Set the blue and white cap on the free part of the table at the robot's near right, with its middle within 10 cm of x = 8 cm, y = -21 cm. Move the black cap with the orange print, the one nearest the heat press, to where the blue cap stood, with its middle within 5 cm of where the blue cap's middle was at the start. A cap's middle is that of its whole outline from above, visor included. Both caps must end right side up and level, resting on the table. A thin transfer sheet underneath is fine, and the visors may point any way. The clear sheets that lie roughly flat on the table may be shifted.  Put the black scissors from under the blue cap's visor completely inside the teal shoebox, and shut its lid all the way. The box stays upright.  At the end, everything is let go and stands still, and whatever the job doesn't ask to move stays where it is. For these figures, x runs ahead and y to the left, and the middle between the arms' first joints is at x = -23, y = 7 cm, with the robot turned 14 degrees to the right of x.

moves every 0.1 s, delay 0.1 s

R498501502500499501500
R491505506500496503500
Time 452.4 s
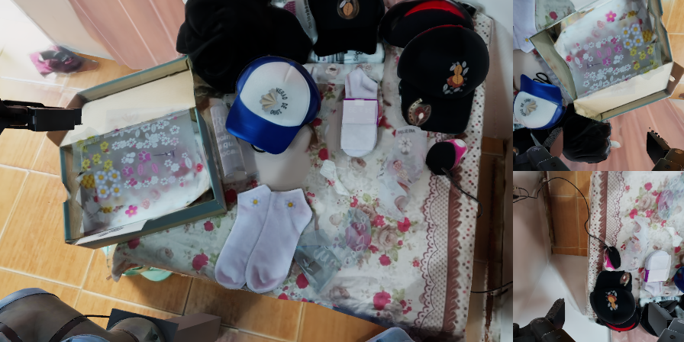C571 R595611278509588546402500520087 L415609314510588547402500520087

R480510514501492507500
R469515521502488512500
R458519526502485516500
R447521529503483520500
R436520531504481523500
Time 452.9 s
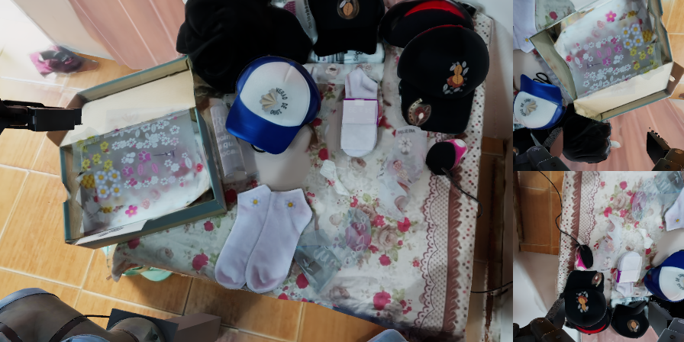C571 R581617287484586548402481501087 L415609314510588547402500520087

R428517532505480527500
R422513530505479530500
R418509528505480532500
R417504526505483534500
R417498525504486535500
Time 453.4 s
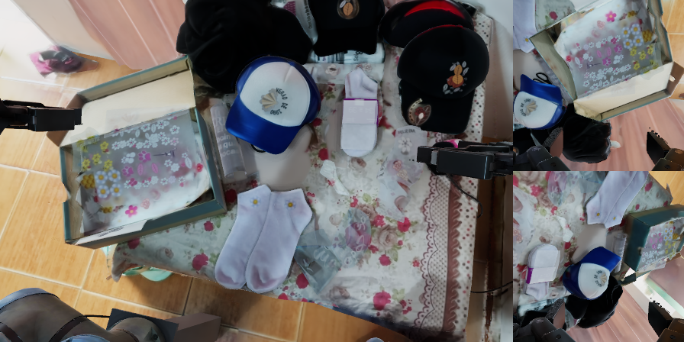C571 R546623300434563541425440471087 L415609314510588547402500520087

R421495525503489537500
R427494526501492537500
R435496527499497536500
R441499529497501533500
R447507531495505531500
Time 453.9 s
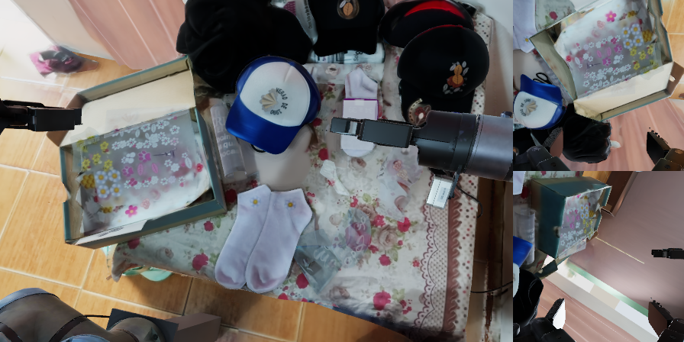C571 R516621311408520534467413463087 L415609314510588547402500520087

R454517534492508527500
R459528534489511524500
R464539533487513518500
R466550530485515514500
R470560525484515509500
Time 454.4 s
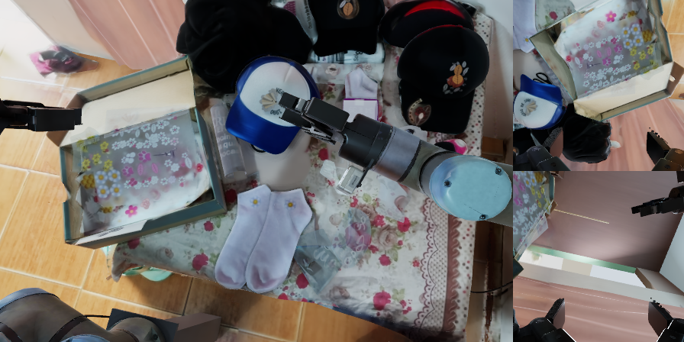C571 R497631326413491548499402479087 L415609314510588547402500520087

R472567519483515505500
R476572512483513500500
R478573505484512497500
R482571499485510495500
R485566494487509494500
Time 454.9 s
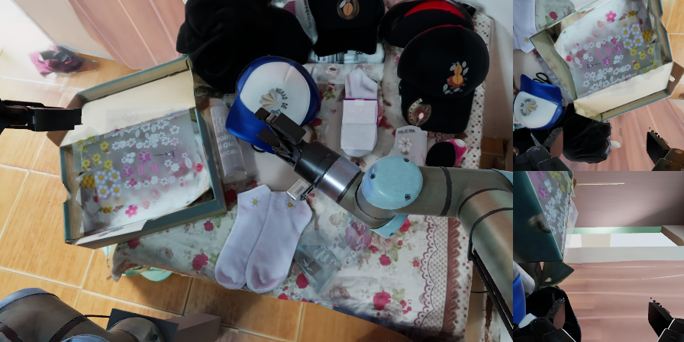C571 R484665332427504568500400507087 L415609314510588547402500520087

R489558492488507493500
R492548491490506494500
R495536493493504495500
R497522495496502497500
R498510497
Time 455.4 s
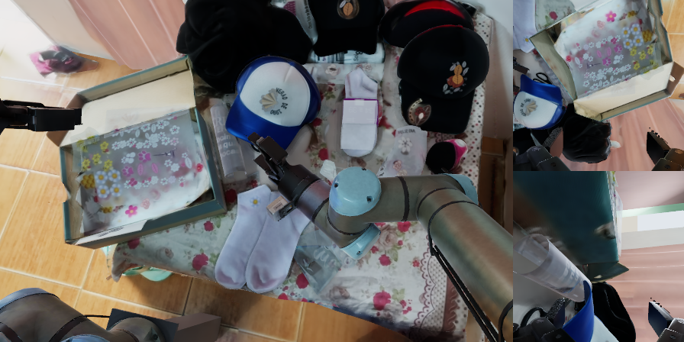C571 R481684329433520572493402520087 L415609314510588547402500520087

R499503499
hold
hold
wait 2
R498502505500504496488
R495504510500508492488
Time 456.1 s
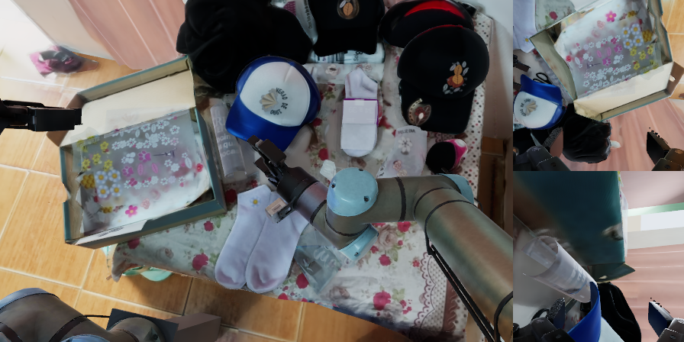C571 R481685329434521572492403521087 L415609314510588547402500520087

R493505513500511490488
R493505514500511490487
R493506513500511491488
R493505513500510491488
R493505513500509492489
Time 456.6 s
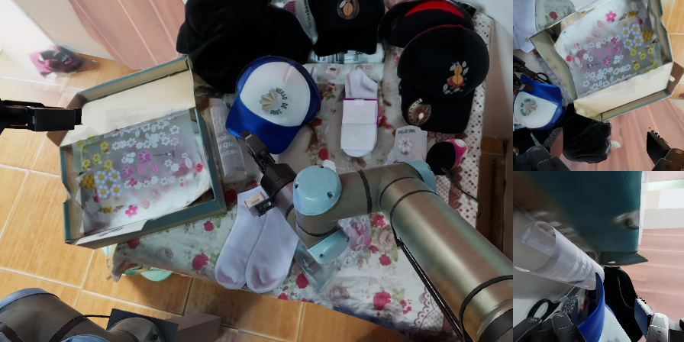C571 R478688335450530581482405524063 L415609314510588547402500520087

R493505514500507493489
R493506514500507493490
R493506513500504496492
R493506513500502498493
R494506514500500500492
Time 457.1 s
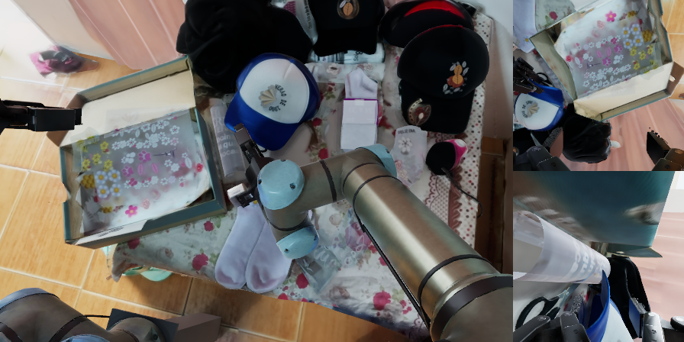C571 R475690341462534586475407526049 L415609314510588547402500520087

R495504510
R498502505499500500460
R499500500499500500460
R500500500500500500460
R500499500501500500470
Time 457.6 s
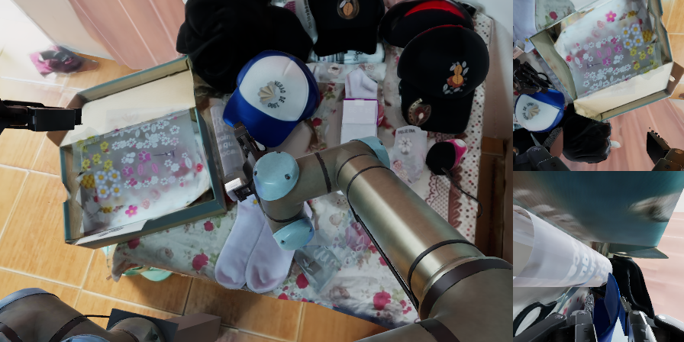C571 R473691344462534586475407526017 L415609314510588547402500520087

R500500500500500500483
R500501499499500500487
R500500500500500500489
R500500500500500500490
R500500500500500500491
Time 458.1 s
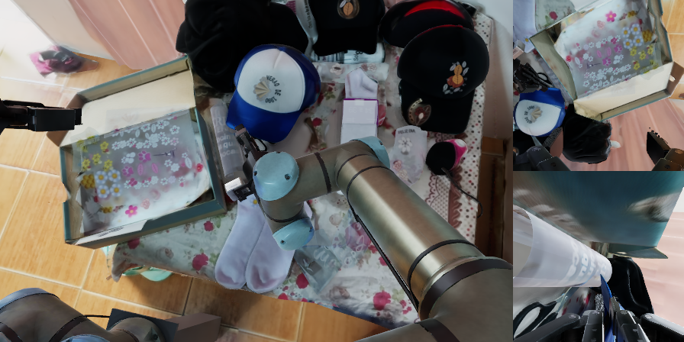C571 R473691344462534586475407526009 L415609314510588547402500520087

R500500500500500500491
hold
hold
hold
hold
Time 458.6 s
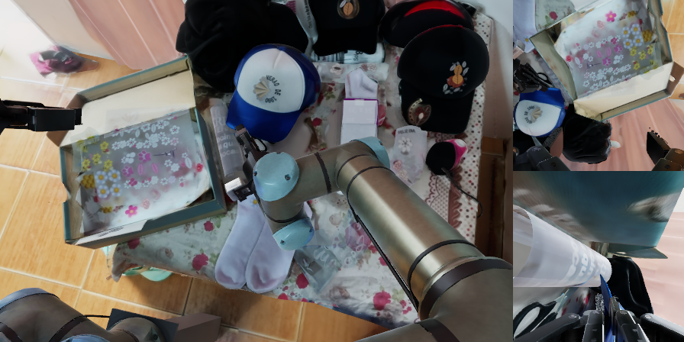C571 R473691344462534586475407526009 L415609314510588547402500520087

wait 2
R501491498502500501491
R502482495503500502491
R504465490504500502491
R506455488504500502493
R507447486504501502494
R507446485503501501495
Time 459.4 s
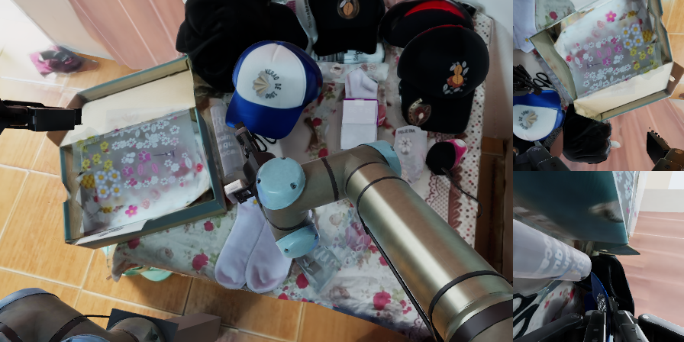C571 R475677340461529588477405521005 L415609314510588547402500520087

R507445485502502501495
R507444485501503500495
R507444485501504501495
R507443485501504500495
R505464491
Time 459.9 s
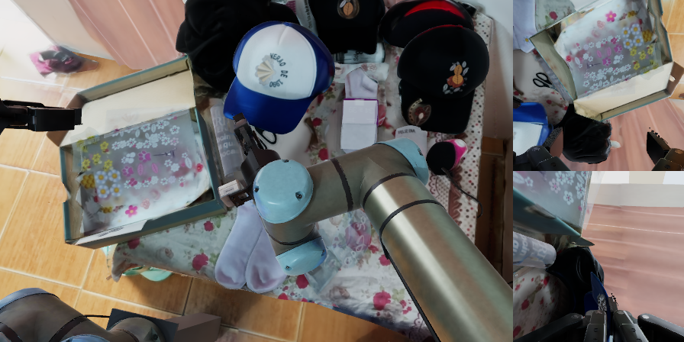C571 R478655333465527589479405521004 L415609314510588547402500520087

R502483497
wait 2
R500501499
R499505494500502501495
R498512486499504501495
R498518478499507502495
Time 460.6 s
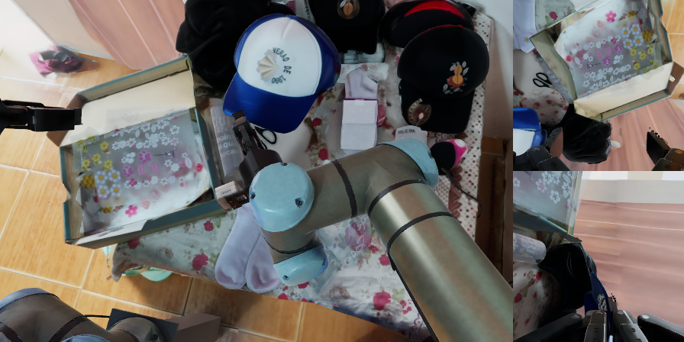C571 R479651330468527591480404521004 L415609314510588547402500520087

R500522470499509502496
R502526462499511502496
R505528455499512502496
R509529449500513502496
R515528443501514503496
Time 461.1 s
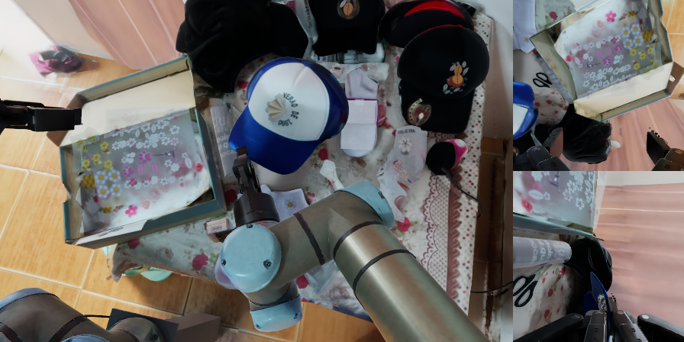C571 R480661315481528594486404526004 L415609314510588547402500520087

R521527439502515503496
R527524435503515504496
R533521434504515504496
R538517434505514504496
R542514436506514503496
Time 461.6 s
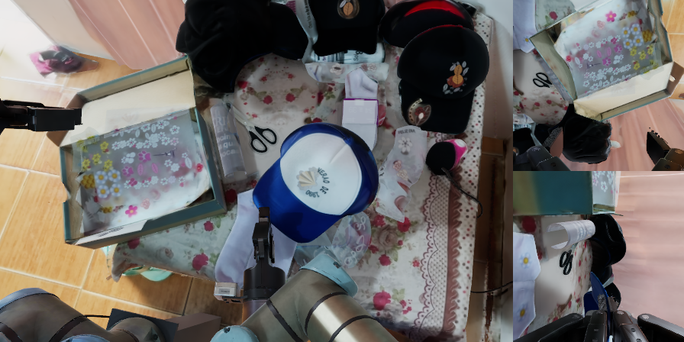C571 R493674284504523597498403523004 L415609314510588547402500520087

R544510439506513503496
R545507443507512504496
R544505450507510504496
R540502457506508503496
R534500466505507502496
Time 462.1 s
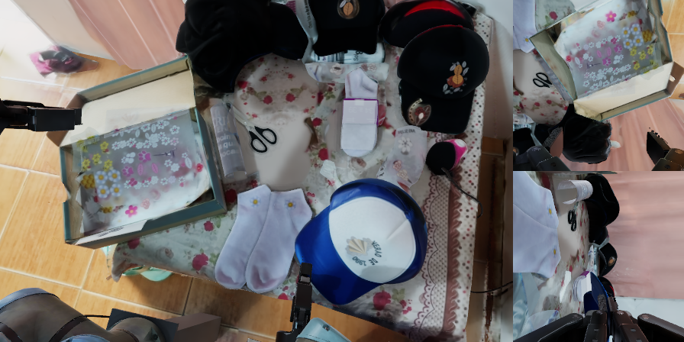C571 R511677261519514597506401514004 L415609314510588547402500520087

R526499475504505502496
R516500485503503502496
R507500493
R502500498
hold
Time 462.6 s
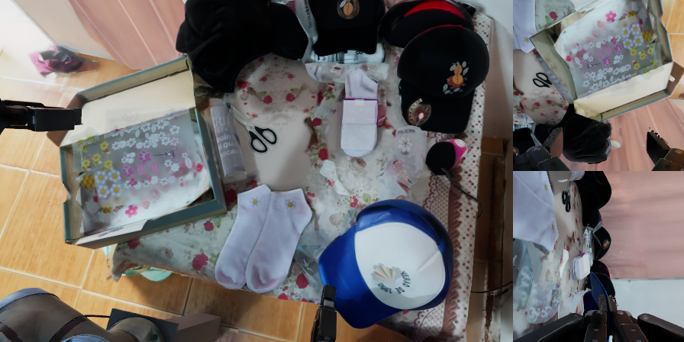C571 R519677252524511596509401509004 L415609314510588547402500520087

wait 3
R500506500499500500496
R500512500
R500517500497500500496
R500512500
R500513500497500501496
R499514500
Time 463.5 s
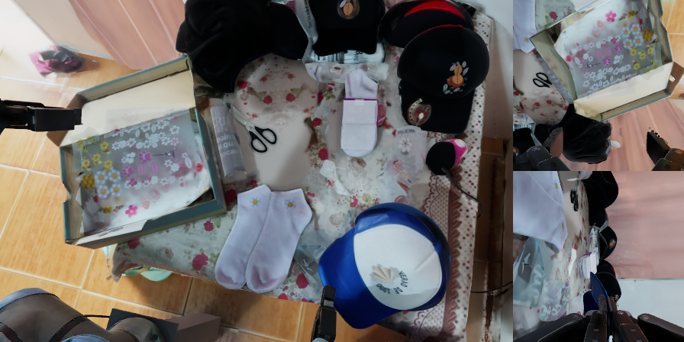C571 R519682252524513596509401511004 L415609314510588547402500520087

R500517500498500501496
R499514500
R500512500
R500512500
R500512500
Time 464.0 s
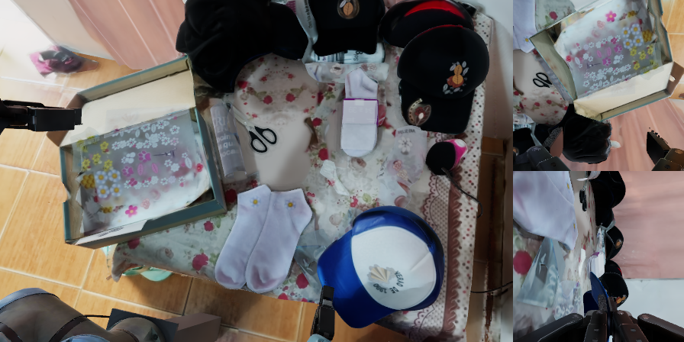C571 R519688252524515596510401513004 L415609314510588547402500520087

R500508500499500499540
R500504500499500500540
R500500500500500500540
R499500500500500500540
R500500500500500500533
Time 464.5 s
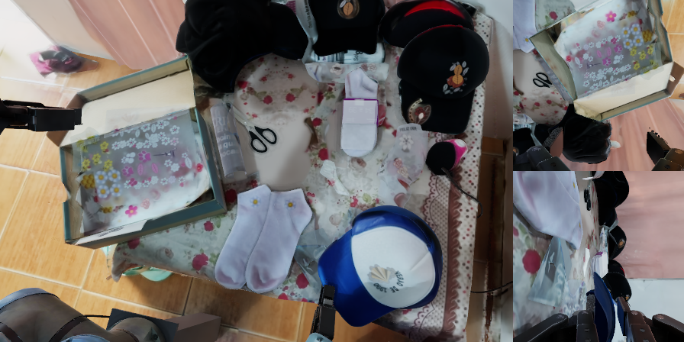C571 R519691252524516596510401514033 L415609314510588547402500520087

R500500500500500500521
R500500500500500500509
hold
hold
hold
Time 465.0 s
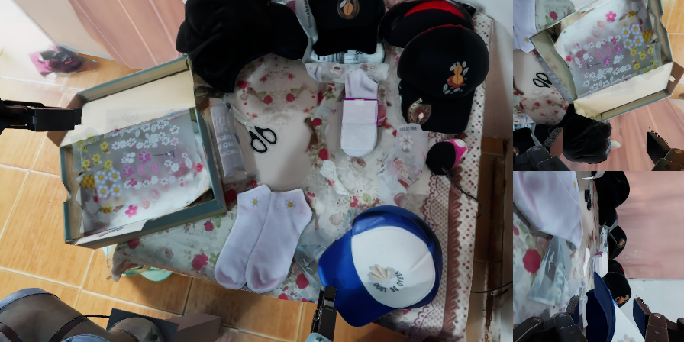C571 R519690252524516596509401514060 L415609314510588547402500520087

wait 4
R497493489
R494486478
R492477471
R494475472499500501500
R501462483494499502500
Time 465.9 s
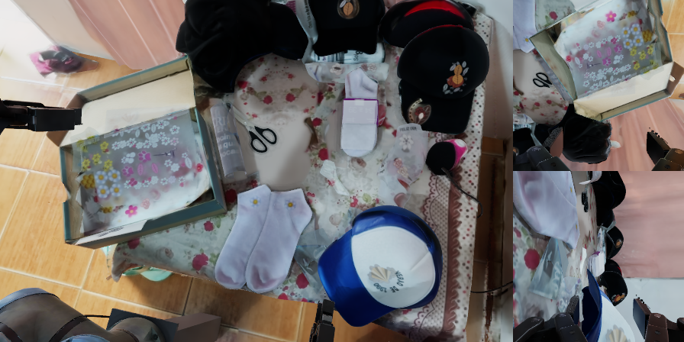C571 R517684243524516596509401514060 L415609314510588547402500520087

R506451492490498503500
R511441500486498504500
R511443501486498503500
R512442502486498504500
R512442501487497504500
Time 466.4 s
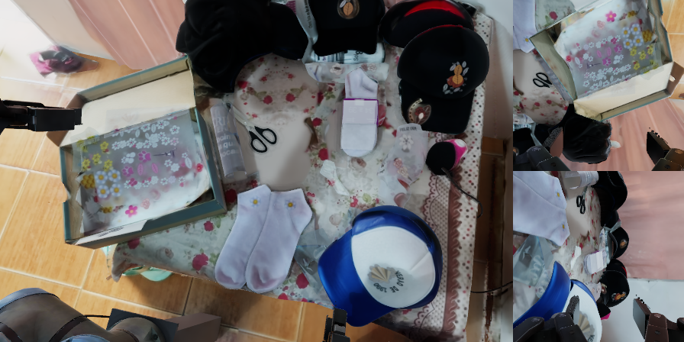C571 R521662242521533592513406531060 L415609314510588547402500520087

R507462500492498503500
R502484500496499501500
R499501500
hold
hold
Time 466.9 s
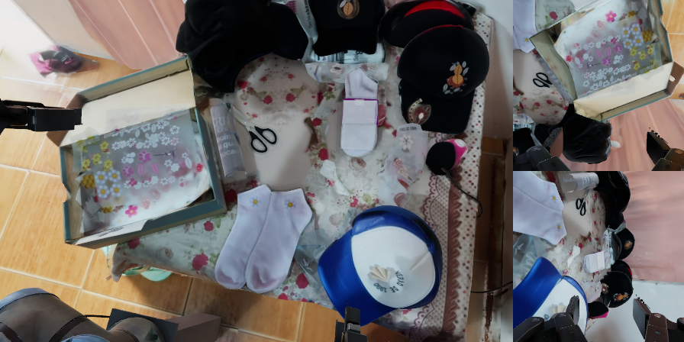C571 R523650242518542589514410540060 L415609314510588547402500520087

hold
L502501502499499500500
L509506509498497498500
L519513520495494497500
L529521531493490495500
L538530539490487495500
L545539543489484494500
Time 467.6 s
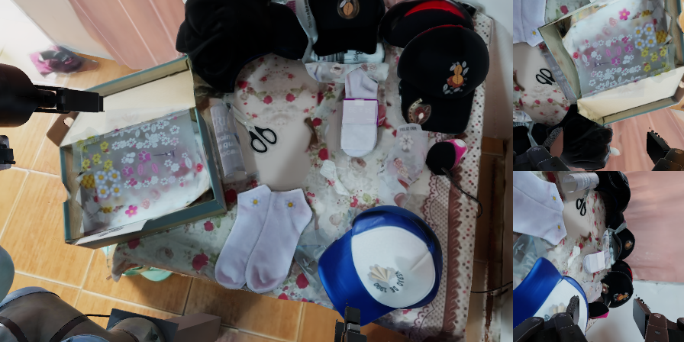C571 R523650242518543589515410540060 L424616324509591540401506509087

L552548546487482494500
L556558547486479494500
L558568546486478495500
L558576542486477496500
L557582537486477498500
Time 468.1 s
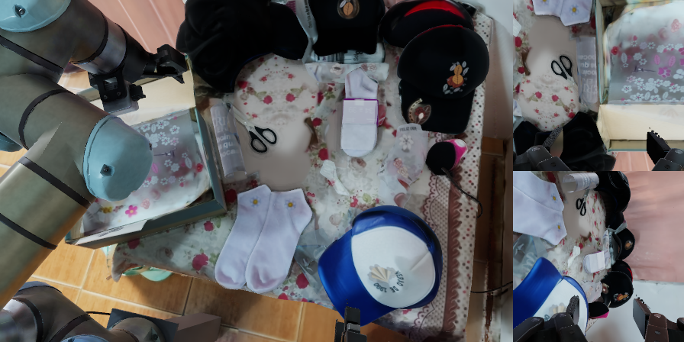C571 R523650242518543589515410540060 L448643344507597523404513475087

L554585531486477499500
L550587524487478500500
L543583517489479501500
L536576511491482502500
L528564507493485502500
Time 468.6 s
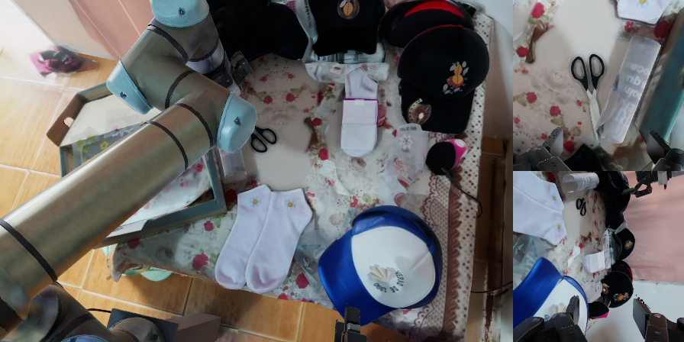C571 R523650242518543589515410540060 L468677354502600506417506445087

L521549504494489501500
L513531502496493501500
L506513501498497501500
L502503500
hold
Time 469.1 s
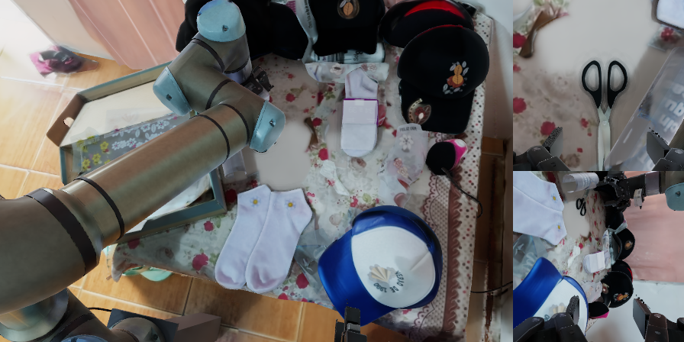C571 R523650242518543589515410540060 L475694355500600500425500434087

hold
hold
L500506500500500500460
L499512499500499500460
L498515499500499500460
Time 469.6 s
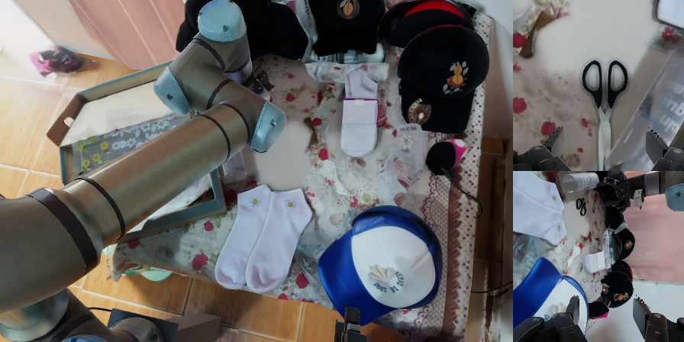C571 R523650242518543589515410540060 L475695355500600500425500434078

L498515499500499500460
L499514500500500500472
L499513499500500500483
L498512499
L498511499
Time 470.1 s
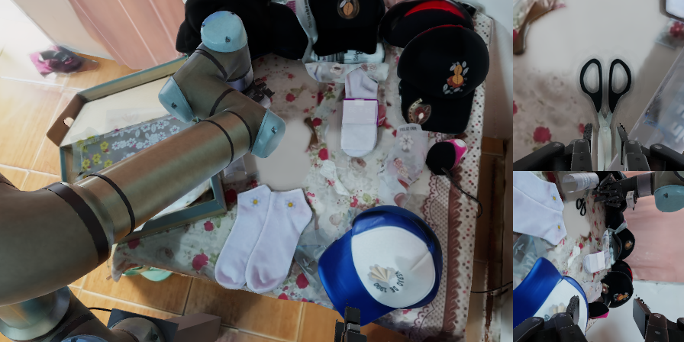C571 R523650242518543589515410540060 L475701355500600500425500434027

L499509500
L499508500
L499507500
L499508500
L499507500
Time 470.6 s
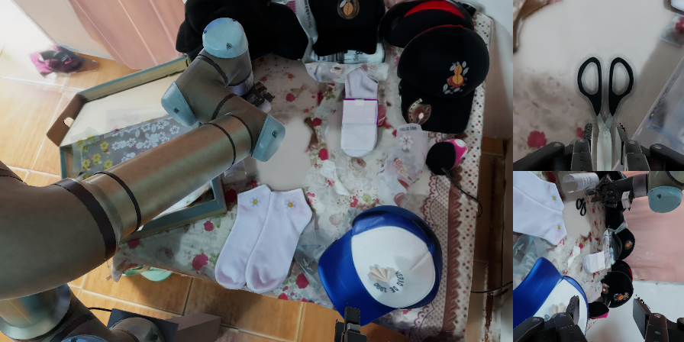C571 R523650242518543589515410540060 L475704355500600500425500434027

L499507500
L499505499
L499505500
L499505499
L499505500
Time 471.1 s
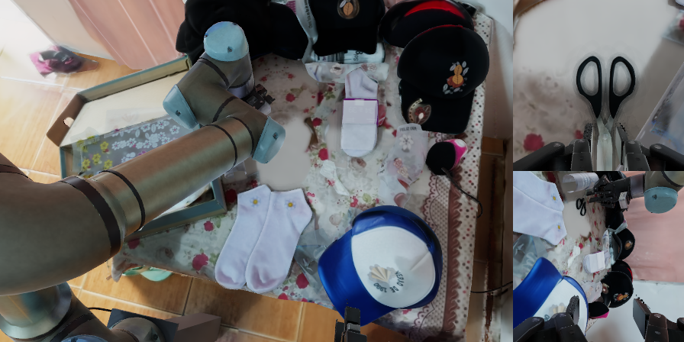C571 R523650242518543589515410540060 L475707355500600500425500434027

L499504500
L499504500
L499503500
L499503500
L499503500
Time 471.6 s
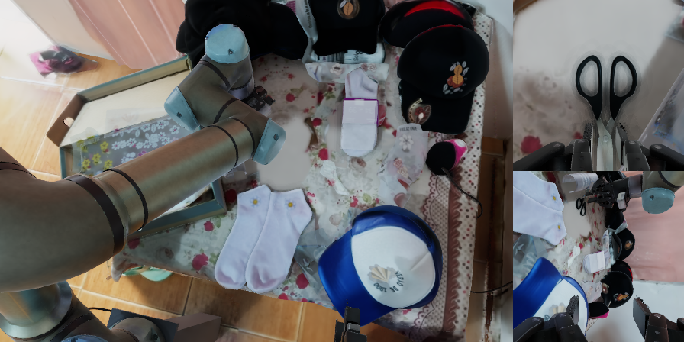C571 R523650242518543589515410540060 L475708355500600500425500434027

L499504500
L499504499
L499504499
L499504499
L499504500
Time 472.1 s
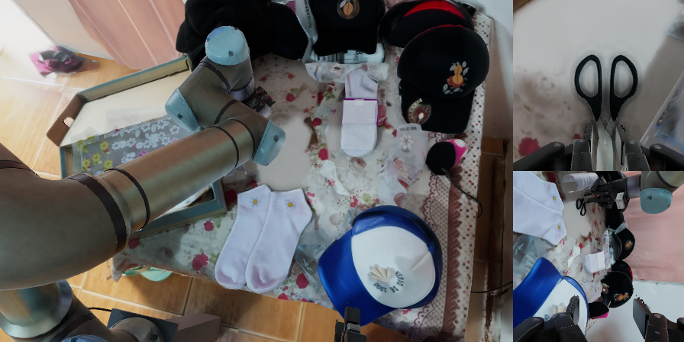C571 R523650242518543589515410540060 L475709355500600500425500434027

L499503500
L499502500
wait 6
L500501500
hold
L500502500
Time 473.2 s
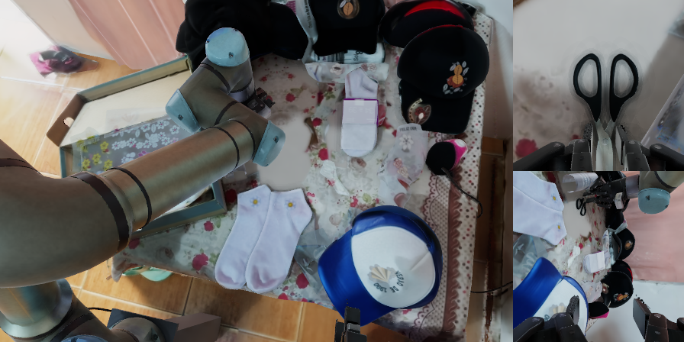C571 R523650242518543589515410540060 L475710355500600500425500434027

hold
hold
L500501500
L500502500
L500502500
hold
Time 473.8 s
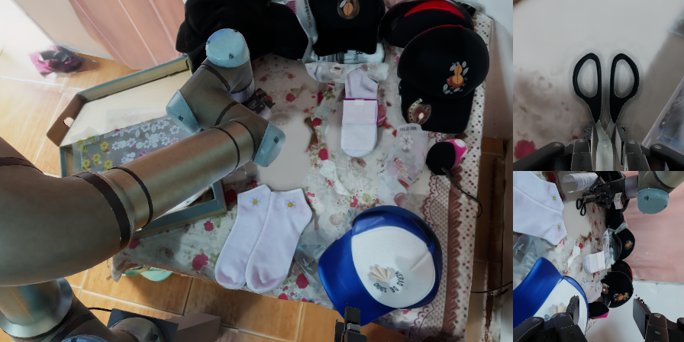C571 R523650242518543589515410540060 L475711355500600500425500434027

L500501500
L500502500
L500502500
L500500500
hold
L500499500
L500498500
L500497500
L501497501
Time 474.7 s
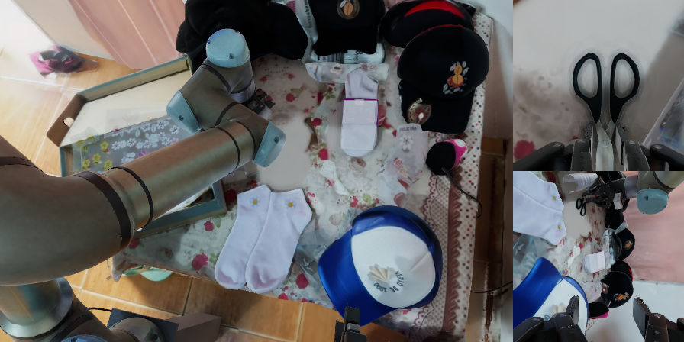C571 R523650242518543589515410540060 L475711355500600500425500434027

L501497501
L501497501501500499500
L501498501501500499472
L501498501501500499472
L500499500500500500474
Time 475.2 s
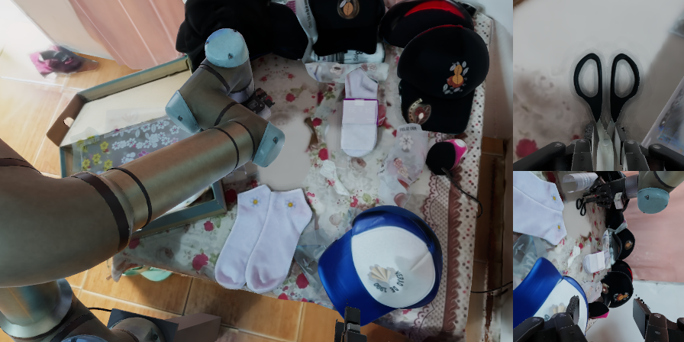C571 R523650242518543589515410540060 L475711355500600500425501434022

L500499500500500500481
L500499500500500500481
L501499501500500500481
hold
hold
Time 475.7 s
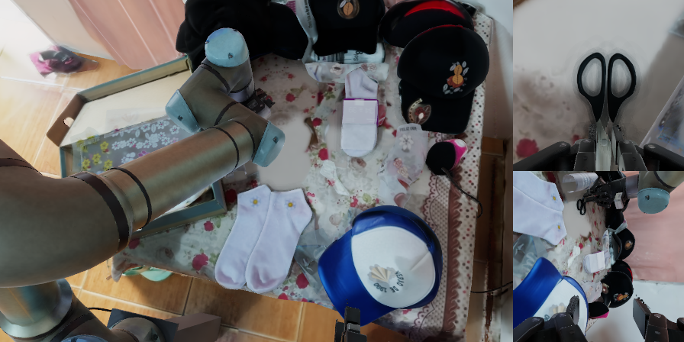C571 R523650242518543589515410540060 L475710355500600500425500434018

hold
hold
L505496501
L510491502
L514475503
L514462502
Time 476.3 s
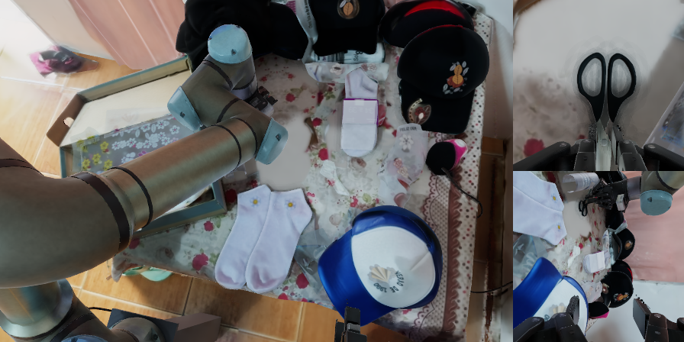C571 R523650242518543589515410540060 L477708356500600500425500434018

L507446501501502500490
L501441500501503500490
L490441498501511500490
L484444497500517500490
L479447496500523500490
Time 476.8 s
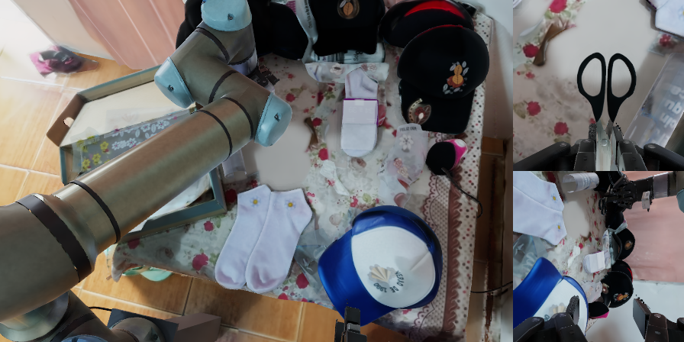C571 R523650242518543589515410540060 L477685356500600500420500440018

L479447496500522500490
L479448496500522500490
L479447496500522500490
L487466498500514499490
L494485499500506499490
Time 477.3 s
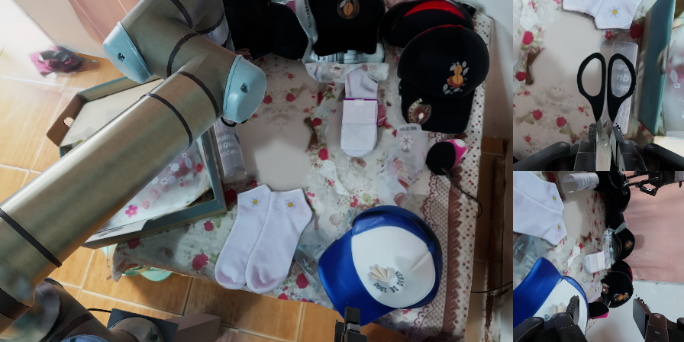C571 R523650242518543589515410540060 L468662354500600500405500470018

hold
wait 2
L498500499500501500490
L492502496500504500490
L484503491500508500490
L476506487500512500490
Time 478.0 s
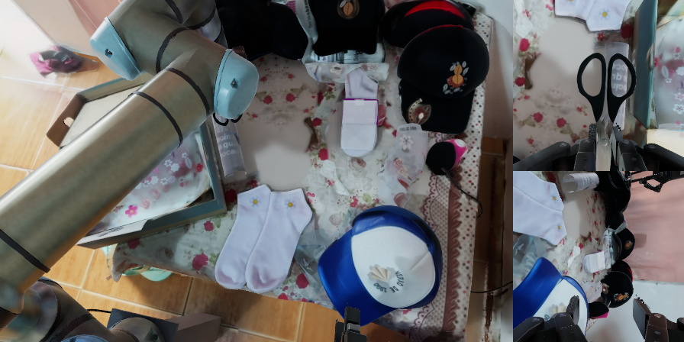C571 R523650242518543589515410540060 L466661353500600500403500476018

L469507482500516500490
L463510478501519500490
L458512473501522500490
L455515469500524500490
L454516466500525501490
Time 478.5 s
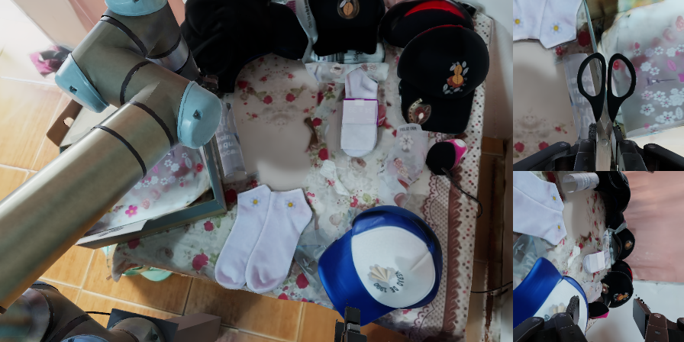C571 R523650242518543589515410540060 L450665343500600500400500503018

L453518463500526500490
L454519462500526500490
L455521461500526500490
L459521461500525500490
L462521462500524500490
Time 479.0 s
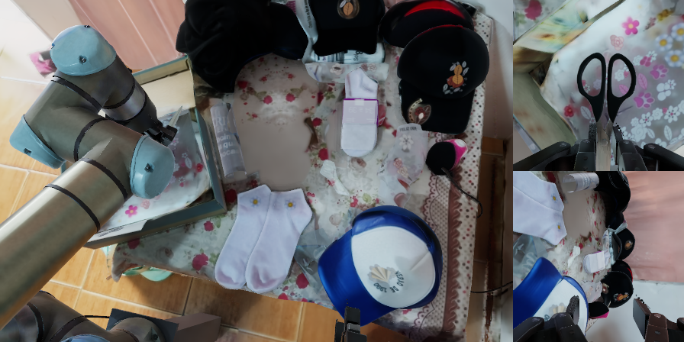C571 R523650242518543589515410540060 L430674326500600500409500542018

L467519465500522500490
L472517468500519500490
L478515474500515500490
L483511480500511500490
L490507488500507500490
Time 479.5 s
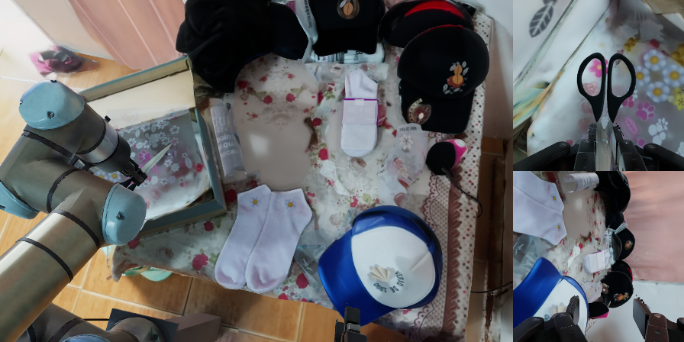C571 R523650242518543589515410540060 L416682312500600500426500568018

L495503495500503500490
hold
hold
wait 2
L501504498500507500490
L501509496500514500490
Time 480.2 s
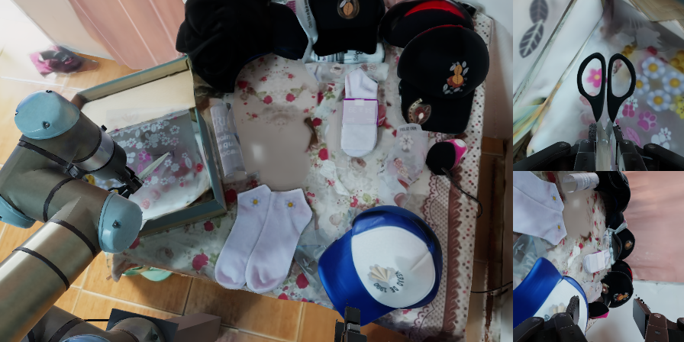C571 R523650242518543589515410540060 L414684310500600500430500572018

L501513494500519500490
L501513494500519500490
L502513494500519500490
L502513494500519500490
L502513494500518500490
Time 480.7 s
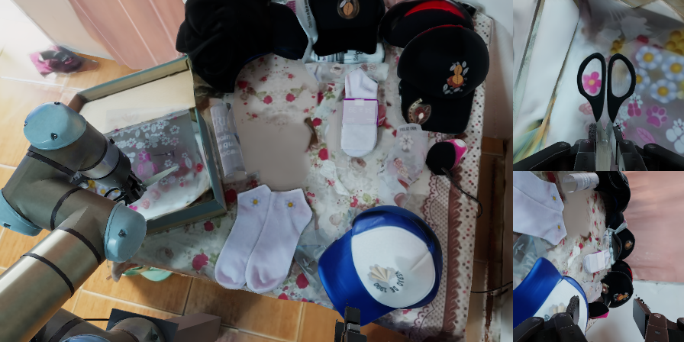C571 R523650242518543589515410540060 L415689307500600500454500589018

L501513495500517500490
L501514497500510500490
L500514499500504500490
L500509499500500500515
L500504499500500500515
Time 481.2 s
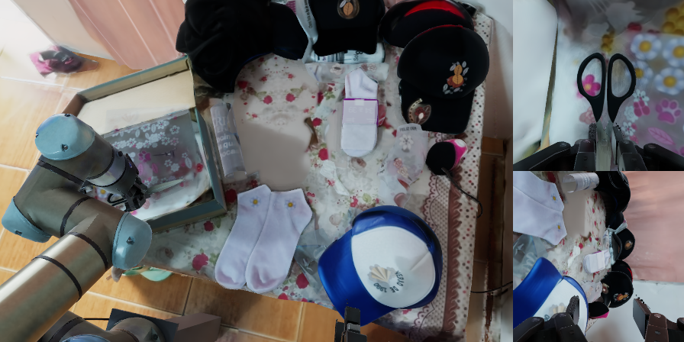C571 R523650242518543589515410540060 L415695306500600500467500595018

L500500499500500500515
L501500500500500500508
hold
hold
hold
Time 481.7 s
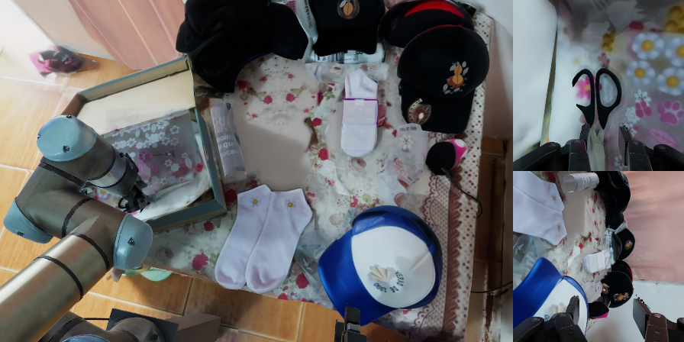C571 R523650242518543589515410540060 L415695306500600500467500595033

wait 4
L499481500
L497462501
L482451506498496496509
L467457509496491493509
L453463512494487490517
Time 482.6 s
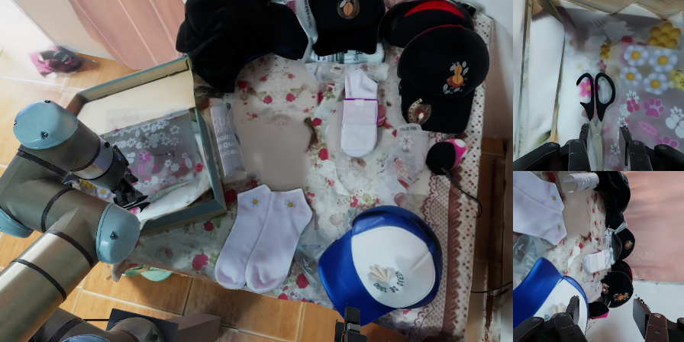C571 R523650242518543589515410540060 L412683307502600498465502594038

L451466513494487489509
L448468514493487489517
L448468514493486489509
L448468513493486489517
L448468513494486489509
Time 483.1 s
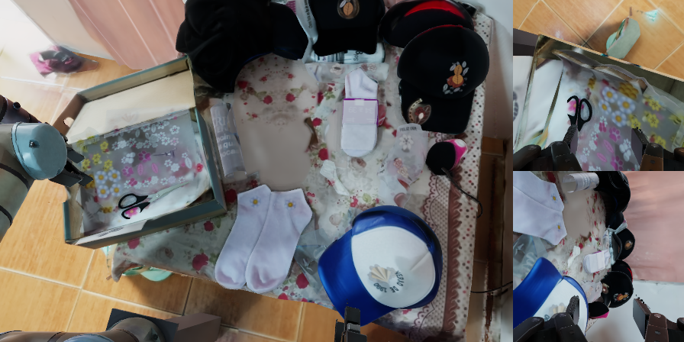C571 R523650242518543589515410540060 L389668312520597490448519583060

L448468513494487489518
L448467514493487489509
L448468514493486489518
L448468514493486489508
L466480509496491493509
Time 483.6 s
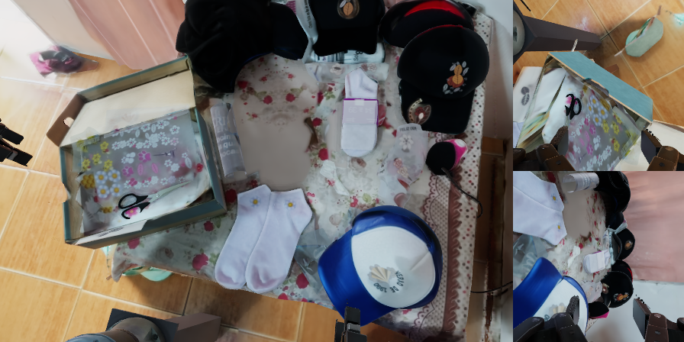C571 R523650242518543589515410540060 L366653319539591486437537568082

L485491504498497497500
hold
hold
hold
hold
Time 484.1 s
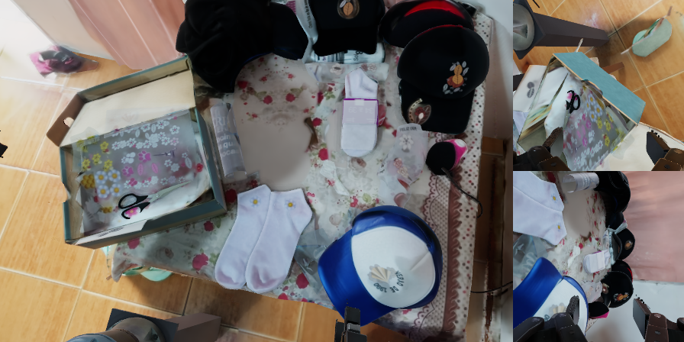C571 R523650242518543589515410540060 L360649320544589486435542563087

L500503504500498498500
L501512517497492494500
L501526535494483487500
L499541553490475481500
L495553563487470476500
L490562569484467474500
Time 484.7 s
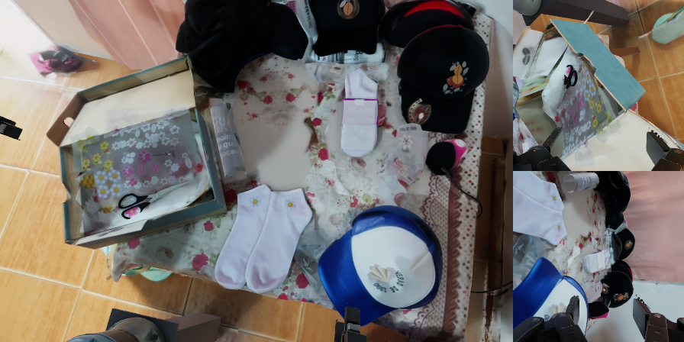C571 R523650242518543589515410540060 L360662337564576492432562540087

L484570569482465472500
L478575565482465471500
L474575555482467472500
L473569544484472475500
L477555531487478481500
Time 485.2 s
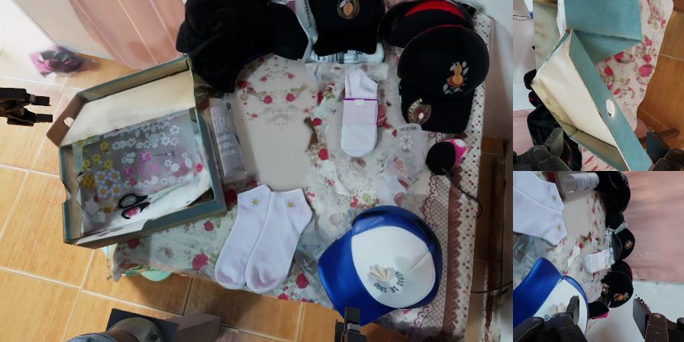C571 R523650242518543589515410540060 L352691362588546513455589492087

L484537519492486487500
L493517508496494494500
L497505502
hold
hold
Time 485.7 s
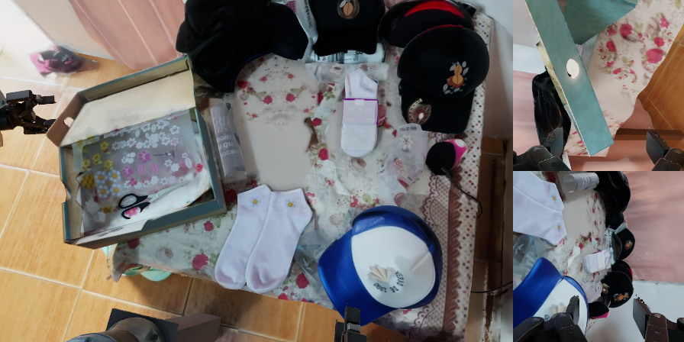C571 R523650242518543589515410540060 L347703369591534524471593477087

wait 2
L505500501
L511500503
L517500504
L517498505
L517498505
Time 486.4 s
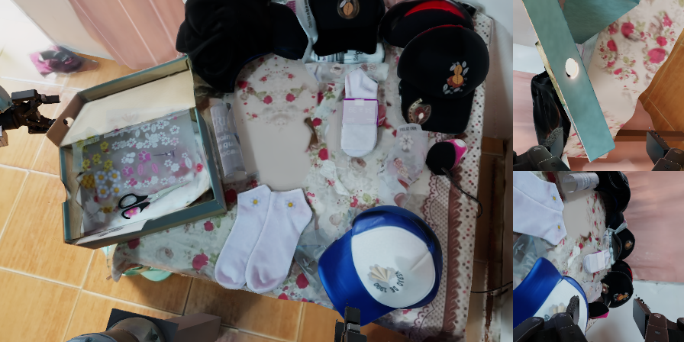C571 R523650242518543589515410540060 L352703370591534524471593477087

L517498505
L513499504
L513498504
L514498504
L517497505
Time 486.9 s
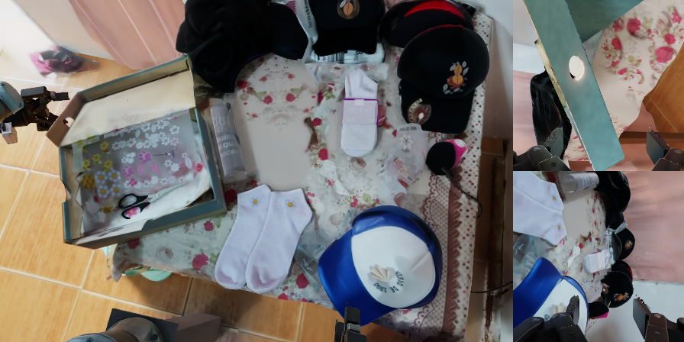C571 R523650242518543589515410540060 L358703372591534524471593477087

L517498505
L517497505
L517498505
L511497503
L511492506503501501500
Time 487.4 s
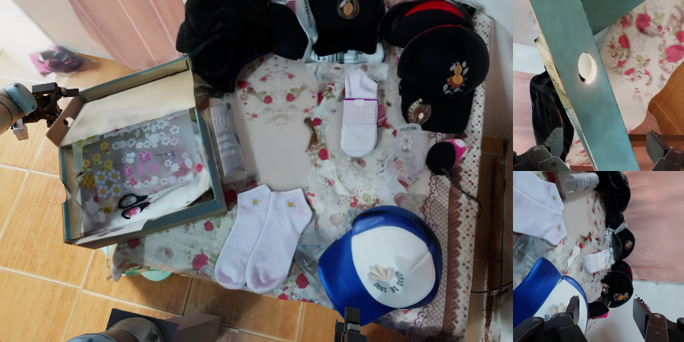C571 R523650242518543589515410540060 L365703374591534524471593477087

L512486509506502502500
L510474513512504503500
L503467512516506504500
L498460511520507505500
L499459509520507506500
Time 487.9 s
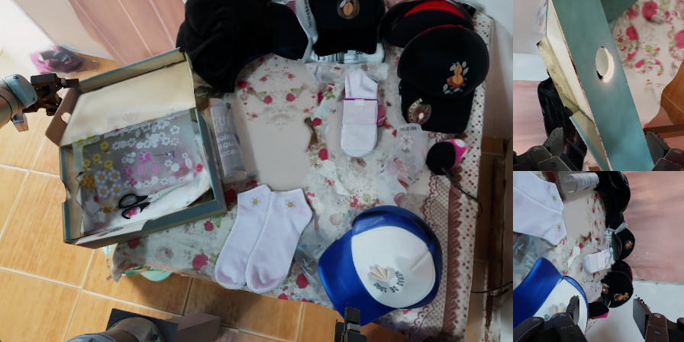C571 R523650242518543589515410540060 L367692378591534524466594496087

L500459505519507505500
L500458502519507505500
L501459498519507505500
L502458496519507506500
L502459492519507505500
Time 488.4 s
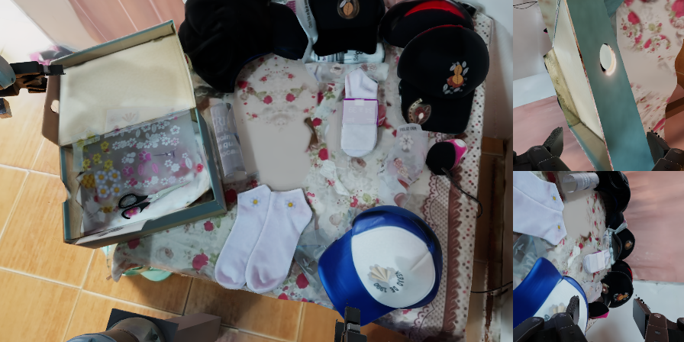C571 R523650242518543589515410540060 L367676379591534524460588525087

L503460490519507505500
L504462487519507505500
L505462484518507505500
L505465480518507505500
L505466478518507505500
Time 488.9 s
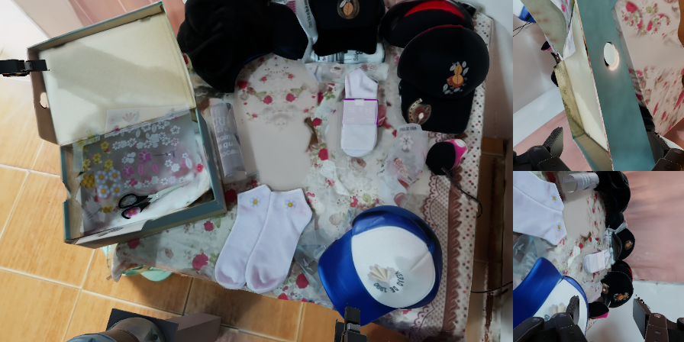C571 R523650242518543589515410540060 L369658373591534524458572556087

L507469475518507505500
L507470474518507505500
L508473471518506505500
L508475470518506505500
L507482474514505504500
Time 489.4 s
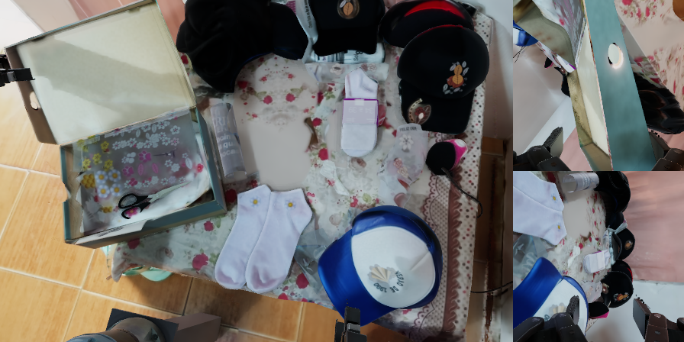C571 R523650242518543589515410540060 L372645361591534525460550577087

L505487480510504503500
L504492485507503502500
L505492485507503502500
L504493486507503501500
L504493486507502502500
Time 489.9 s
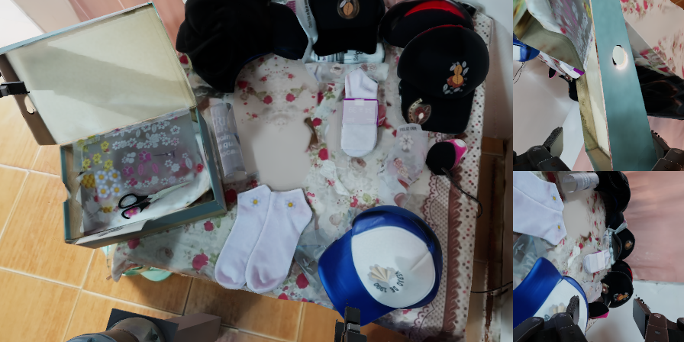C571 R523650242518543589515410540060 L374641354591534524463538585087

L504494485507502502500
L505494484507502502500
L504494484507503502500
L504495485506503502500
L504496485506503502500
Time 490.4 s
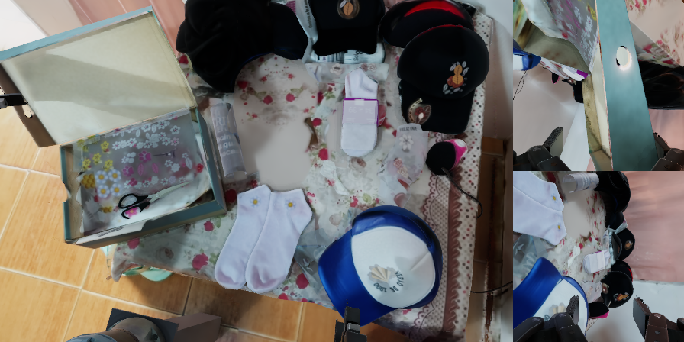C571 R523650242518543589515410540060 L376639348591534524466528590087

L504497484507502501500
L504497484507502502500
L505497484507502502500
L504497485506503502500
L504498484507503502500
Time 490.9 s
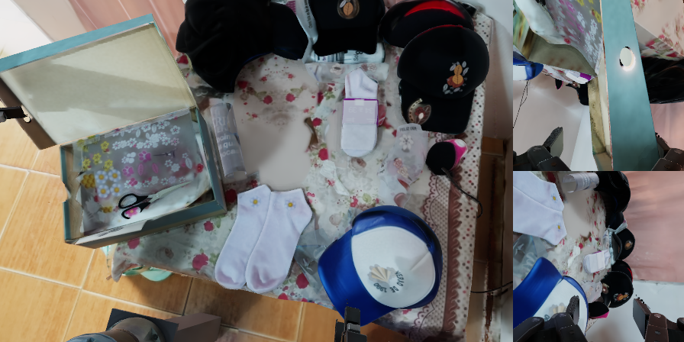C571 R523650242518543589515410540060 L378637340591534524469516594087

L504499484507503502500
L505500483507502502500
L505500484507502502500
L504500485507502502500
L504500485507503502500
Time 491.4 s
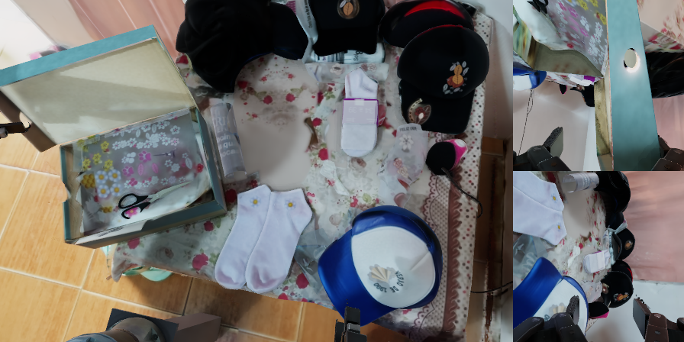C571 R523650242518543589515410540060 L379637334591534524472507596087

L504501484507503501500
L505502483507503502500
L505503484507502502500
L504502485506502502500
L504503485506502501500
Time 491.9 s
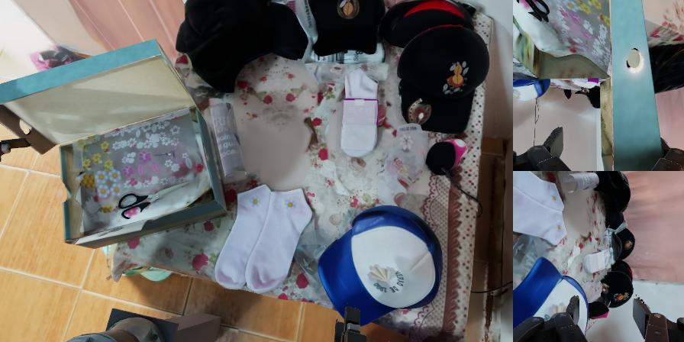C571 R523650242518543589515410540060 L381638327591534524476495597087

L504504485507503502500
L504506484507503502500
L504505485507503502500
L504505486507502502500
L504505486507502502500
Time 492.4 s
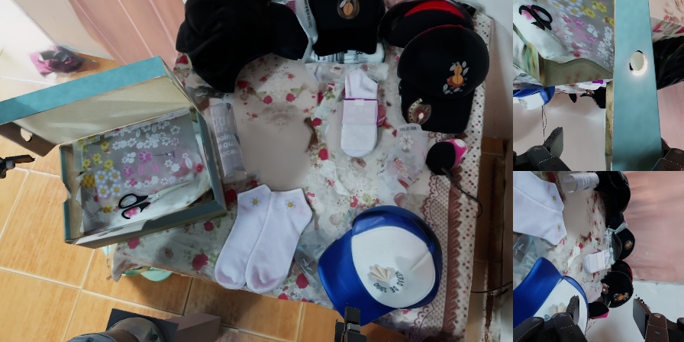C571 R523650242518543589515410540060 L383640320591534524481484597087

L504507485507502502500
L504507485507503502500
L505508485507503502500
L504507487507503502500
L504508487507502502500
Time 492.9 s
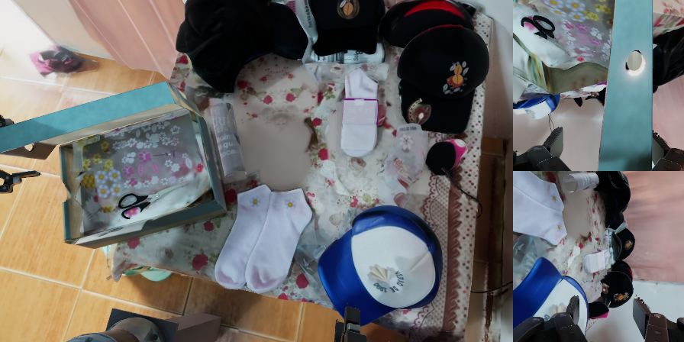C571 R523650242518543589515410540060 L385644314591534524485473595087

L503508487507502502500
L503509487507503502500
L503510487507503502500
L504509488507503502500
L504510488507502502500
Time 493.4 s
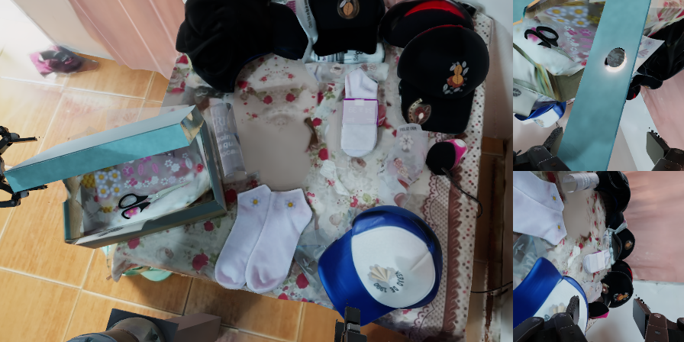C571 R523650242518543589515410540060 L386647309591534524489463592087

L503510489507502502500
L503512488507502502500
L503512488507503502500
L503511489507503502500
L503511489507503502500
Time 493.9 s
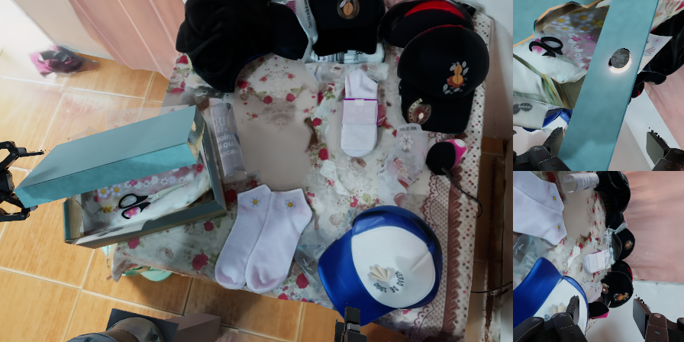C571 R523650242518543589515410540060 L387652304591534524494453588087

L503511489507502502500
L503512489507503502500
L503512489507503502500
L503512490507503502500
L503513490507502501500
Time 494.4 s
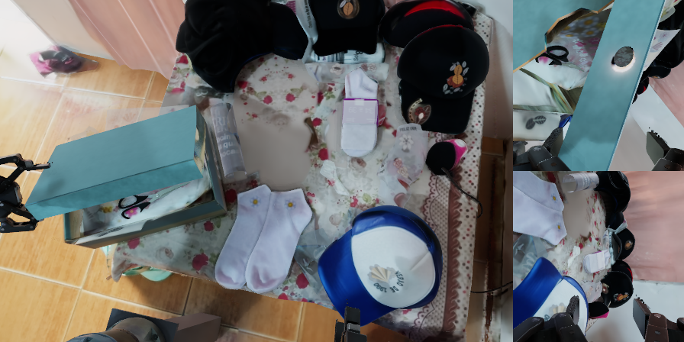C571 R523650242518543589515410540060 L388657299591534524500444583087

L503513490507502502500
L503514490507503502500
L503514490507503502500
L502509494505502501500
L502510494505502501500
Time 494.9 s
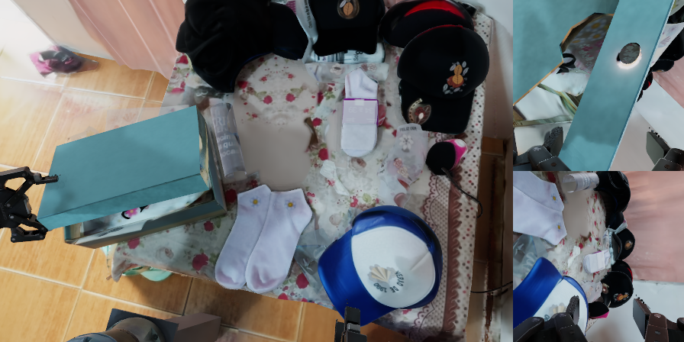C571 R523650242518543589515410540060 L390664294591534524505434575087

L502511495507502502500
L502515492509503502500
L501511494507502502500
L495506495503501501500
L489502496
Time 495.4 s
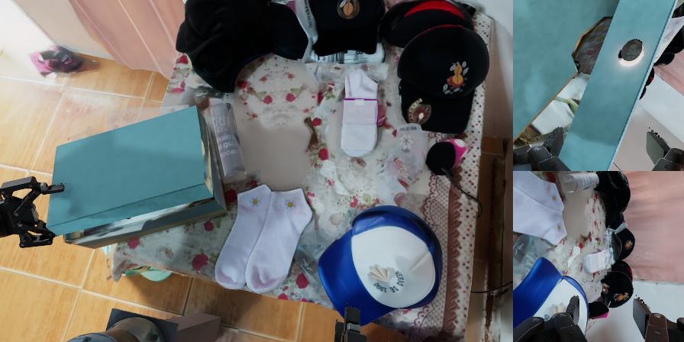C571 R523650242518543589515410540060 L390668292591534524509428569087

L486500496
L486500496
L485500496
L485500496
L485500496
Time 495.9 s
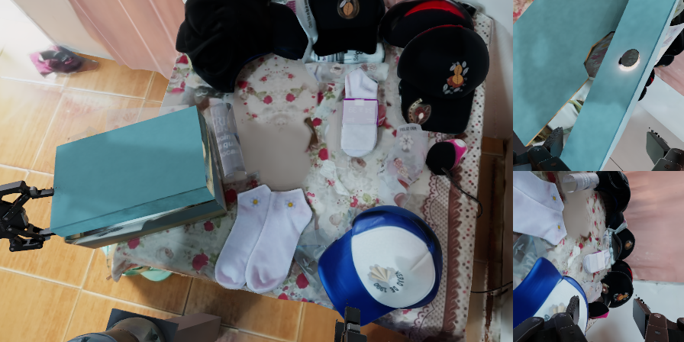C571 R523650242518543589515410540060 L383668290591534525509428569087

L486500496
L486500496
L483493496
L479487494
L475475494
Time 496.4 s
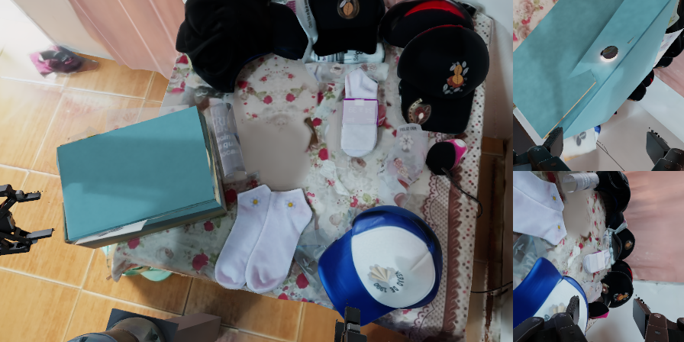C571 R523650242518543589515410540060 L377667289591534525509428569087

L476468493
L485476496
L494489498
hold
hold
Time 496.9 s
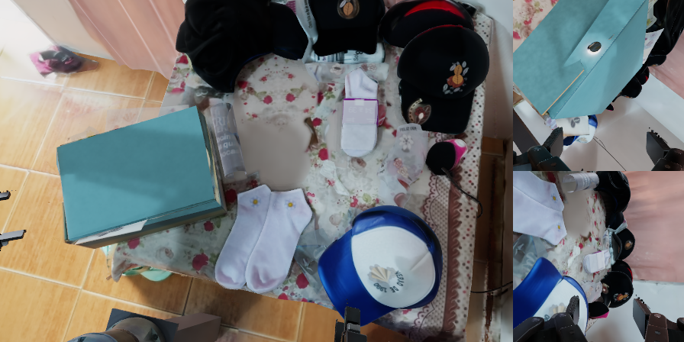C571 R523650242518543589514410540060 L370658287591534525509428569087

R499500504500501499500
R496499515499503497500
R492497533497507494500
R490498553494511492500
R493502571491515490500
R502509588489517489500
R515517602487518488500
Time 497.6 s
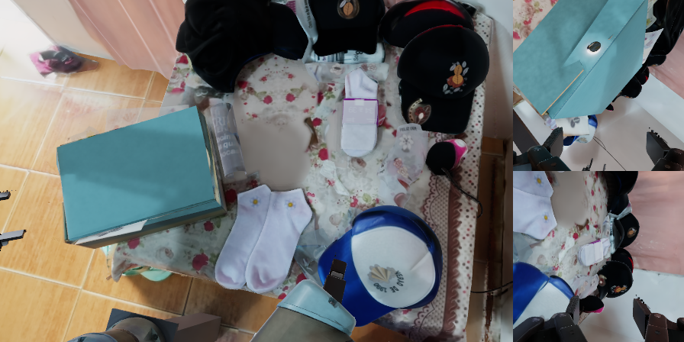C571 R520651267539547579511412547060 L370658287591534525509428569087

R532528612485519489500
R551538615484519490500
R571548611483519493500
R587556601483519494500
R596560585484518496500
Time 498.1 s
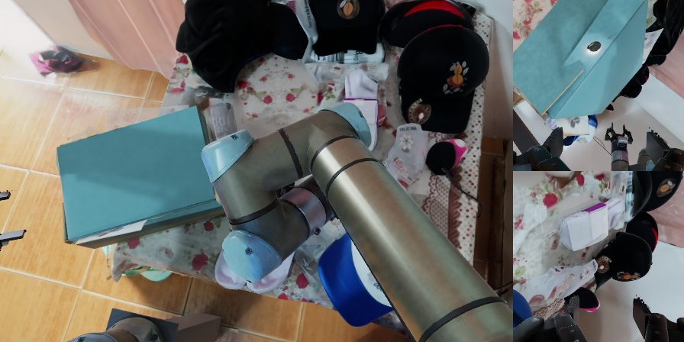C571 R541665312564555554514423562060 L370658287591534525509428569087

R596559567486515497500
R588553548488512499500
R571543532491509500500
R546528517494506500500
R520513507498503500500
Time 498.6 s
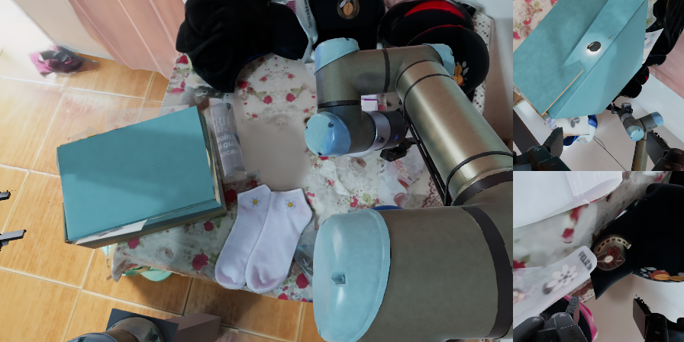C571 R581690338574561527527436572060 L370658287591534525509428569087

R504504502
R500500500
hold
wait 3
R501500500499500501495
R501501501499500501495
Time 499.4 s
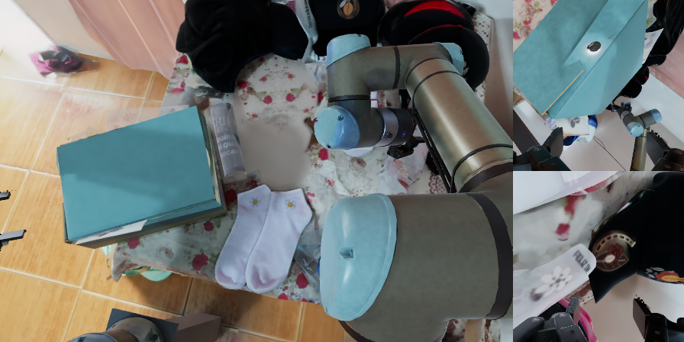C571 R582691338575561526527436572060 L370658287591534525509428569087

R502502501499500501495
R502502501
R503503501499501501500
R502503501
R502504501
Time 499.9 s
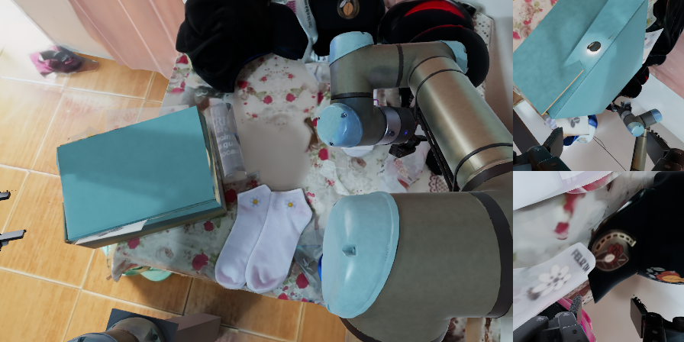C571 R583691339574562525529437572055 L370658287591534525509428569087

R502503500499500500500
R503504500498500501500
R502503500
R502503501
R501503501
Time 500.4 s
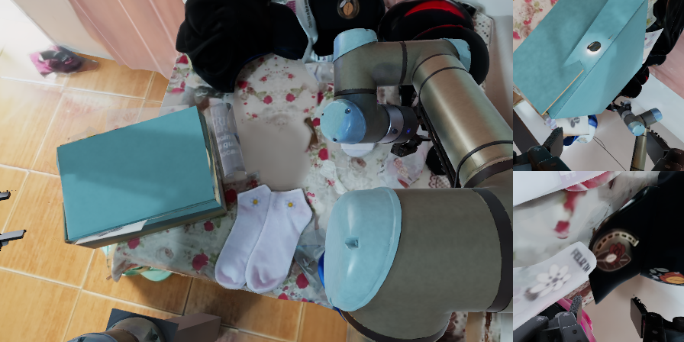C571 R584692339573564524530439573055 L370658287591534525509428569087

R502503501499501500494
R502503501499501501494
R503503501499501501494
R503503500
R502503501499501501500
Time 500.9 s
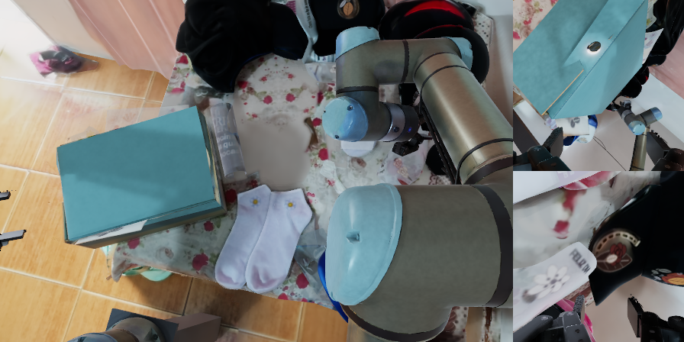C571 R585692339573564522531440574049 L370658287591534525509428569087

R502503501
R502503501
R502503500499500500500
R502504500499500501500
R502504500498501501500
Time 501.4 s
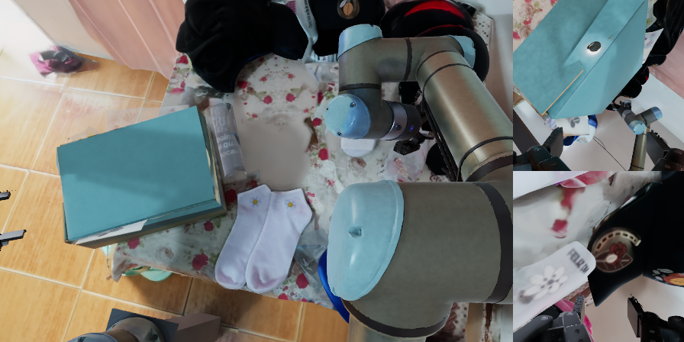C571 R585693339573565521532441574049 L370658287591534525509428569087

R503503501
R502502501
R502502500
R502503501
R502503501499500501500
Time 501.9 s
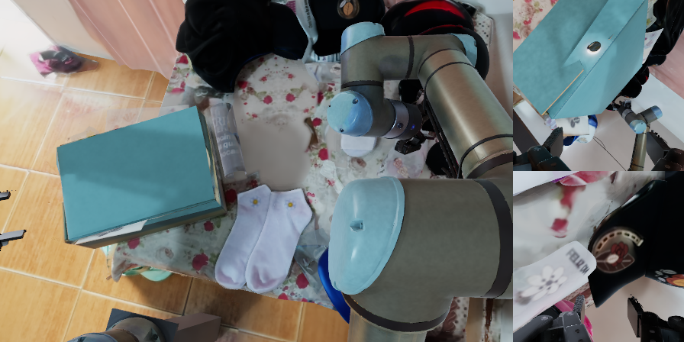C571 R586694339572566520533442574049 L370658287591534525509428569087

R502504501
R502503500498501501500
R503504500
R503503501
R503503501
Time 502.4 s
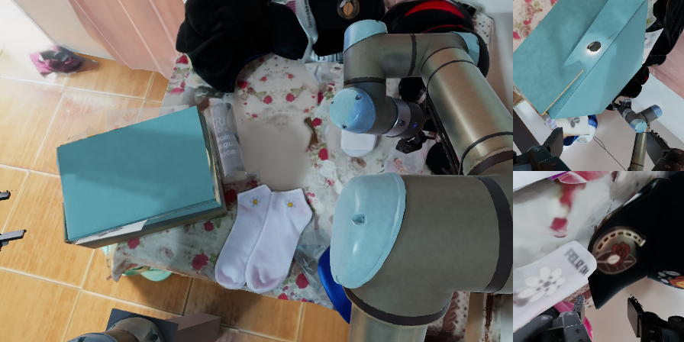C571 R587695340572567518534444575049 L370658287591534525509428569087

R502503501499500501500
R502503500
R502503500
R502503501
R502504501
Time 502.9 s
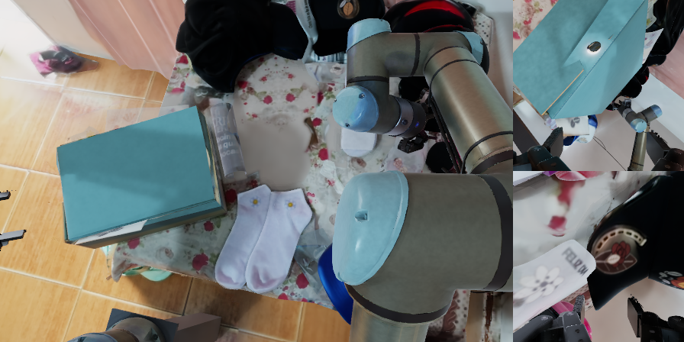C571 R588695340571568517534444576049 L370658287591534525509428569087

R502504501
R502504500
R502504500
R502504500
R502504501
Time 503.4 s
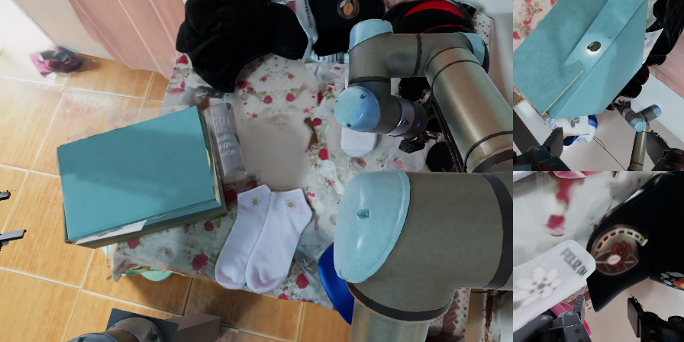C571 R589696340571568517534444576049 L370658287591534525509428569087

R502503501
R502503501
R502503500
R502504501
R502504500
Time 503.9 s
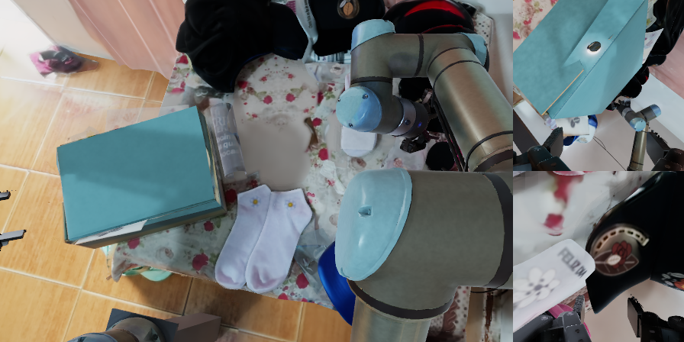C571 R590697340571568517534444576049 L370658287591534525509428569087

R502504501
R502503501
R502504501
R502503500
R502503500
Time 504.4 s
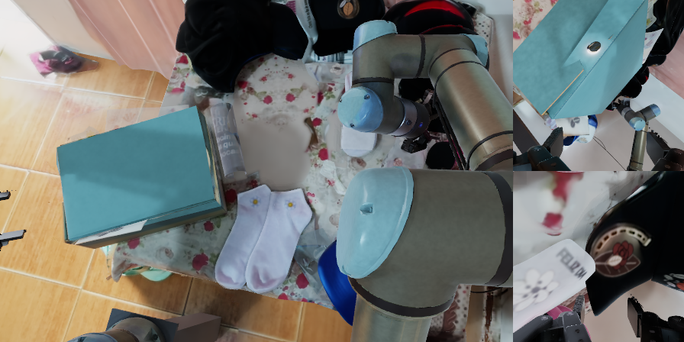C571 R591698341571568517534444576049 L370658287591534525509428569087

R502503500
R502503501
R502504501
R502504501
R502504501
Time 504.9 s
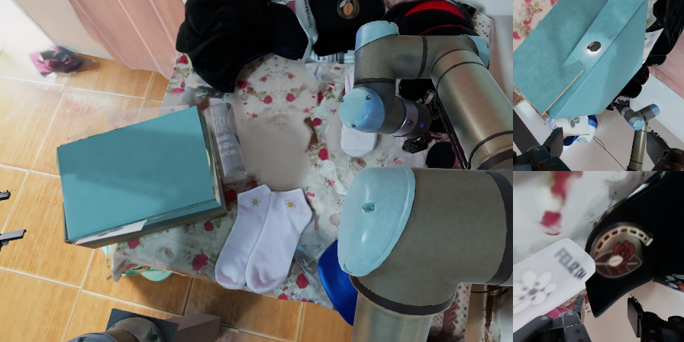C571 R592698341571568517534444576049 L370658287591534525509428569087

R502503501
R502503501
R502503501
R502503501
R502504501
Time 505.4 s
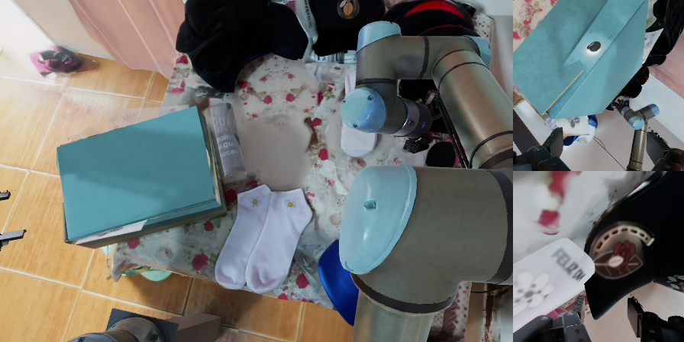C571 R592699341571568517534444576049 L370658287591534525509428569087

R502503501
R502503501
R501502501
R501502501
R500502500
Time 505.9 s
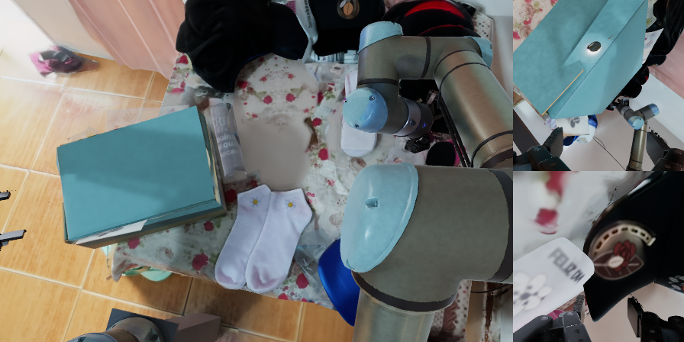C571 R593700341571568517535444576049 L370658287591534525509428569087

R500502500
hold
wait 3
R502494502507500498491
R503488505515500496491
R502483503521500493483
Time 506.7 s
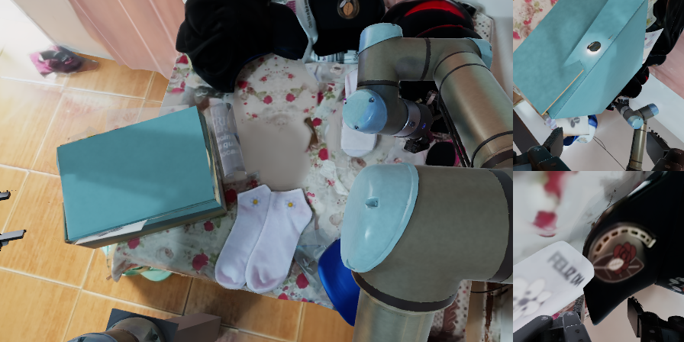C571 R593700342572566520534441573045 L370658287591534525509428569087

R500483502522499493491
R498484500522499493483
R499484500522499493491
R498485501521500493482
R499486501521499493490
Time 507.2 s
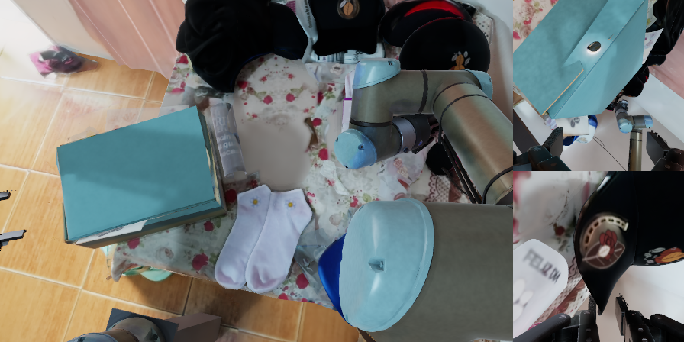C571 R594693343578545542525415546023 L370658287591534525509428569087

R499485503521499494484
R500485503521499493493
R500489503513500496486
R500495500506500498492
R500498500500500500493
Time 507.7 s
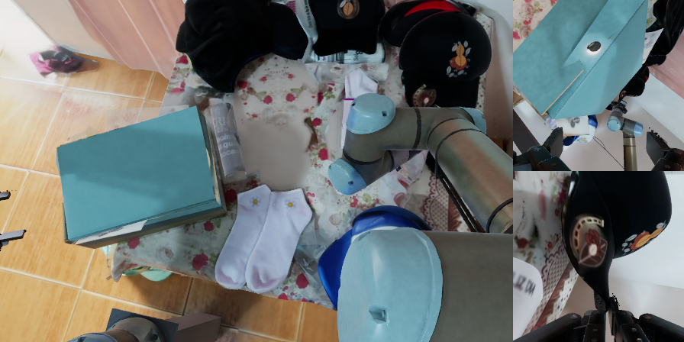C571 R593688344581527552517404524005 L370658287591534525509428569087

hold
R500498500
hold
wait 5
R500488499507500498499
R500477498514499496499
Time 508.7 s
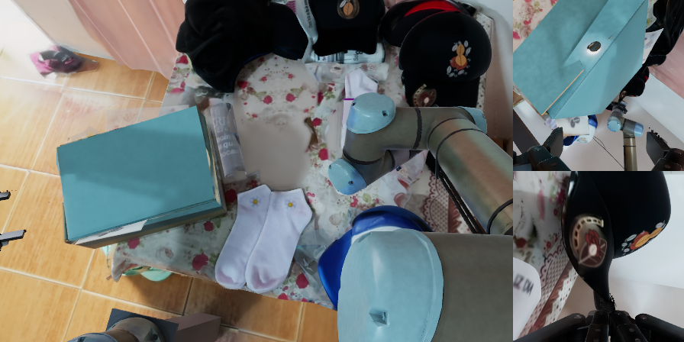C571 R593687344581526552517404522001 L370658287591534525509428569087

R500468497519499494499
R499468497518499494499
R493468489513500496499
R487466481508500498499
R481466472503500499499
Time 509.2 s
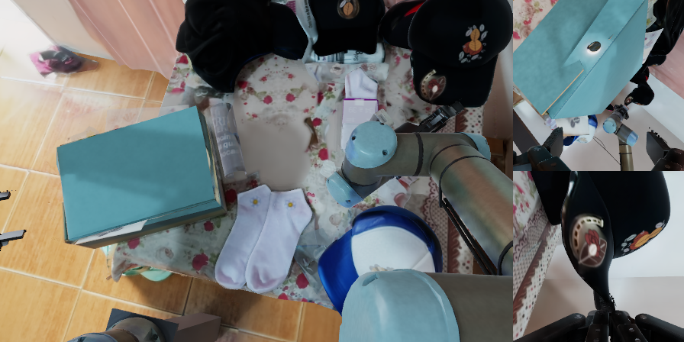C571 R592674341582508557509400500000 L370658287591534525509428569087

R479467469
R477468466
R476468467
R485479479
R493491491
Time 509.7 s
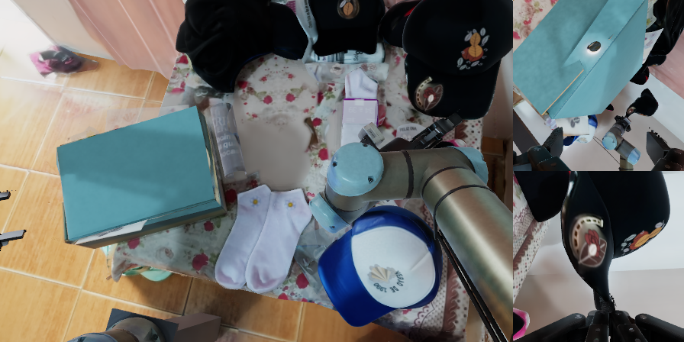C571 R583660327582506557509400498000 L370658287591534525509428569087

hold
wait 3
R485504505500496501500
R445515515499488503500
R392529523496477505500
R350540519494469506500
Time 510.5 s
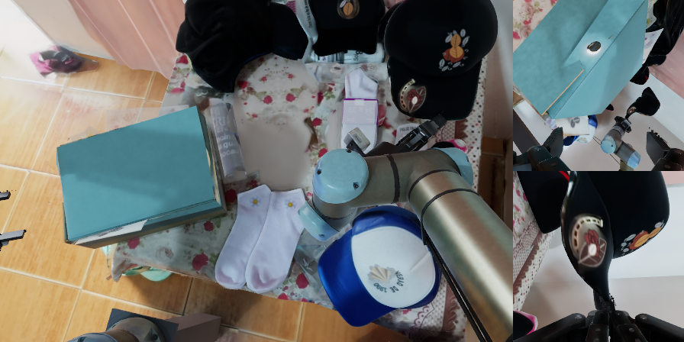C571 R565663330574509567512401501000 L370658287591534525509428569087

R394528509496478504500
R394528497496479504500
R402527489496481503500
R395529485495480503500
R452515491497491502500
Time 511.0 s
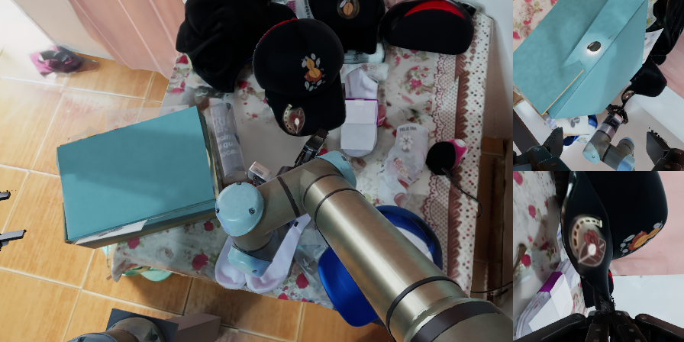C571 R513677330544519588515402513000 L370658287591534525509428569087

R488504498
hold
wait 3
R500506501
R500512502
R500517502
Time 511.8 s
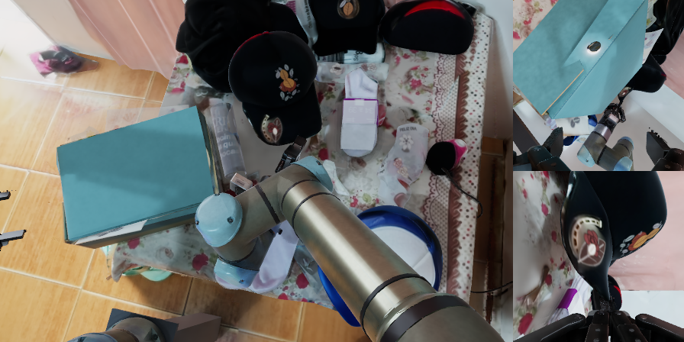C571 R509679329542520588516402515001 L370658287591534525509428569087

R500516502499500500499
R500516502
R500516502498500501499
R500517502
R500516502
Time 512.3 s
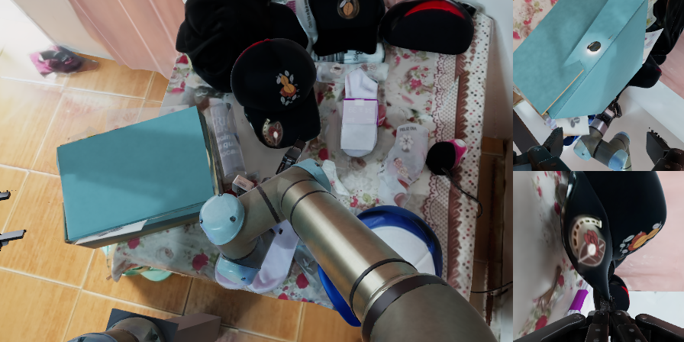C571 R509687330542522588517403517001 L370658287591534525509428569087

R500516502498500501499
R500516502496500501499
R500517501495500502499
R500517501493500503499
R500518500491500504499
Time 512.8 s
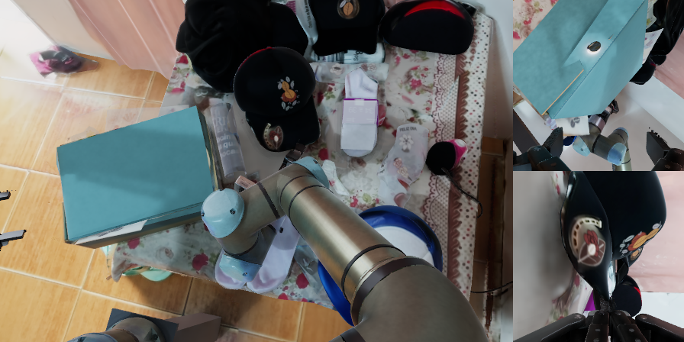C571 R509694331541528587519404522001 L370658287591534525509428569087

R500512500493500503499
R499511500494500503499
R500510500494500503499
R500509500494500503540
R500504499497500501540
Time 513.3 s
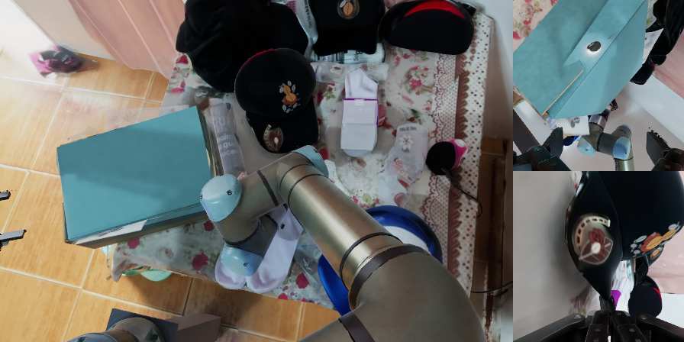C571 R509698331540539583524408531001 L370658287591534525509428569087

R500501499500500500540
R500500500500500500530
R500501500500500500518
R500501500500500500506
hold
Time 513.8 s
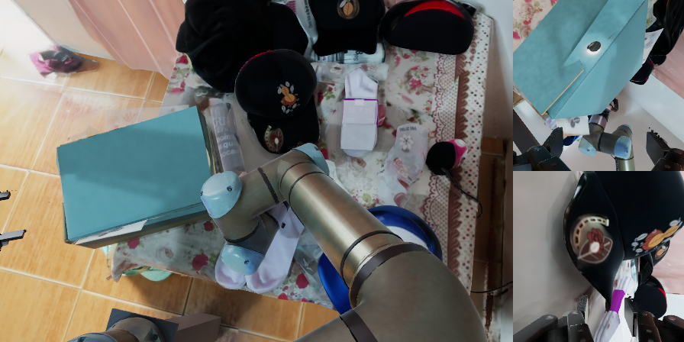C571 R509699331539540583525409532042 L370658287591534525509428569087

hold
hold
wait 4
R497497495
R495494490
R494491487
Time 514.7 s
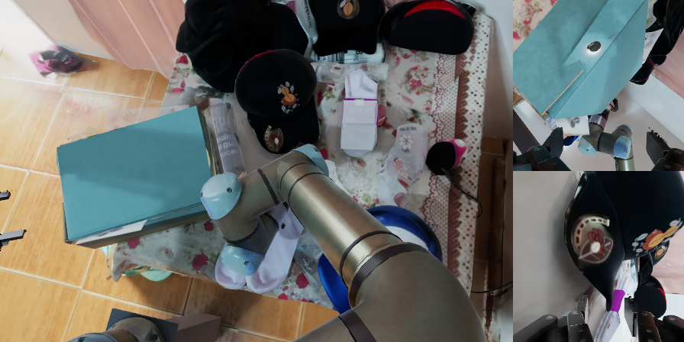C571 R509699330539540583524409532042 L370658287591534525509428569087

R494489487
R495492491
R493487486
R491481482
R490463480499500500517
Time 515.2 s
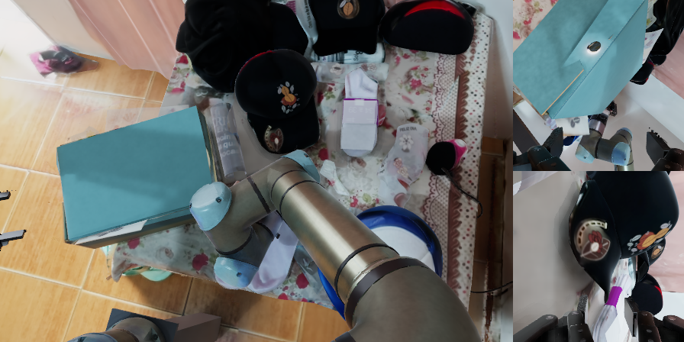C571 R506695324539540583524409533042 L370658287591534525509428569087

R492452484499500501517
R494443489499500501531
R494443489500500501519
R495443490500500501528
R494443489500500501517
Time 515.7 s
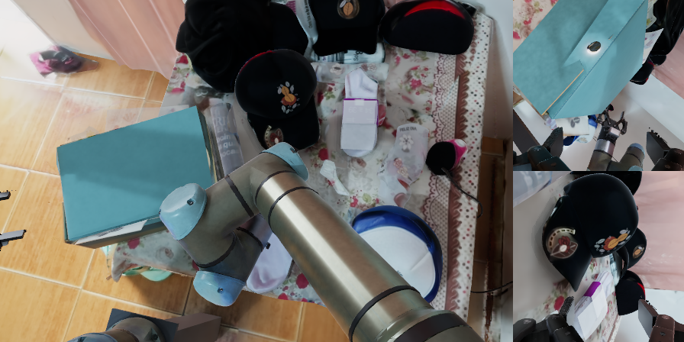C571 R503674317539542582524409534071 L370658287591534525509428569087

R497463494500500501514
R498483498
hold
hold
hold
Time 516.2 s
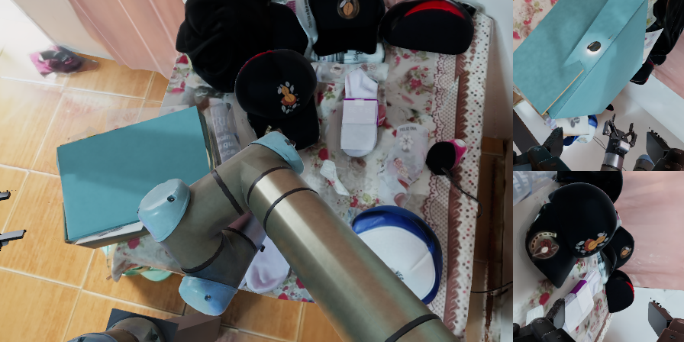C571 R502662315539542582525410535087 L370658287591534525509428569087

hold
hold
hold
hold
hold
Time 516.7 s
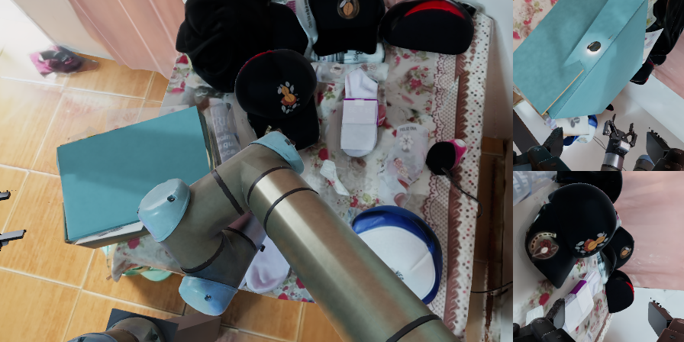C571 R502662315539542582525410534087 L370658287591534525509428569087

hold
hold
hold
hold
hold
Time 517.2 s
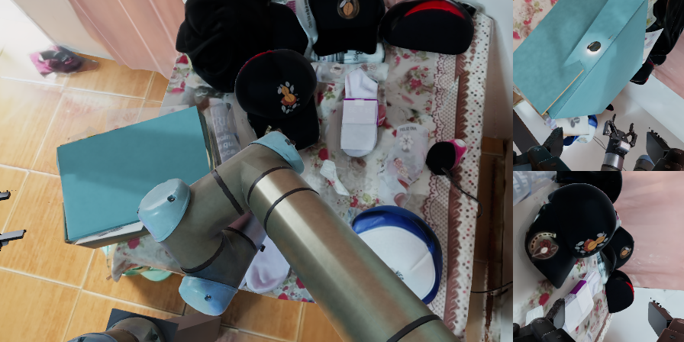C571 R502662315539542582525410534087 L370658287591534525509428569087

done
